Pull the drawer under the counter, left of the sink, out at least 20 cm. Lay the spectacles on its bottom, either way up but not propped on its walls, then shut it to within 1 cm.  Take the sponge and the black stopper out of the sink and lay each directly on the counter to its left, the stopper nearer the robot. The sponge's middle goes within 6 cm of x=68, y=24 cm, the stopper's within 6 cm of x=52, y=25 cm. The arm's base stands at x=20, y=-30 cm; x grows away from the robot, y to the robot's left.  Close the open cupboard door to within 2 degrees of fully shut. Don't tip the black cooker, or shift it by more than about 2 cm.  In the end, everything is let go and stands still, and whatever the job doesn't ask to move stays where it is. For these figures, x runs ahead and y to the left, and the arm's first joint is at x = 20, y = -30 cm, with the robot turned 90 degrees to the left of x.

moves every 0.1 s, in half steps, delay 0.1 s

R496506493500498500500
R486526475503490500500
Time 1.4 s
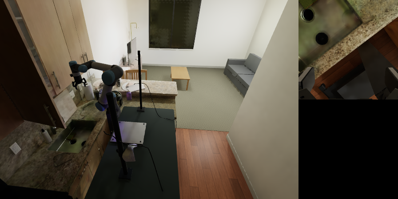C534 R307696600501600501569498572085

R475554445505480503500
R468582410507468505500
R472602381508460506500
R484616356510454505500
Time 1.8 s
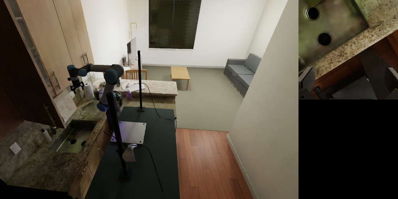C534 R302705589498600505559497581085

R507624342509452508500
R531624333508452509500
R553618340506454510500
R569604358506458510500
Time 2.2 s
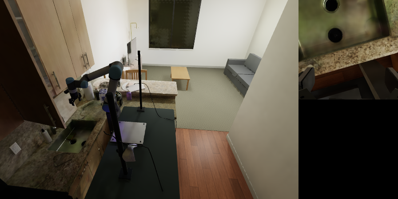C534 R303726561490599508533495594085

R575588385505462509500
R569568415502470506500
R548544449503482503500
R524522479501492501500
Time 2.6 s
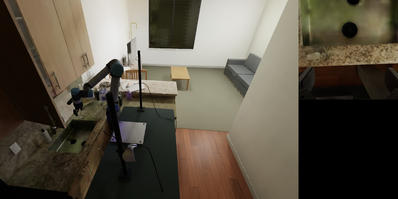C534 R314741541483598508512494599085

R510508496
R504504502
R504504502
R504504502
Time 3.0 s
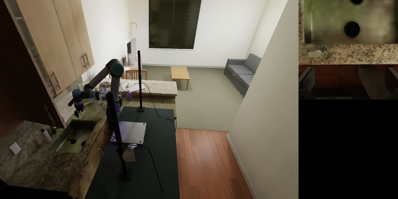C534 R316742539482598508510494599085

R504504502
R504504502
hold
hold
hold
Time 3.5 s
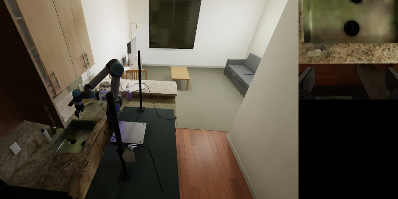C534 R316742539482598508510494599085

hold
R497502497
R488504487500494500500
R476510470501486501500
R466518453503476503500
R456528435505468506500
R450540419504462507500
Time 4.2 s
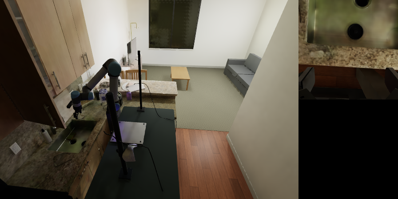C534 R312745534481598507500493600085

R448552402505456509500
R451568388505452509500
R458584374508448509500
R468602365509446510500
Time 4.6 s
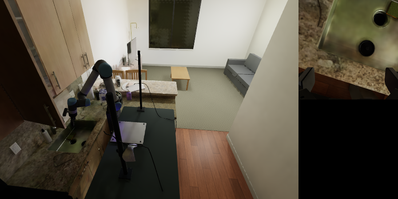C534 R304755516474596504473489596085

R484618359509442513500
R503634356509440513500
R521648358509440513500
R542658366509440513500
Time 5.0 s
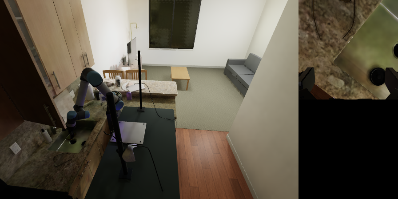C534 R302777491466594499443480580085

R561668379509440513500
R577670397509442513500
R589672413509444513500
R597666435508448515500
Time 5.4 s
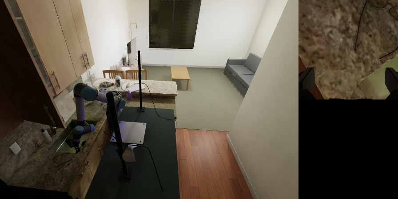C534 R313807470460591491420471553085

R602658452508452515500
R601646472506456513500
R594630486508460512500
R584610498505466509500
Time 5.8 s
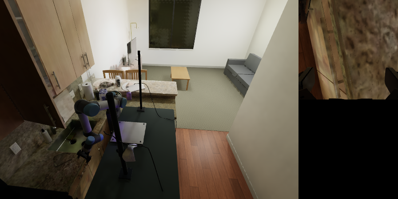C534 R331834462457588482411462526085

R569588503505474509500
R551566506502480506500
R531540505501488504500
R514518504500494503500
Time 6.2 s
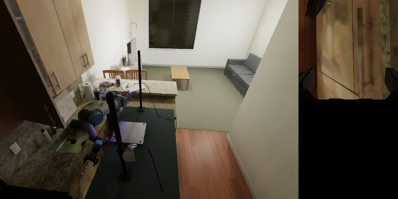C534 R342849463456587478410457510085

R504504499
hold
hold
hold
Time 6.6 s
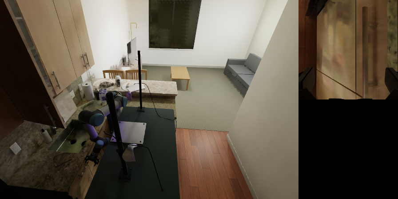C534 R344850463455586477411456509085

R492510497501500507460
R485520495502500514460
R478526496502500520460
R482520498500498518461
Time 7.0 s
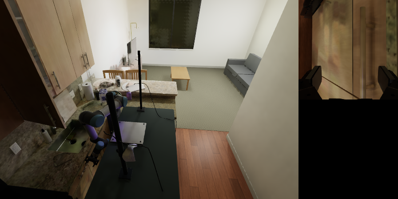C534 R342852463450584477413451509062

R482520498500498518475
R482522495500498518488
R479526495502500520500
R482522498502500517500
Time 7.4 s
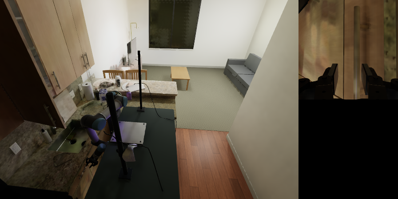C534 R338856462441578477419441508030

R482520498502500517500
R480522496500500518500
R479524495500500521500
R482522498500500518500
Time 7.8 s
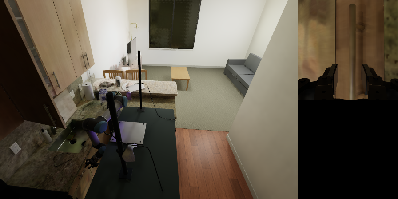C534 R335860461433570478427432507030

R482520498502498517500
R480522496503498519500
R478524496503500521500
R480520496502500517500
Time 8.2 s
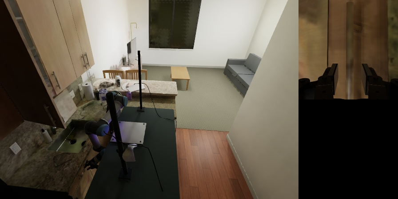C534 R331864460425562478435424506030

R480520496502500517500
R479520495502500517500
R476522494503500521500
R479520495500500518500
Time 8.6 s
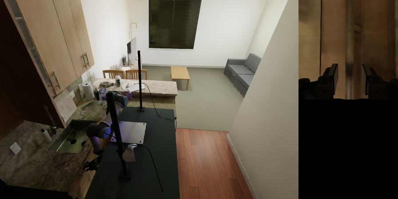C534 R327867459418554479444417505030

R482518495502500511500
R485518495
R489516497499498499500
R490518498496496496500
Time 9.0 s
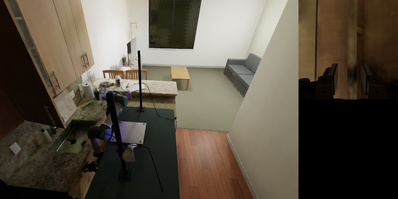C534 R324870458415548479450414505030

R494512500498496494500
R497508500500500494500
R506502500499500496500
R509500498498498494500
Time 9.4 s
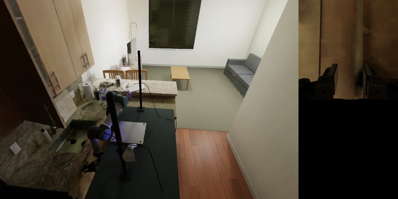C534 R324872458417551477447415505030

R516500497496496493500
R519500497498498489500
R526500496498498489500
R531498496497496487500
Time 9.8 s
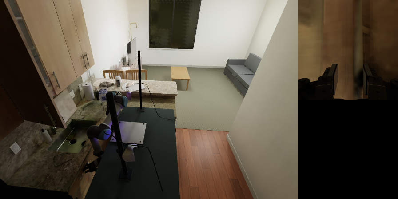C534 R326872458420554475443418506030

R536500495495494488500
R536498495495494488500
R536498495495496488500
R536498495495496488500
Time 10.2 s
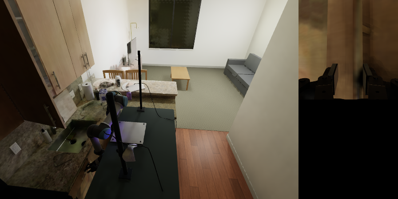C534 R332872457424559472438422506030

R534500494495496491500
R534500494496496496500
R534498494496496496500
R536498495498496494500
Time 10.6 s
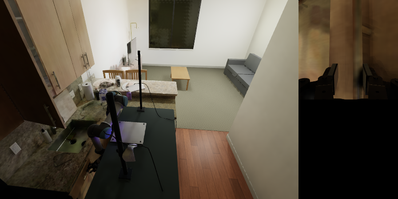C534 R338872457427561469434425507030

R536498495498496494500
R537498494496496496500
R529498496496496496500
R527498495496496496500
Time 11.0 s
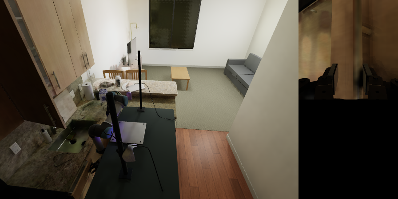C534 R344872456430563466432427507030

R530498495
R536498492496498496500
R537498494496496496500
R534498494495496494500
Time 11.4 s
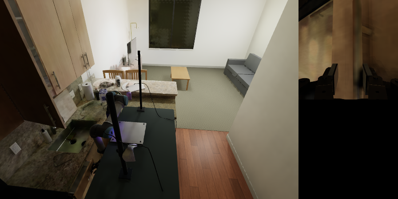C534 R349872456432563464430429507030

R534498494496496496500
R527498495
R530498495498498494500
R530498495498496494500
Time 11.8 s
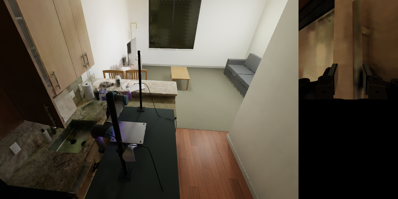C534 R354872455434564461428431507030

R536496495496496493500
R536496495496496496500
R537496494495498494500
R536498492495496494500
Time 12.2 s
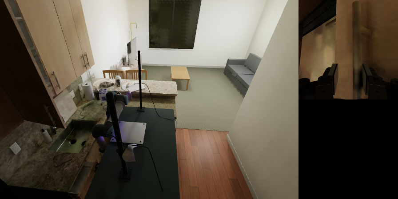C534 R360872455437566459426433507030

R529498493498498494500
R529498493498496494500
R530498495498498494500
R536496495495496494500
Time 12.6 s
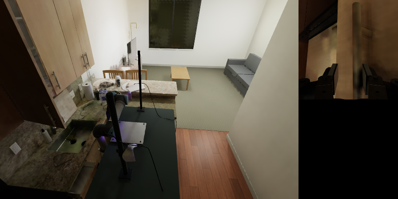C534 R365872454439567456424436508030

R537496494495496494500
R537496494493496493500
R537498494495496491500
R530498495496498493500
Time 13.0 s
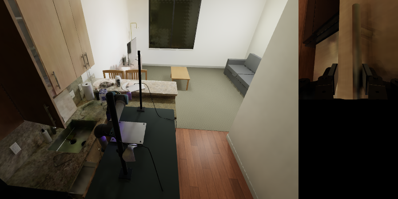C534 R371872454443567453421439508030

R530498495496498496500
R530496495496498496500
R536496495495496494500
R536498495496496493500
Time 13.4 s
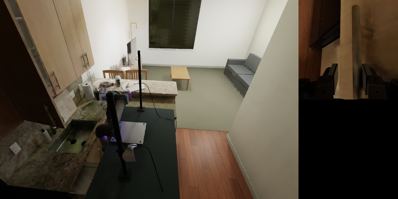C534 R376872453446568451419442509030

R537498494496496493500
R537498494496496493500
R530498495496496496500
R535474501485492486500
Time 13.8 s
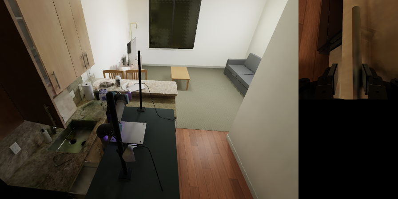C534 R382871453449569448417445508030

R542452508477488477500
R546444510474488467500
R539454505477490465500
R527472500484496461500
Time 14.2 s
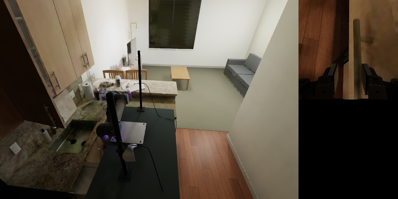C534 R389865454463568437410458509030

R520484498488498457500
R514492495493500456500
R513492494494500454500
R513490494494500454500
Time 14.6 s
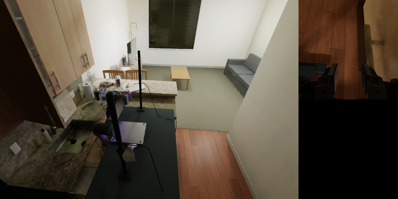C534 R394862454482571432402484509030

R513490494494502454500
R513490494493502456500
R513492494493502456500
R511490498494500454500
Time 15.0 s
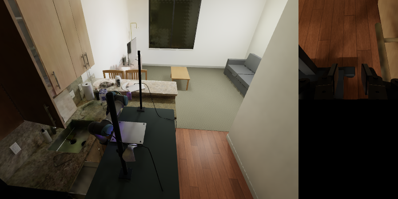C534 R396861453502570429401512510030

R510486499497500454500
R494450502504496456500
R481416503511492458500
R464388505518492463500
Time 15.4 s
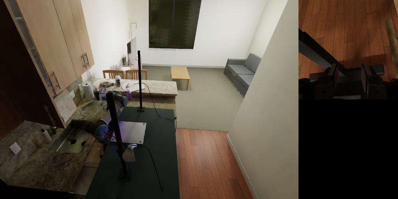C534 R398856454522567429408539508030

R460388503520494466500
R446396508525506480500
R434402510527516492500
R424410514532524503500
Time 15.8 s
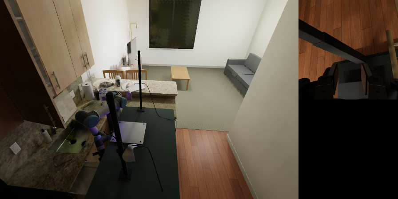C534 R390837455535571439417553514030

R418412514534526505500
R417414515534526508500
R418414516535528509500
R418414516535528509500
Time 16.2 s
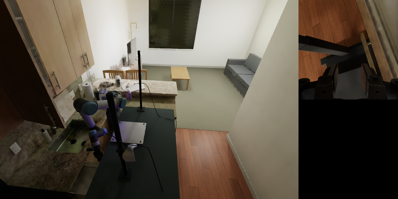C534 R376822458524584451419545537030

R418414516536528508500
R447442510521518505500
R477472504510508502500
hold
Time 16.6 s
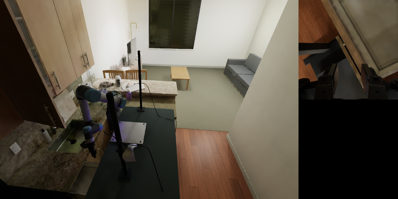C534 R365810460514592464424533556030

hold
hold
hold
R480502496501502501500
R431514489505506503500
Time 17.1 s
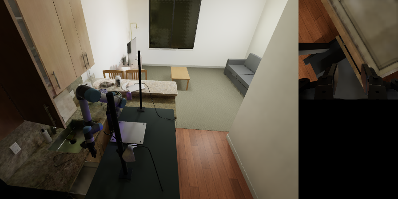C534 R364810460514592465424533556030

R358532482511512506500
R288546485516518509500
R236550501523520511500
R202548526528522510500
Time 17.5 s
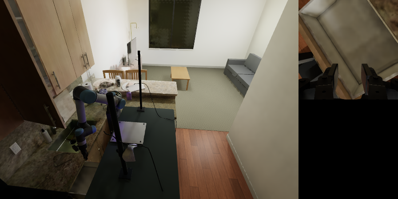C534 R338815458508595470427526564030

R302530527521514505500
R300526546520516504500
R288520571524516503500
R305518564518514502500
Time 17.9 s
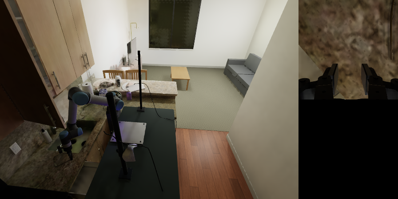C534 R297820463501599484434513574030

R331512575518512500500
R346508583517510498500
R320504601520514498500
R388504573514508498500
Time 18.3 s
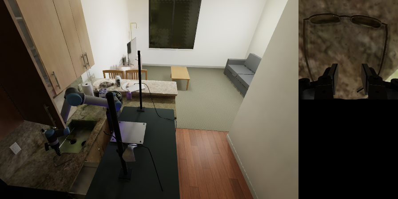C534 R263822477500600496440503580030

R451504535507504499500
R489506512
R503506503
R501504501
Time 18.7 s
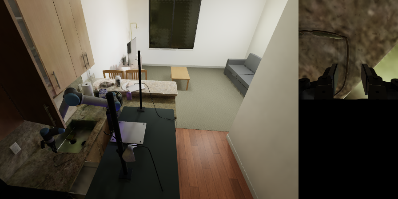C534 R253822484500600500443500582030

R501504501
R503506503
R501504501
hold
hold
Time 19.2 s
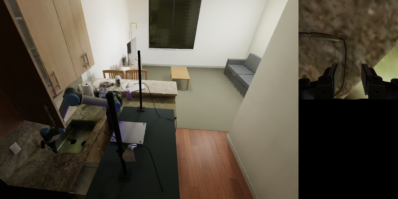C534 R253822484500600500443500582030

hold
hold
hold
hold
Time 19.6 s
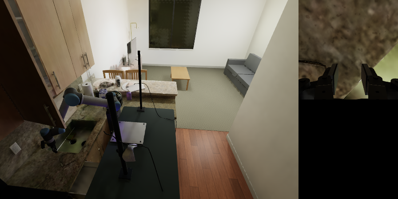C534 R253822484500600500443500582030

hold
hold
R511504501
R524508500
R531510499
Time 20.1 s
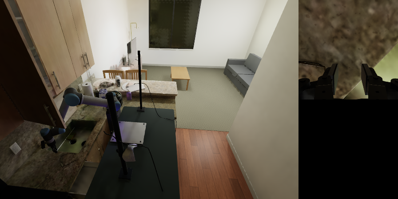C534 R254823484500600500442500582030

R531508496499502501500
R520502496
R521500497
R523500496
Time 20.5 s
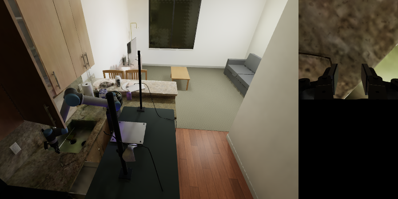C534 R259825485500600500443500582030

R530502495
R529502493500502500500
R519498494
R520498496
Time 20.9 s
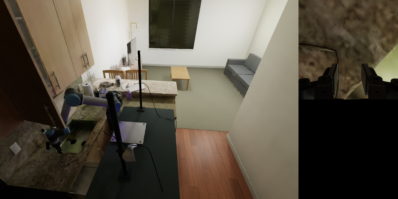C534 R264827484501600500444500583030

R523500496
R530504495
R529506493499502501500
R519502494
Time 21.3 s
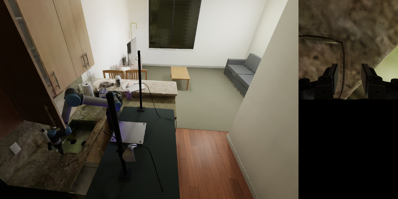C534 R268828484501600500444500583030

R510510496
R503520497
R503530497
R502532496
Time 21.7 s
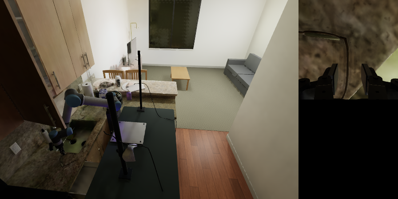C534 R270831484501600500445500583030

R502532496
R502532496
R502526496
R502520496
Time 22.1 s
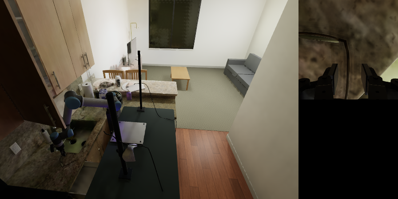C534 R270837484501600500445500583030

R502514496
R500510494
R500506494
R499502496
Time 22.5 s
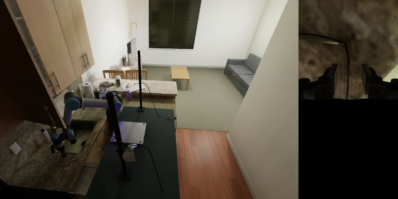C534 R270840484501600500445500583030

hold
R500500497499500501470
R500500497499500501470
R500500497500500500472
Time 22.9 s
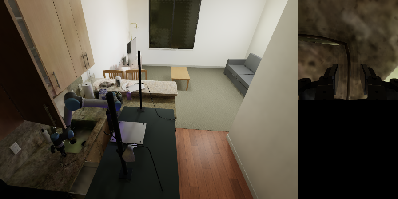C534 R270840484500600500445500583020

R501500499500500500487
R501500499500500500494
R501500501500500500494
R500500500500500500494
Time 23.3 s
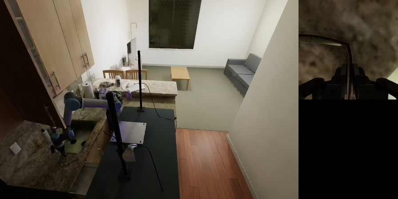C534 R270840484500600500445500583006

hold
hold
hold
hold
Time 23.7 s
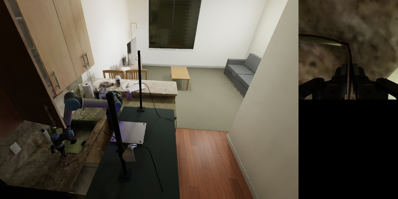C534 R270840484500600500445500583006

R501462501500494500494
R501426501500486500494
R500404500500472500494
R496412498500464500494
R496446498500472500494
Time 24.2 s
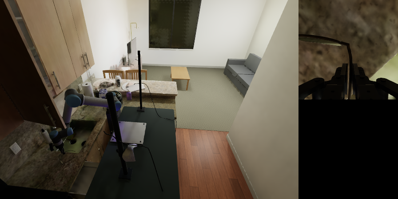C534 R271829484500600500436500577006

R496472498500488500494
R499494499
R499494499
R496494498
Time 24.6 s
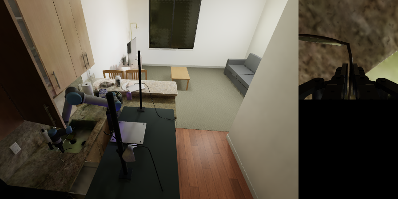C534 R271824484501600500430500571006

R496494498
R497496500
hold
hold
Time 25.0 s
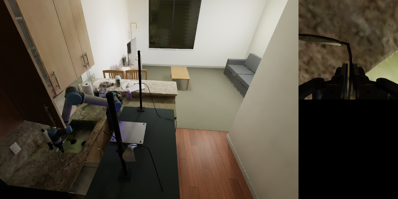C534 R271824484501600500430500571006

hold
R502500496499496501494
R511500485499488501494
R527502470500476500494
R545504455500464500494
R560506441500452500494
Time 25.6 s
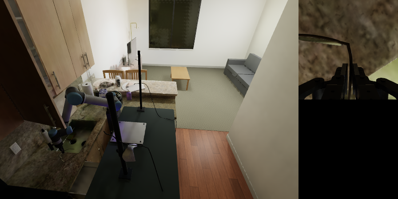C534 R273824481500600500423500564006

R575508431500440500494
R588510424501432499494
R601512418501424499494
R611514417501420499494
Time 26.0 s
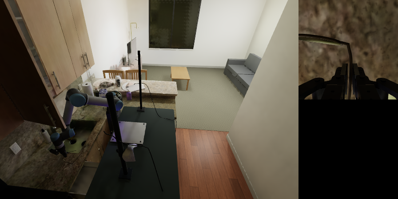C534 R286824468500600499405500532006

R620516418501414499494
R625516421501414499494
R629516425500414500494
R632516431500414500494
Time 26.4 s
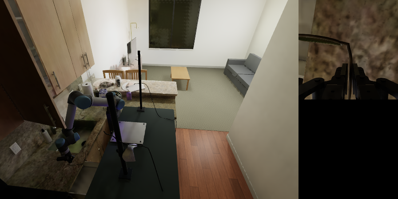C534 R307825453500600500402500480006

R630516438500416500494
R626516447503420500494
R620514455503426500494
R608514462501434499494
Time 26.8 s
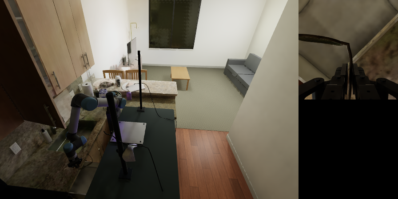C534 R329826442500600500425499434006

R597512470501442499494
R579512478501454499494
R562510485500464500494
R537510494501478499494
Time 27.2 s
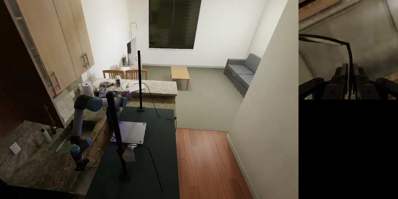C534 R345827436500600500451500413006

R520510498501490499494
R508510503
R505510503
R504508504
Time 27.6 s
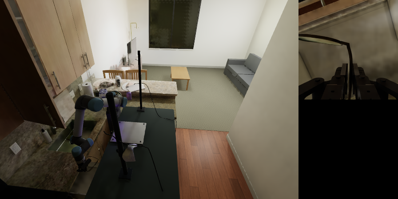C534 R348828435500600500457500410006

R504508502
R504508504
R501506501
R501502501
hold
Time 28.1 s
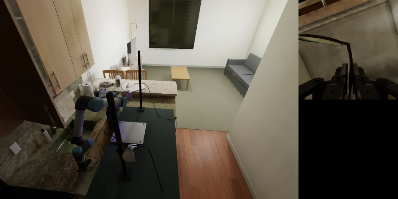C534 R349828435500600500457500410006

hold
R498518494500496500494
R494568478500484500494
R491632463500470500494
R491686457500458500494
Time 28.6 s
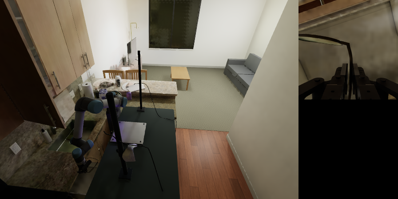C534 R348835433501600500462500407006

R498704467499456501494
R504686480499460501494
R506630492500474500494
R503560497500488500494
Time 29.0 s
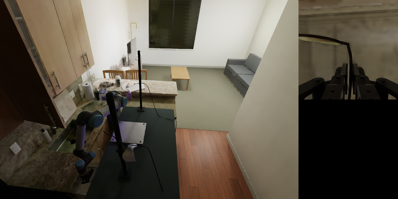C534 R348869428500600500486500401006

R500516500
hold
hold
hold
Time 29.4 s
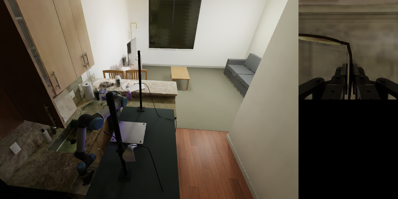C534 R348874428500600500490500401006

hold
R499510499
R499522499
R499534499501498501494
R500528500
R500520500
R501514501
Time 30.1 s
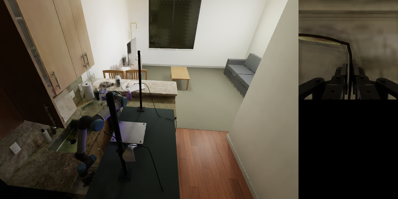C534 R348878428500600500490500400006

R500512500
R501510501
R500506500
hold
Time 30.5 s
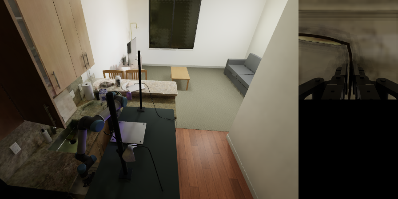C534 R348880428500600500490500400006

R500502500500500500520
R501500501500500500520
R501500501500500500520
R500500500500500500509
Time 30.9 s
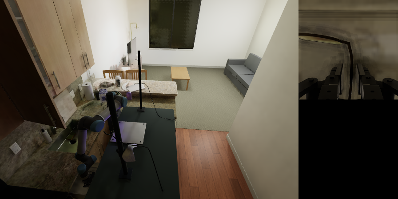C534 R348880428500600500490500400021

hold
hold
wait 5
R501460501
R501418501
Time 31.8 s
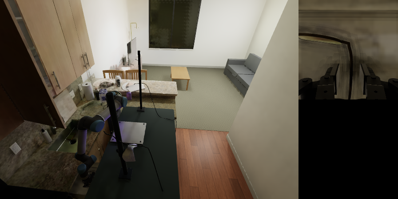C534 R348880428500600500490500400026

R501390499499500496495
R502392493498500494495
R519406488498500491490
R535414482499500493494
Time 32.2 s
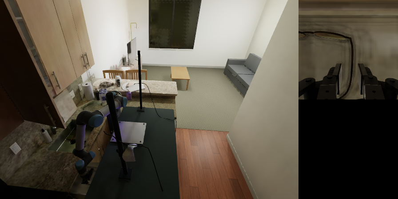C534 R349863428502600500491500400020

R557428474499500490487
R570436470499500490492
R580440466498500489485
R580440466498500489493
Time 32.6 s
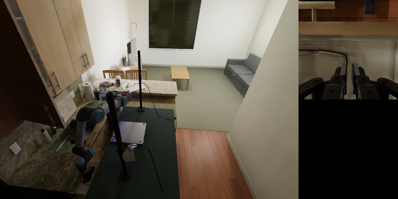C534 R359852424508600500491501400007

R551458476498500494493
R522478489
R500494497
R499494496
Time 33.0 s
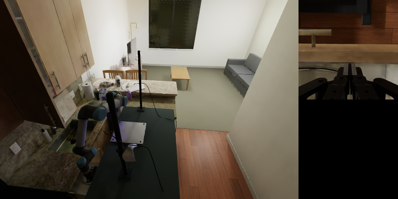C534 R367846421512599499491501400001

R499492496
R499492496
R500496497
hold
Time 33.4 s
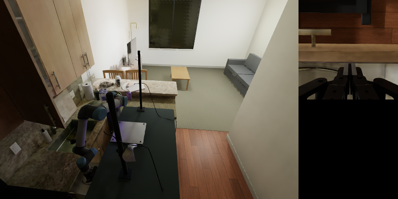C534 R367845421512599499491500400001

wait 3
R511502498
R523504496
R533506495
R534508496501502499499
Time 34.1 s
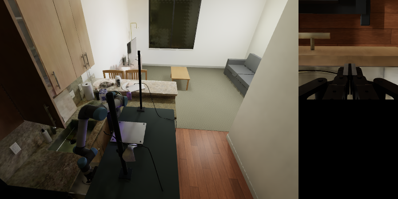C534 R370845420512599499491500400001

R534510499
R530510500
R528518502
R525524502
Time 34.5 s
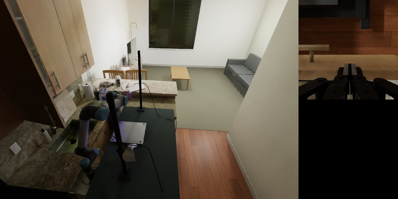C534 R375846419512599499490500401001

R528530502
R527530503
R521524503
R508526503
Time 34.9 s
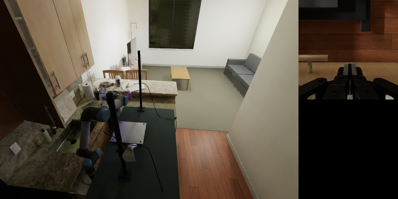C534 R380849419512599499490500401001

R500532503
R498540504
R498542504
R497540505
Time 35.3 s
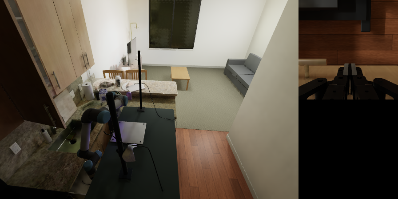C534 R380854419512599499490500401001

R497534505
R491526505
R486518505
R484512506
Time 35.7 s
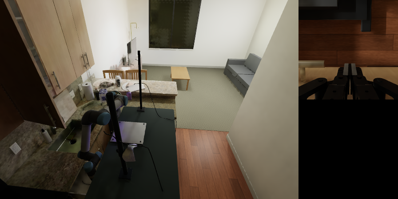C534 R380859419512599499490500401001

R487508506
R490508506
R488508505
R490508506
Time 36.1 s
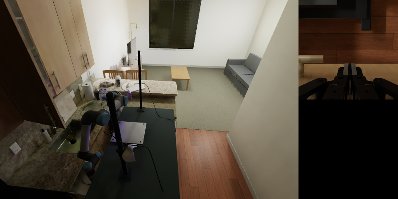C534 R378859419512599499490500401001

R490506506
R490506506
R487506506
R484506506
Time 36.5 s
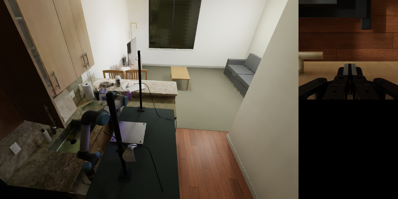C534 R376859419512599499490500401001

R483506507
R474508507501500504499
R466510504501500510499
R462510502502500514499
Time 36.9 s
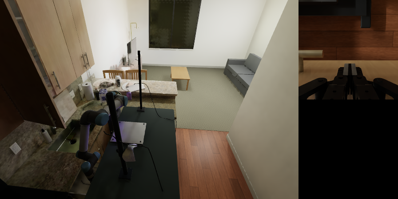C534 R373859419511599499490500400001

R460510500503502516499
R460510500503502516499
R470510502502500511499
R472510501502500511499
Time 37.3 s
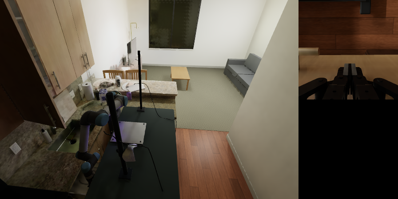C534 R367860418502600500490500401001

R469510501502500514499
R462512499502500517499
R463512501502500517499
R466512498503500516499
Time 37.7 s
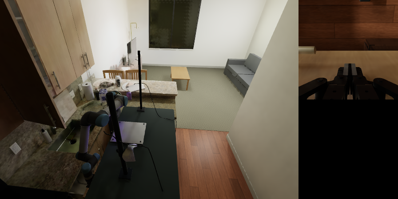C534 R361861418493600500490499401001

R465512499503500516499
R465514499503500516499
R465514499502500517499
R465514499503500519499
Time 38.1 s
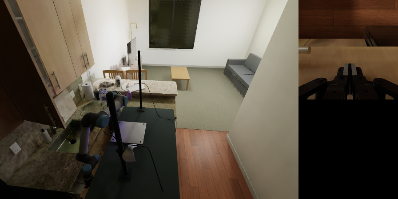C534 R356862417483599501490500401001

R467512499502500517499
R469514501503502516499
R467514502503502516499
R464516502505502517499
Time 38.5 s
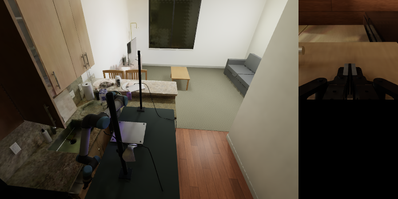C534 R350863416473596502490499401001

R463516503503500519499
R471514504503500516499
R473514505503500516499
R471516507505500517499
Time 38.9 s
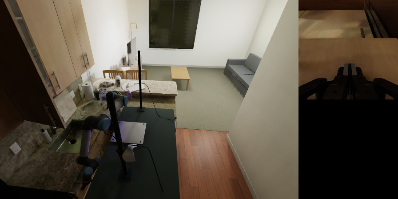C534 R344864415463593504489500401001

R466518506505500517499
R464518508506502519499
R474514507503502513499
R473516508505502514499
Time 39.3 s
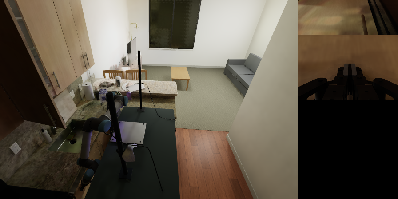C534 R339866415454589506489501401001

R474516510505500514499
R467518511506502519499
R465518512506502519499
R474516510505502514499
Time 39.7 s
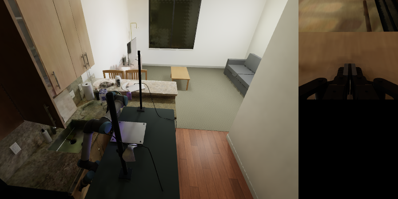C534 R334867416445583508488501401001

R474516510505500514499
R472518511505500514499
R467520511506500519499
R467520511506502519499
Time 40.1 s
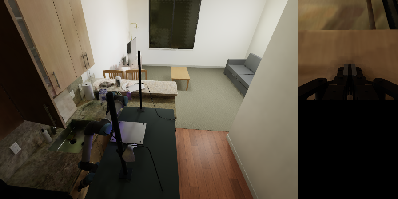C534 R329869416438578509487502401001

R475516511505502514499
R475516511503502513499
R472516511505500514499
R465518512503500519499
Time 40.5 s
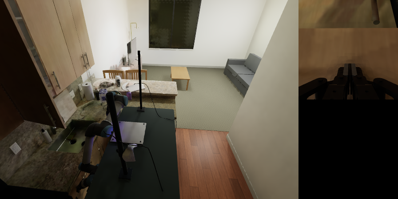C534 R325870416431571511486502401001

R464518513504500520499
R472514511503502513499
R478514511505502509499
R482510510502500506499
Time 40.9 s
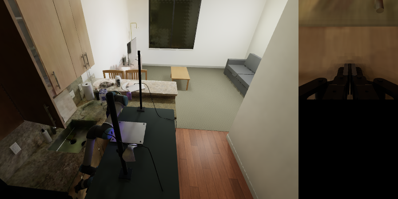C534 R320872417424564512486502401001

R482510510
R485508510
R490508509
R491508511
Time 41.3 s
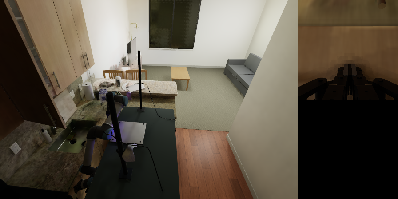C534 R317872417422562512487502401001

R492508509
R495508510
R514494506498500483499
R531480505496498469499
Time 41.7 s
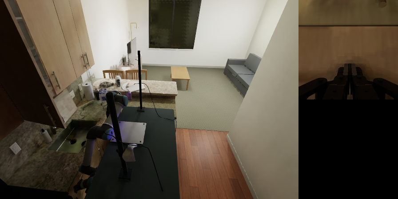C534 R317872417423562512487502401001

R544464501491496457499
R543458497490494458499
R534430505491496460517
R524404508494498460517
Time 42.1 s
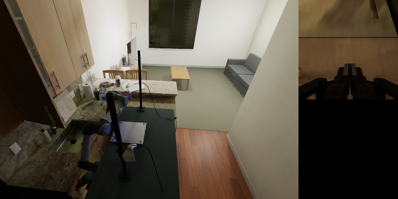C534 R325866418440580506490500401002

R513382518497500463533
R509382522498500464522
R494396551499500477520
R480408571498500486509
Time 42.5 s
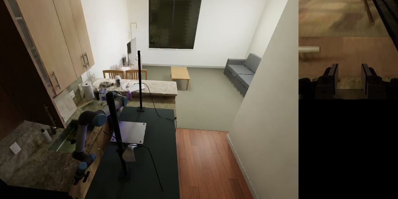C534 R328847421460591504490500400032

R469420592
R467422596
R466424600
R466426600
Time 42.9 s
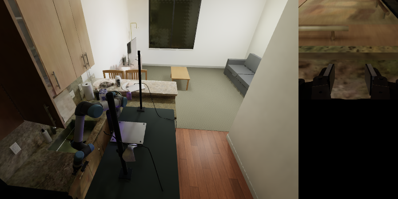C534 R324832436463593503490500400038

R476452564
R487478528
hold
hold
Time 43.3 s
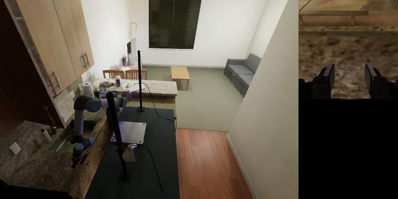C534 R320824446463593503490499400038

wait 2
R495492510500506500500
R483470529496522498500
R468440560492542497500
R458414588488558495500
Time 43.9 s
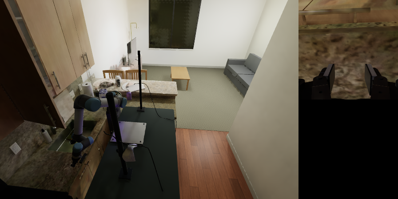C534 R319821450464593505482498402038

R458400609486568496500
R463400618486572496500
R473410615486570496500
R484428597489558497500
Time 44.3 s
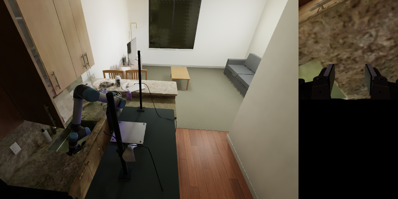C534 R312805468470595511444492417038

R495454566493538498500
R498478531497518500500
R502496509
hold
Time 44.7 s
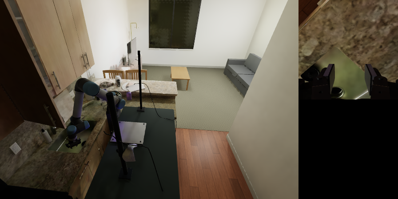C534 R310797479473596513428489432038

hold
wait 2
R491512508500506500500
R464540532496522498500
R431584570489548497500
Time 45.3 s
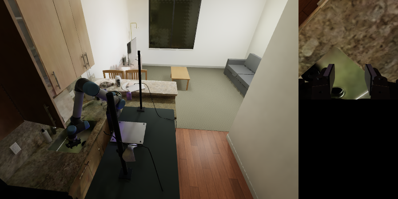C534 R309798480474596513426489434038

R404626612483574493500
R393658648479596492500
R400678680478608490500
R420684699476616492500
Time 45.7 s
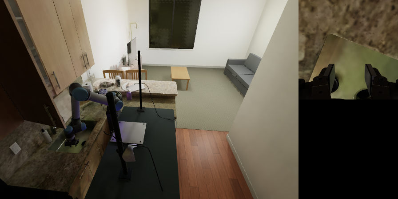C534 R293820500484598513404487476038

R450682705479620492500
R478668698479618492500
R502648677482608492500
R520622648483594493500
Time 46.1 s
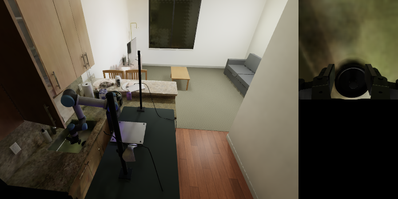C534 R283851536496600506413493548038

R525590609488572495500
R523558568493546498500
R512526529497520500500
R507510507
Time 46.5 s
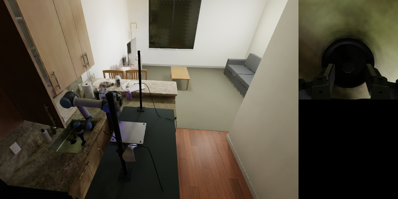C534 R287866554500600500439500580038

R504502502
R504502502
R504502502
hold
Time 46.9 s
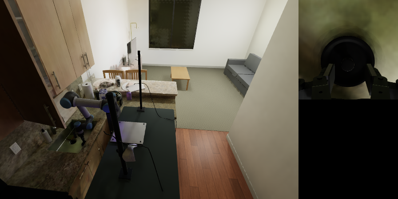C534 R287866554500600500440500580038

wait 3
R501514501
R503524500
R503534500
R504532499
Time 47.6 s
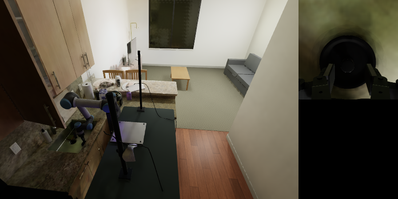C534 R288869555500600500440500580038

R503534500
R503534500
R503530500
R501520499
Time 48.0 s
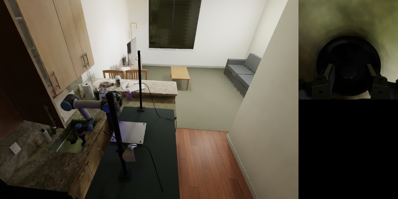C534 R288875555500600500440500580038

R500514500
R499510499
R500510500
R499506499
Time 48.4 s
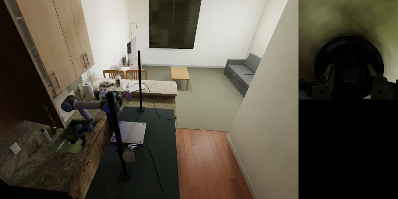C534 R288877555500600500440500580038

hold
R499500499499500499462
R500500500500500497462
R499500499499500499464
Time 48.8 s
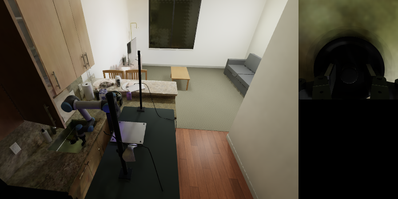C534 R289878555500600500440500580029

R497498500500500500478
R499496499500500500479
R499498499500500500479
R499496499500500500479
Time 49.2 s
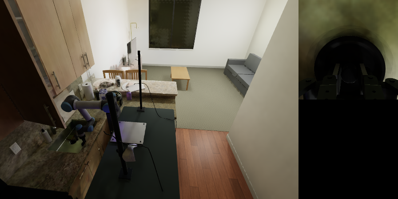C534 R289878555501600500441501580021

hold
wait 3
R497454500
R497408500
R499372499
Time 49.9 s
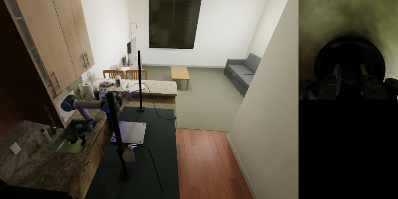C534 R289874555501600500441501580021

R500374497
R502384482
R502392466
R506406438
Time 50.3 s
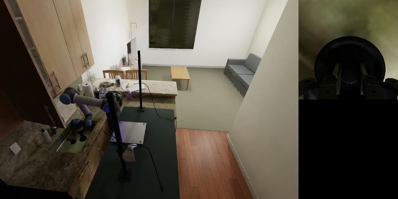C534 R289852553501600500441501580021

R509416420
R511426402
R512430396
R515432393
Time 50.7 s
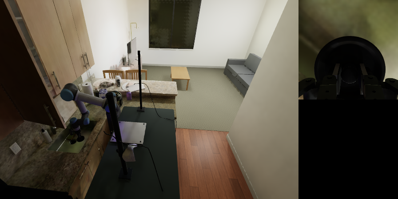C534 R291837539501600500441501580021

R515432393
R512432393
R511432392
R506456428
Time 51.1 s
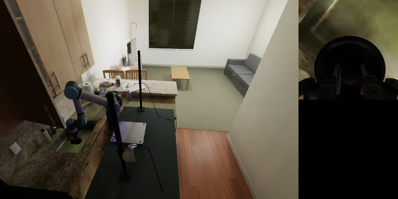C534 R293825520501600500441501580021

R503478468
hold
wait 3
R494504478500490500490
R490518423501464501490
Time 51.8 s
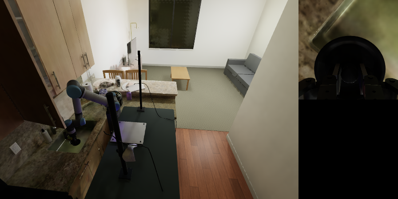C534 R294821513501600500440501580021

R493536348501430501490
R511550292500406500490
R533552272500400500490
R550546295500410500490
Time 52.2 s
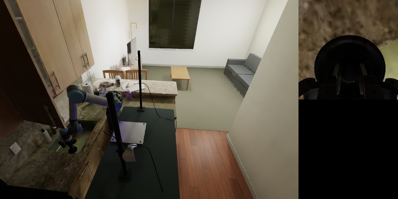C534 R294827486500600500412500548021

R548532356500436500490
R528518435501470499490
R511510485501492499490
R504506504
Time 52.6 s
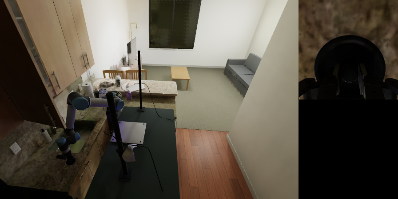C534 R300831462500600500401500515021

R503506503
R503506503
R501506501
R503504503
hold
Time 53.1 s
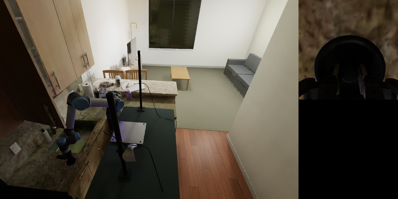C534 R300832463500600500401500515021

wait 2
R500512500
R500524500
R500534500
R500528500
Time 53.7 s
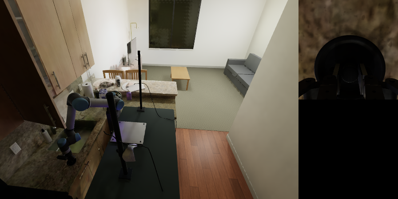C534 R300834463500600500401500515021

R500522500
R500514500
R500512500
R499508499
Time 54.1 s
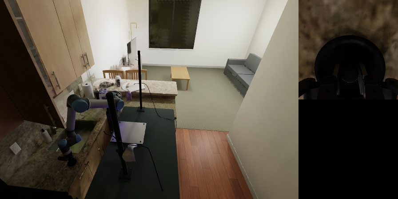C534 R301838463500600500401500515021

R499504499
hold
R500500500500500500517
R500500500500500500517
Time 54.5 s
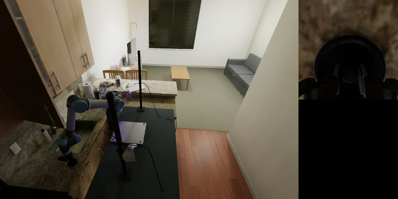C534 R300839463500600500401500515021

R500500500500500500517
R500500500500500500510
hold
hold
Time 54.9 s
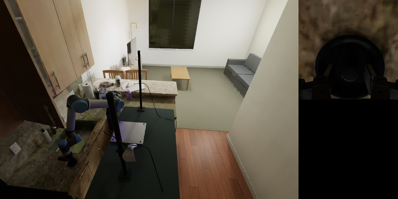C534 R300839463500600500401500515037

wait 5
R500462500500500500512
R500422500500500500512
R500402521500500503525
R502414544501500507515
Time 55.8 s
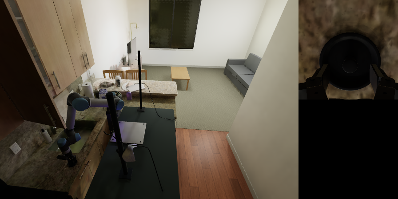C534 R301831463500600500401500515050

R503428572501500510521
R501432582501500510509
R500434588501500510513
R500434588501500510506
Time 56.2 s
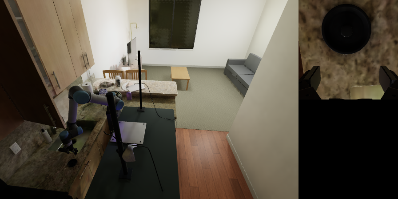C534 R302819476495600501401495514072

R500434588501500513513
R499434589501500513507
R499456557501500507506
R497478524
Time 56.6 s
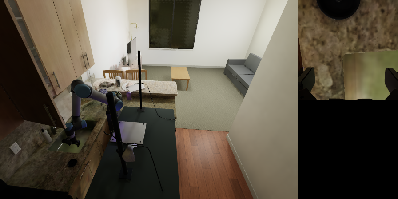C534 R302808491489599502402488514085

R497496500
R497496500
hold
R497496500
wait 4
R488508508
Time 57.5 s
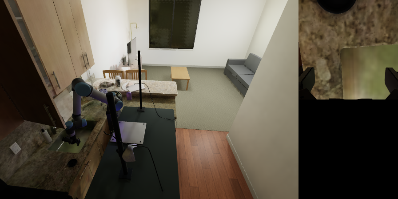C534 R302807493488599502402488514085

R458528532
R414558569
R377590612
R356616654
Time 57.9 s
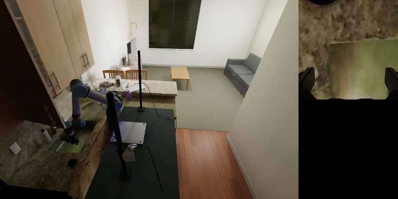C534 R292812500488599502402488514085

R357636691
R371646719
R398650735
R430646734
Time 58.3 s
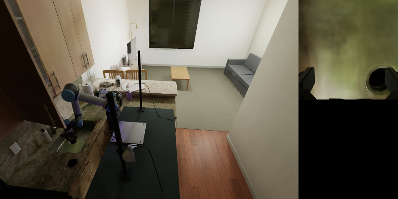C534 R267836535488599502402488514085

R460636720
R487616688
R503590645
R509558588
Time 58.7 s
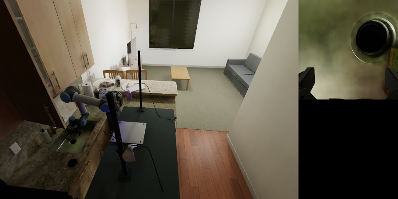C534 R260858572488599502402488514085

R506528540
R505510509
R503504500
R503504497
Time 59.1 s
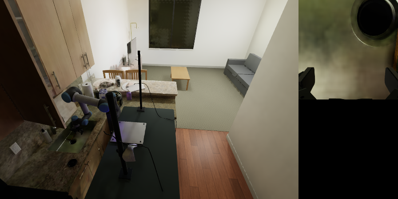C534 R260863580488599502402488514085

R504504499
R503504497
R501504499
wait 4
R487510503
R452530513
R411552523
R388564530
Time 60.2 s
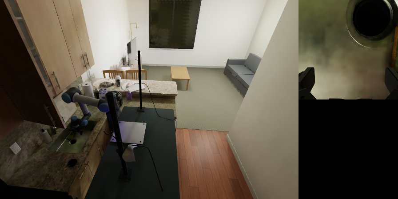C534 R256866581488599502402488514085

R392560532
R422542524
R464520513
R491504505
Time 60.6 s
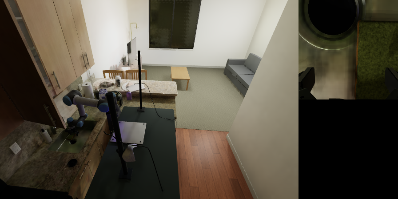C534 R239876586488599502402488514085

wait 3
R499508499
R499518496
R500518497
R501510499
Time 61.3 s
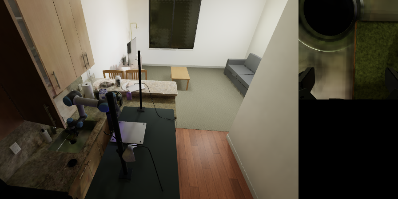C534 R238878586488599502402488514085

R500502500
R499504499
hold
hold
R504502502
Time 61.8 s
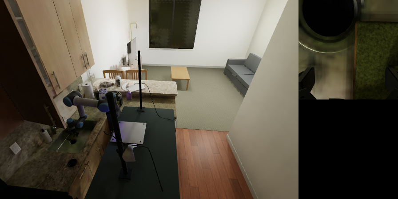C534 R238879586488599502402488514085

R507504502
R514504506
R519504507
R523504511
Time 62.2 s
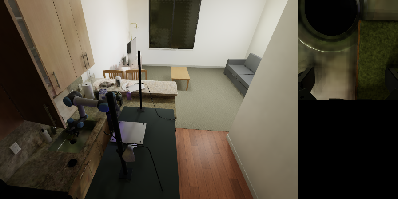C534 R239879586488599502402488514085

R523504511
R516504509
R517504507
R517504507
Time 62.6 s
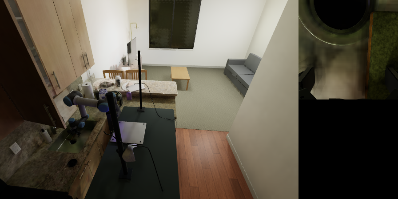C534 R243880588488599502402488514085

R518504508
R515504508
R515506508
R517506507
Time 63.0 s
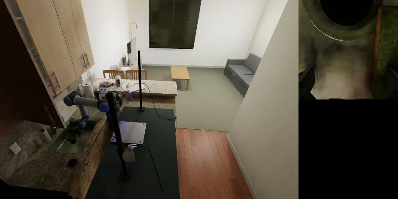C534 R245880589488599502402488514085

R514506506
R512504505
R510504505
R511504503
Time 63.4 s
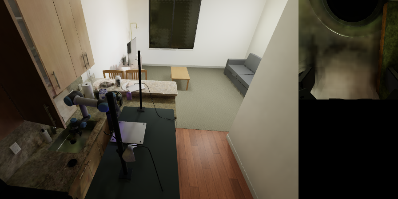C534 R247881590488599502402488514085

R510504505
R510504505
R510504505
R508502503
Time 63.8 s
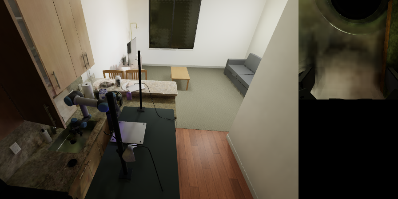C534 R249881591488599502402488514085

R507502502
R507502502
R505502503
R507502505
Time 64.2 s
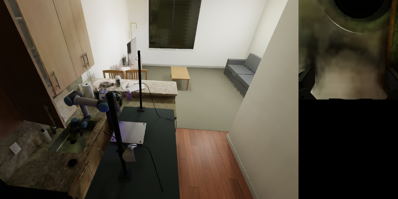C534 R250882591488599502402488514085

R505504503
R507504502
R507504502
R507504505
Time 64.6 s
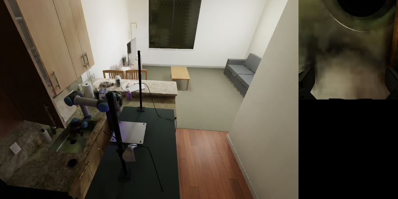C534 R250882591488599502402488514085

R507504505
R505504503
R504504502
R504504502
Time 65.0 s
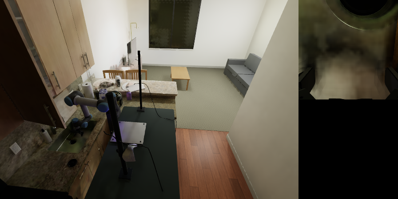C534 R251882592488599502402488514085

R504502502
hold
R500500500
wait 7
R500498500
R500496500
R500494500
R500492500
R500492500
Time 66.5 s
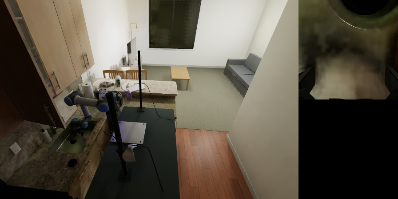C534 R252882592488599502402488514085

R500500500
R500500500
hold
hold
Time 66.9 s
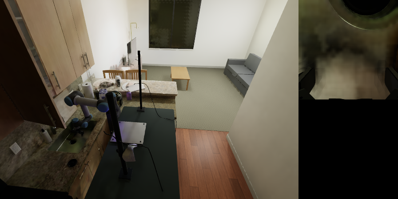C534 R252883592489599502402488514085

R497500500
hold
R501500501
R505500503
R505500503
R505502503
R507502502
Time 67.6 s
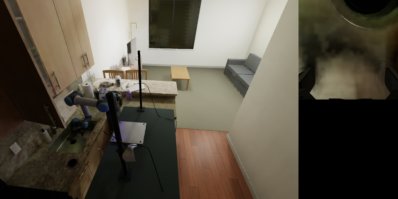C534 R252882592488599502402488514085

R508502503
R508502503
R510502505
R510502505
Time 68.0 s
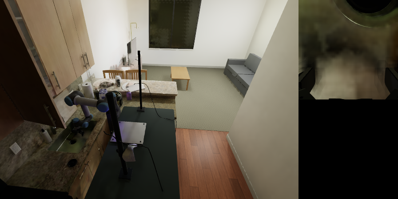C534 R253882592488599502402488514085

R511502503
R510502502
R510502502
R508502503
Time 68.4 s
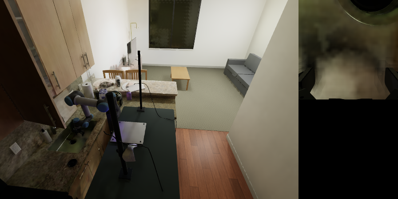C534 R254882593488599502402488514085

R508502503
R508502503
R507502502
R504502502
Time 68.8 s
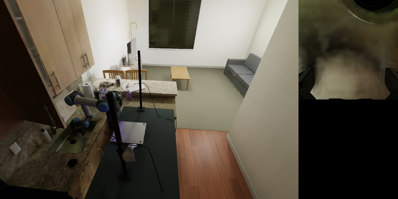C534 R255882593488599502402488514085

R504502502
R504502502
R503502500
hold
hold
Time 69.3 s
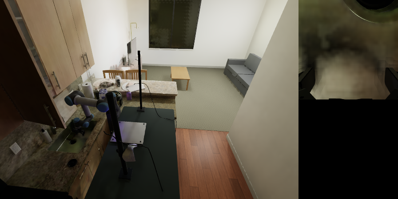C534 R255882593488599502402488514085

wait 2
R501500510499500499500
R499498520497500497500
R497496530496500496500
R494494529496500496500
R491492529
R490490531497500497500
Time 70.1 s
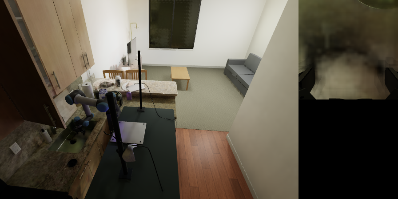C534 R256883598492600500401492514085

R487490530497500497500
R487490530495500497500
R483490526
R482490524496502498500
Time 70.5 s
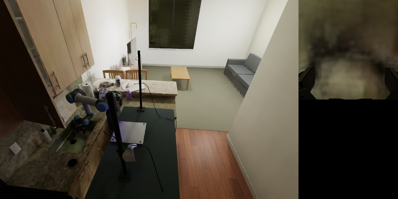C534 R256882603494600498401495515085

R475492520
R472494517497500497500
R467496511497500497500
R465498509
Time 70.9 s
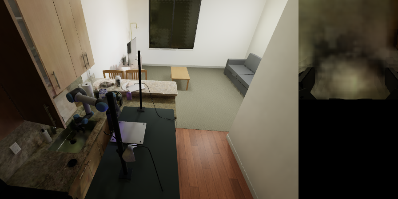C534 R253882606497600496401497515085

R463498506496500498500
R463498506
R469500498496500498500
R473500494
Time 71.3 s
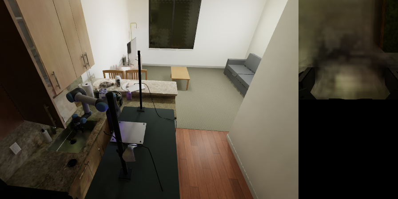C534 R248883607499600494401500515085

R485498484
R491498478
R503498470497506500500
R505496469496512501500
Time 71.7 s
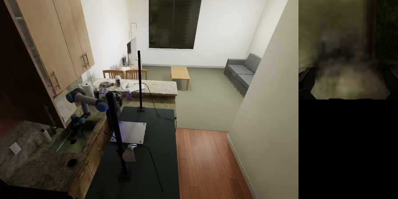C534 R246883604499600493401500516085

R507496478496512501500
R504496478496512501500
R506496476496514501500
R503496479496512501500
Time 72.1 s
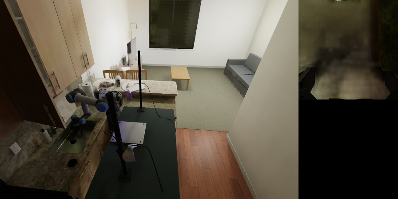C534 R248883600499600491403501523085

R504494478497512503500
R504496475496512504500
R504496478497512503500
R504496478496512501500
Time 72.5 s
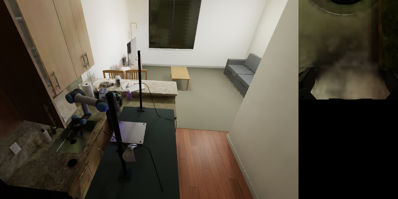C534 R250883596497599488405501531085

R506496473496514501500
R504496478497512503500
R501496477496512504500
R504496475496512504500
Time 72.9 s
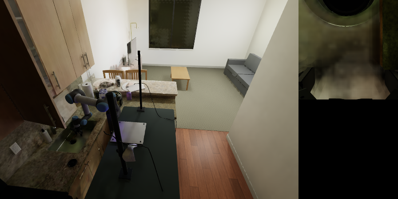C534 R251883593495599487408501538085

R506498476496512501500
R506498476497512503500
R506498473497514503500
R504498475497512503500
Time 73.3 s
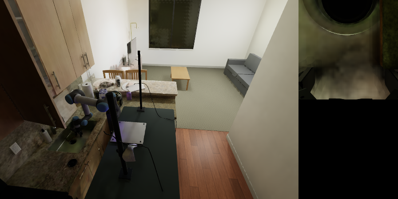C534 R252883589493599485411501545085

R504498475496512501500
R504498472494512502500
R504498475496510504500
R504498475497512503500
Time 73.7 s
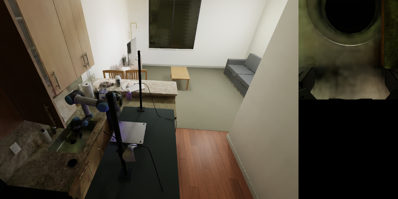C534 R253882584490598483415501552085

R504498475497514503500
R503498476497512503500
R503498476496510504500
R504498472496512504500
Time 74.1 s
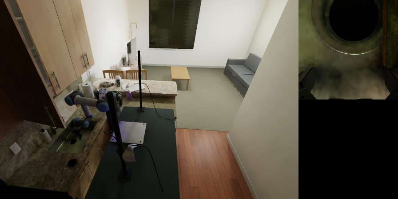C534 R254882581488598482419500558085

R504498475497512503500
R503498473497512503500
R503498473497514503500
R503498476497512503500
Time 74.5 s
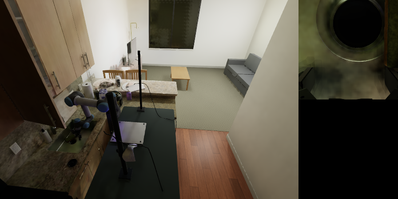C534 R255882577485597481424500564085

R503498476497512503500
R502498472496512504500
R502498475496512504500
R500498476497512503500
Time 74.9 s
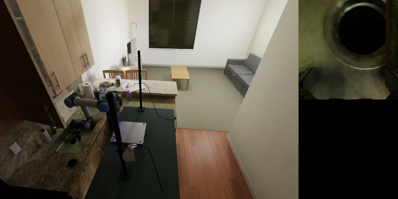C534 R255882572481596481429500571085

R502498475497514503500
R501476480497512503500
R503454495498506504500
R490452506500502503500
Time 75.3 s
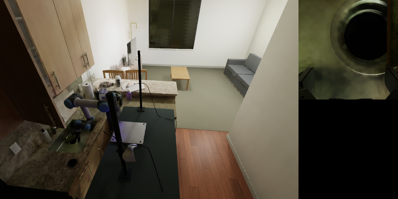C534 R256880569479596481435501576085

R475468508500504503500
R464480511497506503500
R462480512498506504500
R462480512498506504500
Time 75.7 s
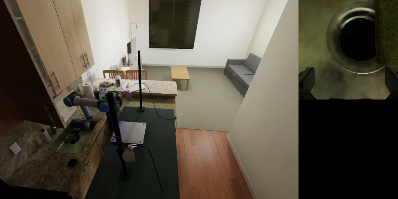C534 R253876571477595480436501577085

R464482511500506503500
R468482509499506501500
R470484508498504504500
R471484507
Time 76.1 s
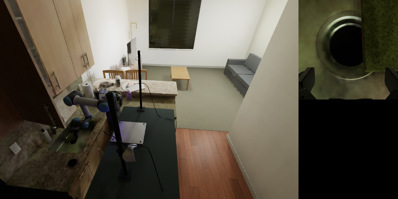C534 R249874572476595481439501579085

R473484505498504504500
R476486506
R477486507
R477488507500502503500
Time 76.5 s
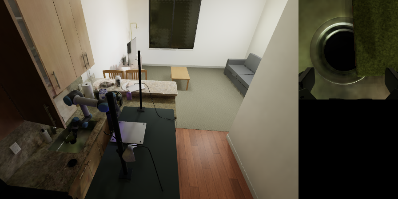C534 R246872573475595480441501580085

R478486506
R480488504500504503500
R481488503
R481488503
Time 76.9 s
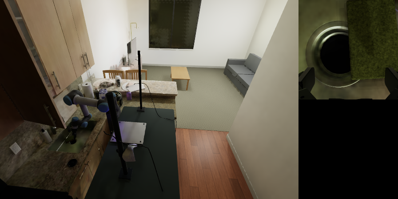C534 R244872574474595481442501581085

R483488505
R483488505500502503500
R484490503
R484490503
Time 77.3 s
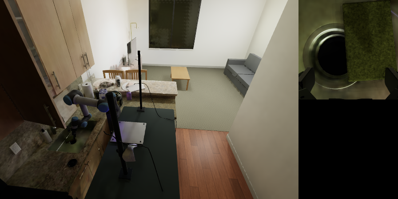C534 R243871574474595481443501582085

R486490502
R486488502
R486488502
R484490503500502503500
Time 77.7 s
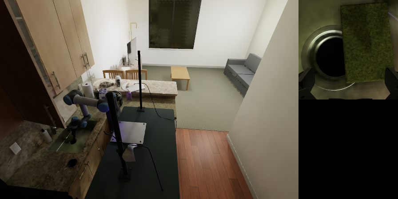C534 R242871575473594481443501582085

R484490503
R484490503
R486490502
R486490502
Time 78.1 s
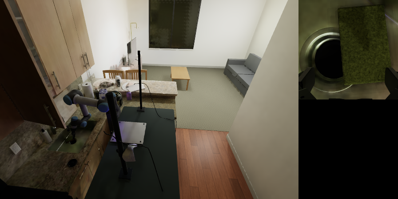C534 R241870575473594481444500583085

R486490502499502501500
R489490502
R489492502
R490492501
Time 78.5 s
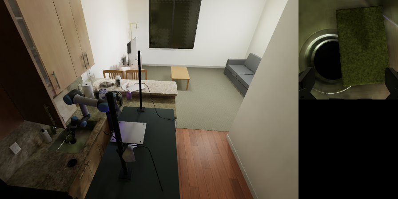C534 R240870575473594481444501583085

R490492501
R496494501
R497496500
hold
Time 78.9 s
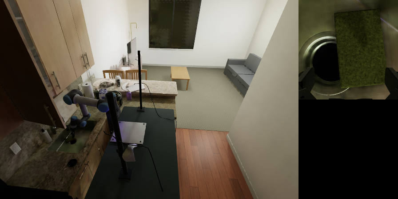C534 R239869575472594481444501583085

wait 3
R493508507500494503500
R488516513500490503500
R485522519500486503500
R492520515499488501500
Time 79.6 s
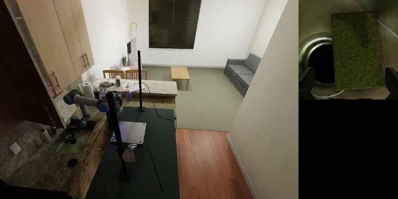C534 R237870577471594479441500581085

R494524508499492501500
R496532501
R493538498500498500500
R495538497499496499500
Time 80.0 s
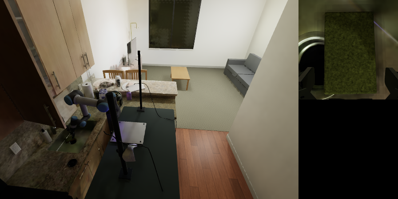C534 R235874578471593478438499578085

R497534497
R502528496
R504522496
R504518496
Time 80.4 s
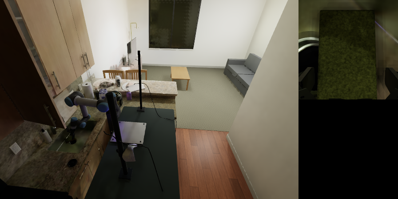C534 R233878578471593477436500577085

R504516496
R504512496
R507510496
R509508498501500499460
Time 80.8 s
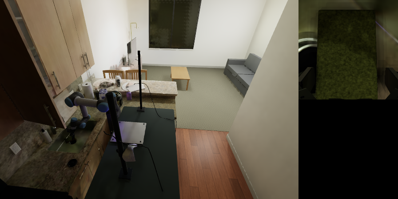C534 R232879578471593477436500577085

R507508499501500499460
R504504499501500499460
R503504497500500500460
R501502499500500500460
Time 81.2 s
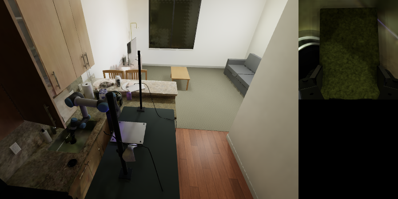C534 R233880578472593477436500577061

R501502499500500500460
R500500500500500500460
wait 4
R520464496
R539428490500502500490
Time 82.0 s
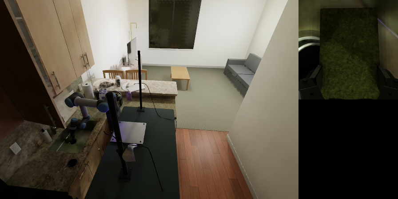C534 R234880577472593477436500577061

R565410474500506500490
R576418462500510500490
R585424451500510500490
R584422450501510501490
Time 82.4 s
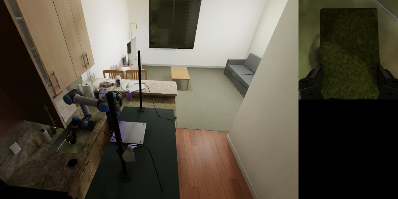C534 R246867572472593478439501580061

R573422443501512501490
R567424437501516501490
R551424425500518503490
R546424419500520503490
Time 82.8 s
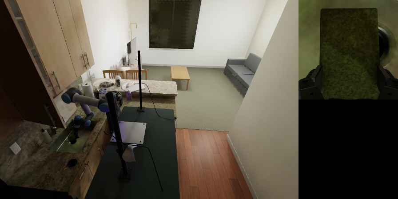C534 R260854561470594481446500584061

R534424408500522503490
R530426404501526501490
R524426398501526501490
R524426398500526503490
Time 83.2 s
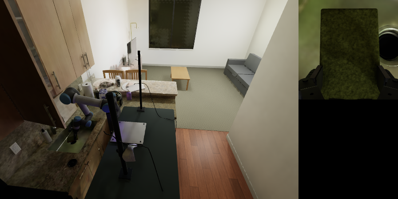C534 R268842545468593485459500591061

R527426398499526501490
R527426398500526503490
R527424398500526500490
R527426398501526501490
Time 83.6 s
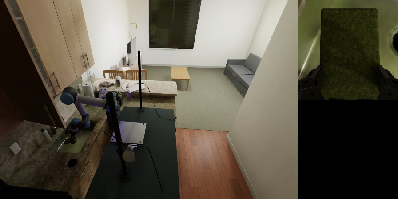C534 R273830527466593491474500597061

R517450434499516501490
R503474470500508503490
R494494500
R496494498
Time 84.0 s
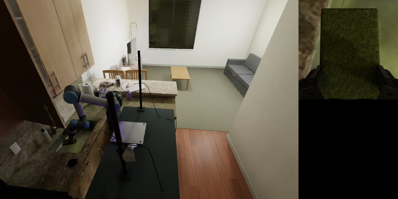C534 R277822517465593494483500599061

R496494498
R496494498
R497496500
hold
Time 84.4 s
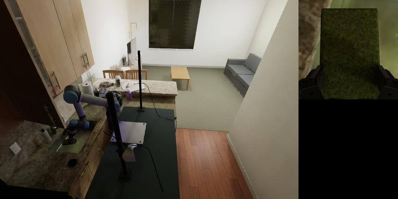C534 R276822516464593494483500599061

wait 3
R494504490
R481518458
R465536413
R458550369
R460554340
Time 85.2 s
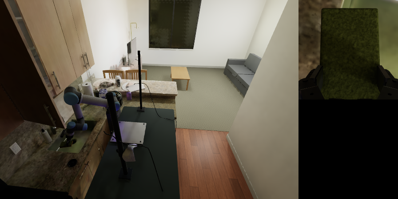C534 R272825507464593494483500599061

R472552327
R486546333
R497536361
R504524408
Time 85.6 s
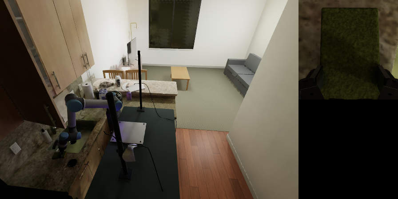C534 R266832477464593494483500599061

R507514459
R506510492
R504510502
R504510502
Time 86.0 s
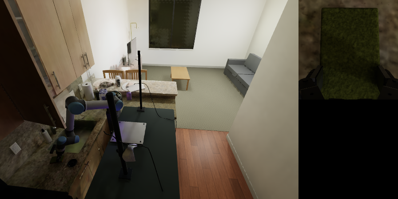C534 R266834468464593494483500599061

R504506502
hold
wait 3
R501512499499500499490
R503524500
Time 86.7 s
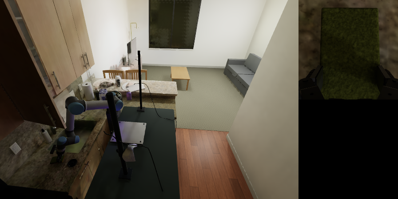C534 R267835469464593494483500599061

R503534500499498499490
R499530501
R497522500
R497514500
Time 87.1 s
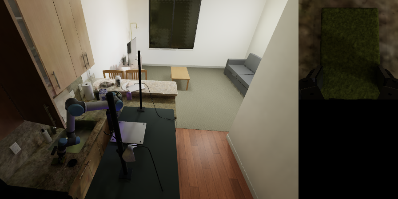C534 R267840469465594494483500598061

R497510500
R497508500
R497504500
hold
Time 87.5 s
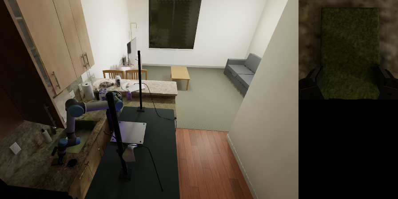C534 R267842469465593494483500598061

R499502501499500499524
R499502501499500499524
R499502501499500499524
R499500501500500500518
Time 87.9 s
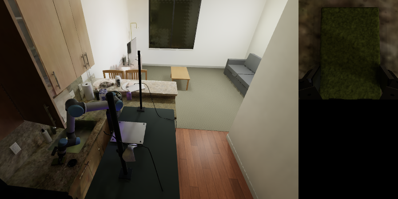C534 R267842469465594493482501598073

R499500501500500500506
hold
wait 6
R517456501
R534412502
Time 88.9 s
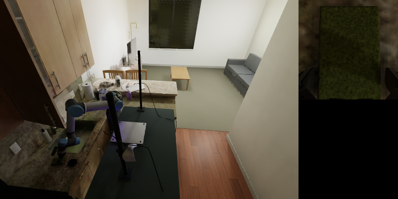C534 R267842469466594493482501598085

R550388490494508502500
R554400476488514508500
R559422461479524513491
R559432455474528515491
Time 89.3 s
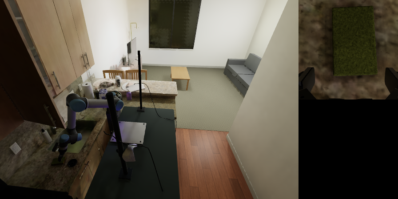C534 R276826467463593491488505599084

R560440450471532515486
R560440450471532515494
R560440450471532515489
R561440451469532517494
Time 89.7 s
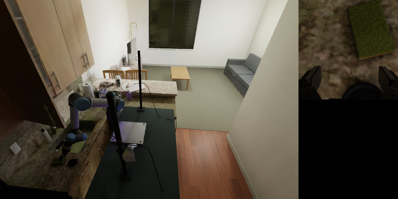C534 R287816459453587484506521598070

R562440450469532517489
R562440450471532518494
R561438451471532515489
R559436453471532515494
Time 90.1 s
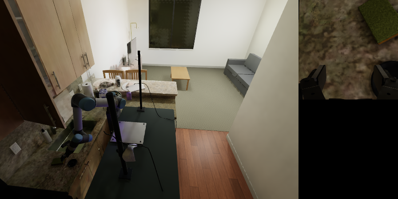C534 R298807451441578480522539589058

R558430454469532517489
R554428455471532518494
R551420458469532517489
R548414460469532517494
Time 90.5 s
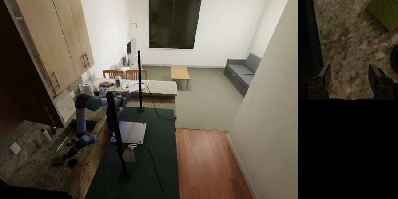C534 R308796444429568481534557575046

R546406464469532517488
R542402466469532517493
R537396470471532515487
R534392472471532515493
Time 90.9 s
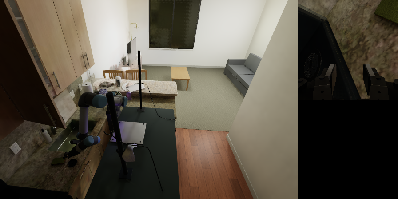C534 R315781438420557484541572556034

R531384475469532517486
R530382476469530517492
R530380479469530517487
R530380479469532517493
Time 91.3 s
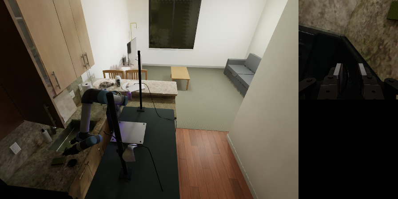C534 R321762434412547492542584534019

R530378479468532515487
R530378479469532517493
R525374486474526513489
R522372491478522511500
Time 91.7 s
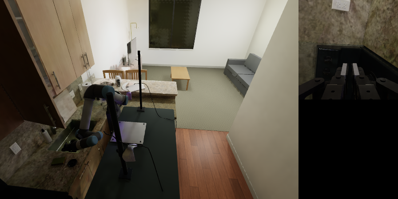C534 R325743431408538502538592510006

R513368502484514506494
R508366506487510506500
R500362516493504504500
R498358518
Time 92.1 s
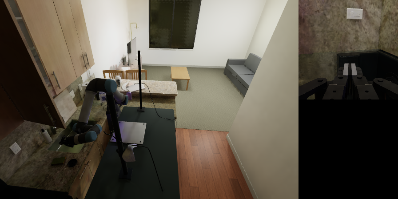C534 R327721432406534508534594498001

R495358521
R495358521
R496406514
R498454507
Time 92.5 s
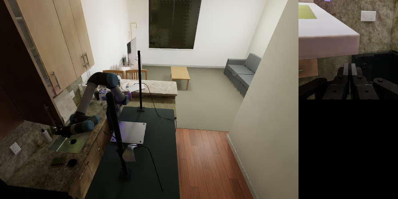C534 R326698435406534508534594498001

R500492500
R500494500
R501494501
R501494501
R501496501
hold
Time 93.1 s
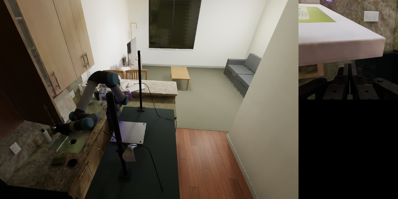C534 R326694436406534508534594497001

hold
R502498511
R507498523
R508498533500502500499
R508498533
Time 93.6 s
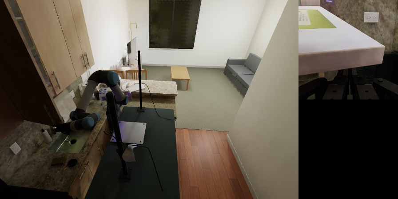C534 R327694438406534508534594497001

R508496533
R509496532
R508498533
R508498533
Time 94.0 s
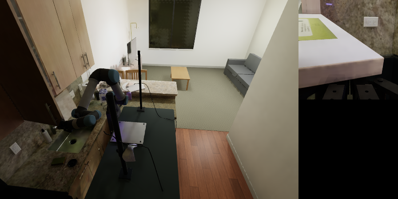C534 R328694444406534509534594497001

R508498533
R508498533
R508500533500502503499
R508500533
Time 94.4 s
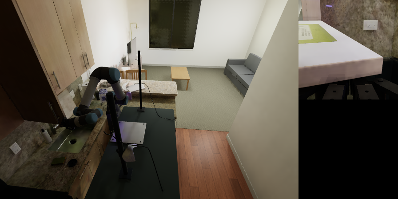C534 R329694450406534509534594497001

R507498532
R508498533
R506498524
R504500526
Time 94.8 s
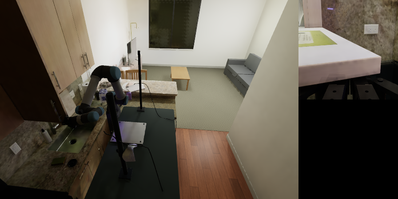C534 R331694455406533509533594497001

R503500527
R502500536
R502498536501500501499
R502500536
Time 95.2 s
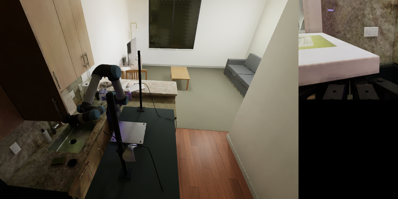C534 R331694460406533509533594497001

R501500534
R501500534500500503499
R501498534
R501498523
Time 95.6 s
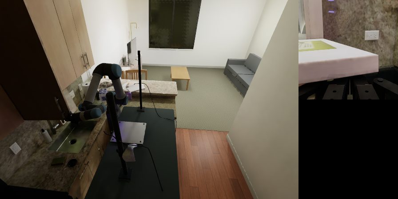C534 R332694466406532509532595497001

R499498523
R498500525
R497500535
R497500535
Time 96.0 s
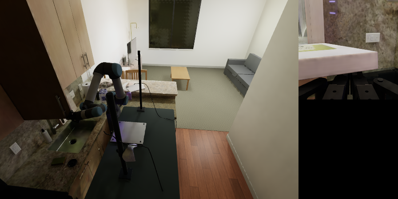C534 R332694471405531509531595497001

R497500535500498503499
R497500535
R497500535
R497498532
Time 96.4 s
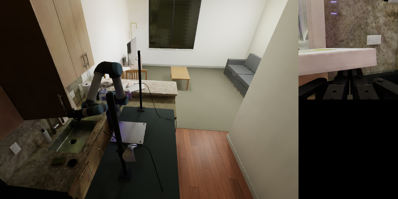C534 R331694477405530508530595497001

R497500532
R494500532
R492500534
R492500534501500501499
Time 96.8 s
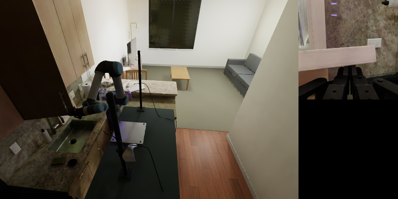C534 R331694483405530508530595497001

R494500535
R494500535
R492500536
R492500534500500503499
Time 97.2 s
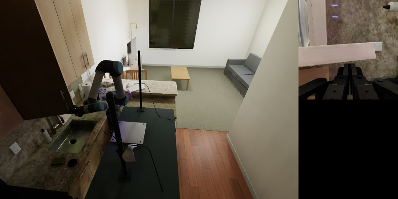C534 R329693488405530508530596497001

R491502532
R490500531
R487502533501498501499
R488500535
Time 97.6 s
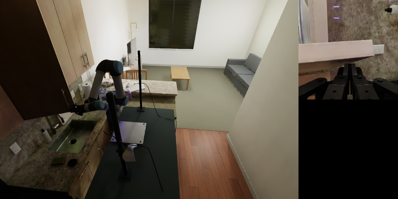C534 R328693494404528508528596497001

R490502533
R490500533
R488502532
R488500532
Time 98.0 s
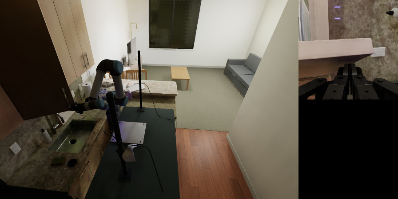C534 R326693500404528507528596498001

R487502530501498501499
R485500532
R485502532
R485500532
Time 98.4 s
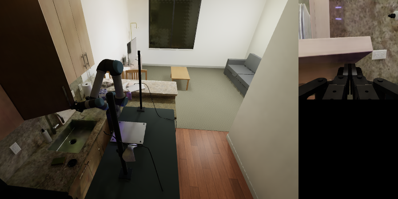C534 R324693505404527506527596498001

R485502532
R484500533500500503499
R484502530
R484500530
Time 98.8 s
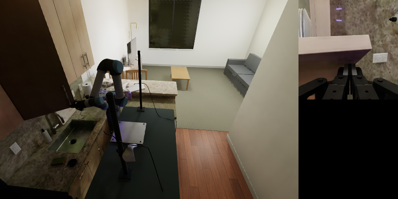C534 R321693511404526506526596498001

R483502529500498500499
R483502532
R481502530
R481500530501500501499
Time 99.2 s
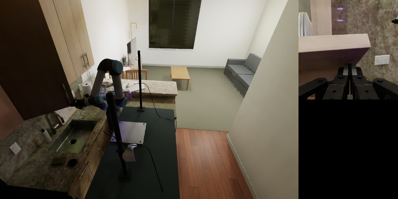C534 R318693516404526505526597498001

R480500529
R481500530501498501499
R483502529
R483500529
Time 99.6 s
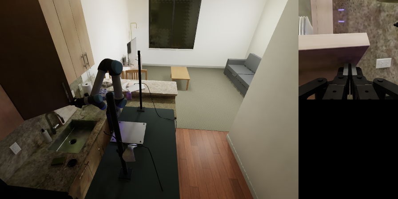C534 R315693521403525504525597498001

R488502519
R485500519
R483502520501498501499
R477500526
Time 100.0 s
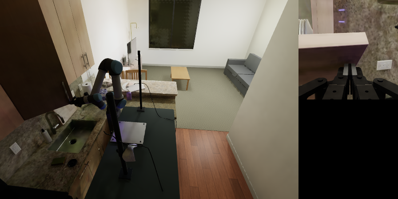C534 R312693524403525504525597499001

R479502527
R477500526
R479502527
R477500526500498500499
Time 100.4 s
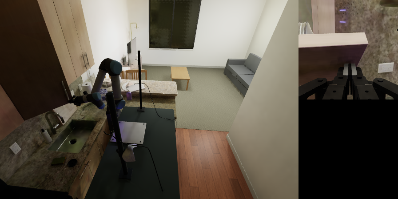C534 R308693529403525503525597499001

R479502527
R485500519
R483500517
R481500517
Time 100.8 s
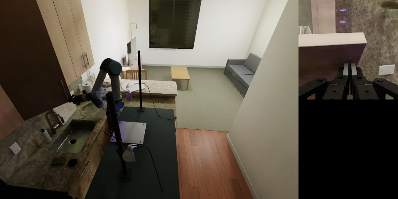C534 R305693533403525502525597499001

R475502523500498500499
R476502524
R476500524
R475500523
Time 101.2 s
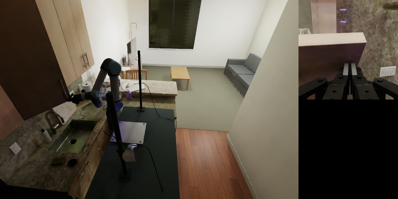C534 R300693536403525501525597499001

R475500523501498501499
R475502523
R483502517
R484502515
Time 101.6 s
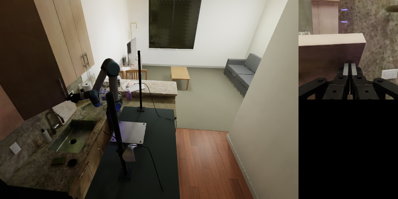C534 R296693540403524500524597500001

R479500516
R472500520500498500499
R472500520
R472500520
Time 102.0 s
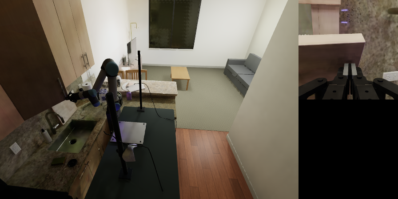C534 R292693543403524499524597500001

R472500520
R472500520500498500499
R471502518
R479502513
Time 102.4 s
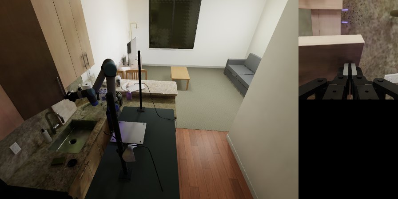C534 R287693546403524498524597500001

R478502511
R477500513
R468500515500498500499
R468500515
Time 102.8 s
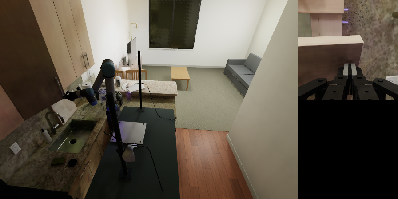C534 R283693548403524498524597500001

R468500515
R468500515501498499499
R468500515
R468502515
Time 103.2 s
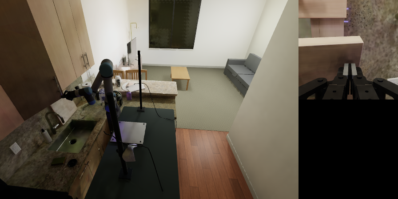C534 R278693551403524496524597501001

R477502510
R475502508
R473500508500498500499
R467500511
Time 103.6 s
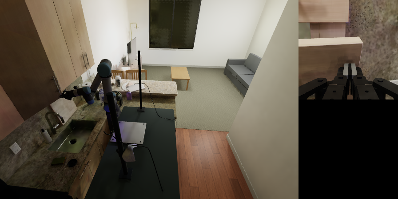C534 R274693553403524496524597501001

R467500511
R467502511500498500499
R465502512
R465502512
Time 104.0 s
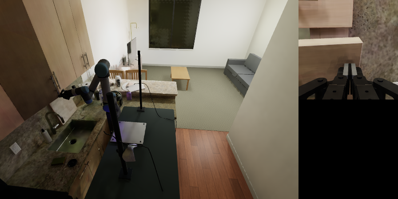C534 R268693554403524495524597501001

R465500509501498501499
R475502508
R477502507
R477502507
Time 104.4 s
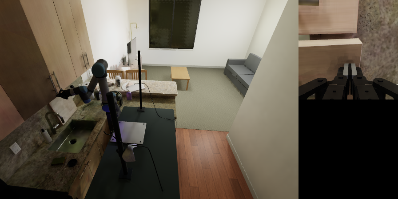C534 R263693556403524493524597502001

R476502506
R480502504
R484502503
R487502503500498500499
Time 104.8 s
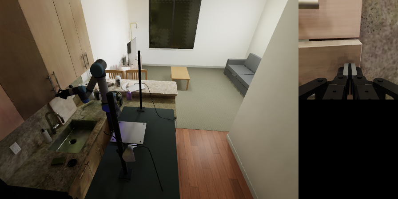C534 R260693557403524493523597502001

R491502502
R493502501
R493502501
R494504502
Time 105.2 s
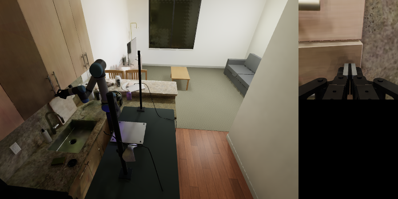C534 R258693557403523492523597502001

R496504501
R496504501
R508500501
R521496500
R531490499
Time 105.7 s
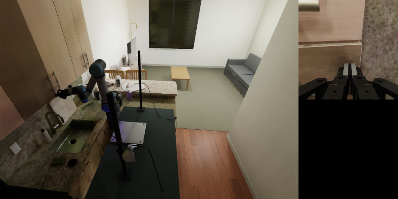C534 R259693557403523493523597502001

R531490499
R533490498
R533492498
R523494499
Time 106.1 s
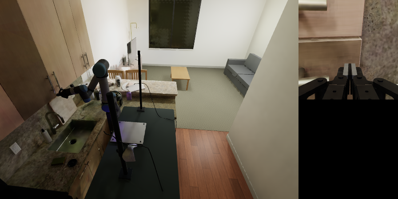C534 R264691557403523493523597502001

R543478497500500497515
R567460494500500497515
R591442494500500500540
R590442495500500500537
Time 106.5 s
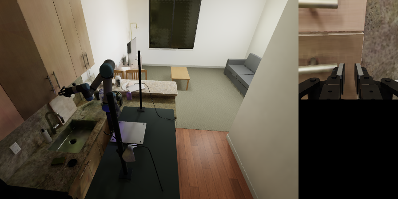C534 R273686556403525493524597502015

R590442495500500500540
R588440494500500500540
R558462496500500500540
R526484499500500500534
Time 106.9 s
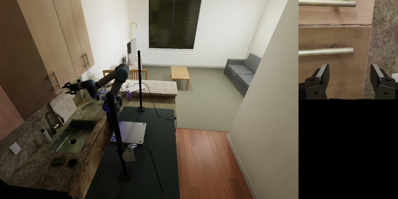C534 R288675555403524492524597502056

R500504500500500500523
R500502500500500500512
hold
hold
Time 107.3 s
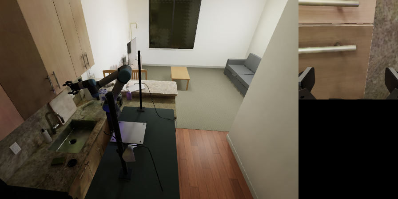C534 R290674555403524492524597502085

hold
hold
hold
hold
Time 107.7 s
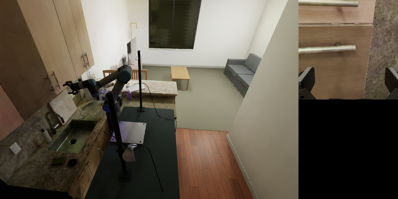C534 R290674555403524492524597502085

hold
hold
hold
hold
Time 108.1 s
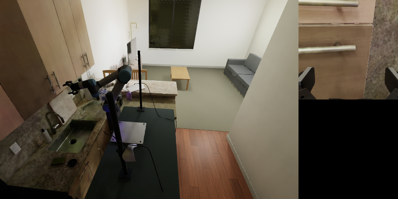C534 R290674555403524492524597502085

hold
hold
hold
hold
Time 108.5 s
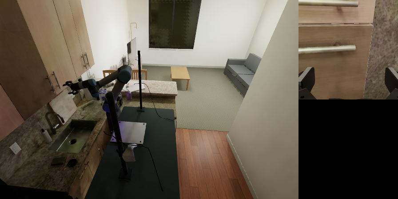C534 R290674555403524492524597502085

done
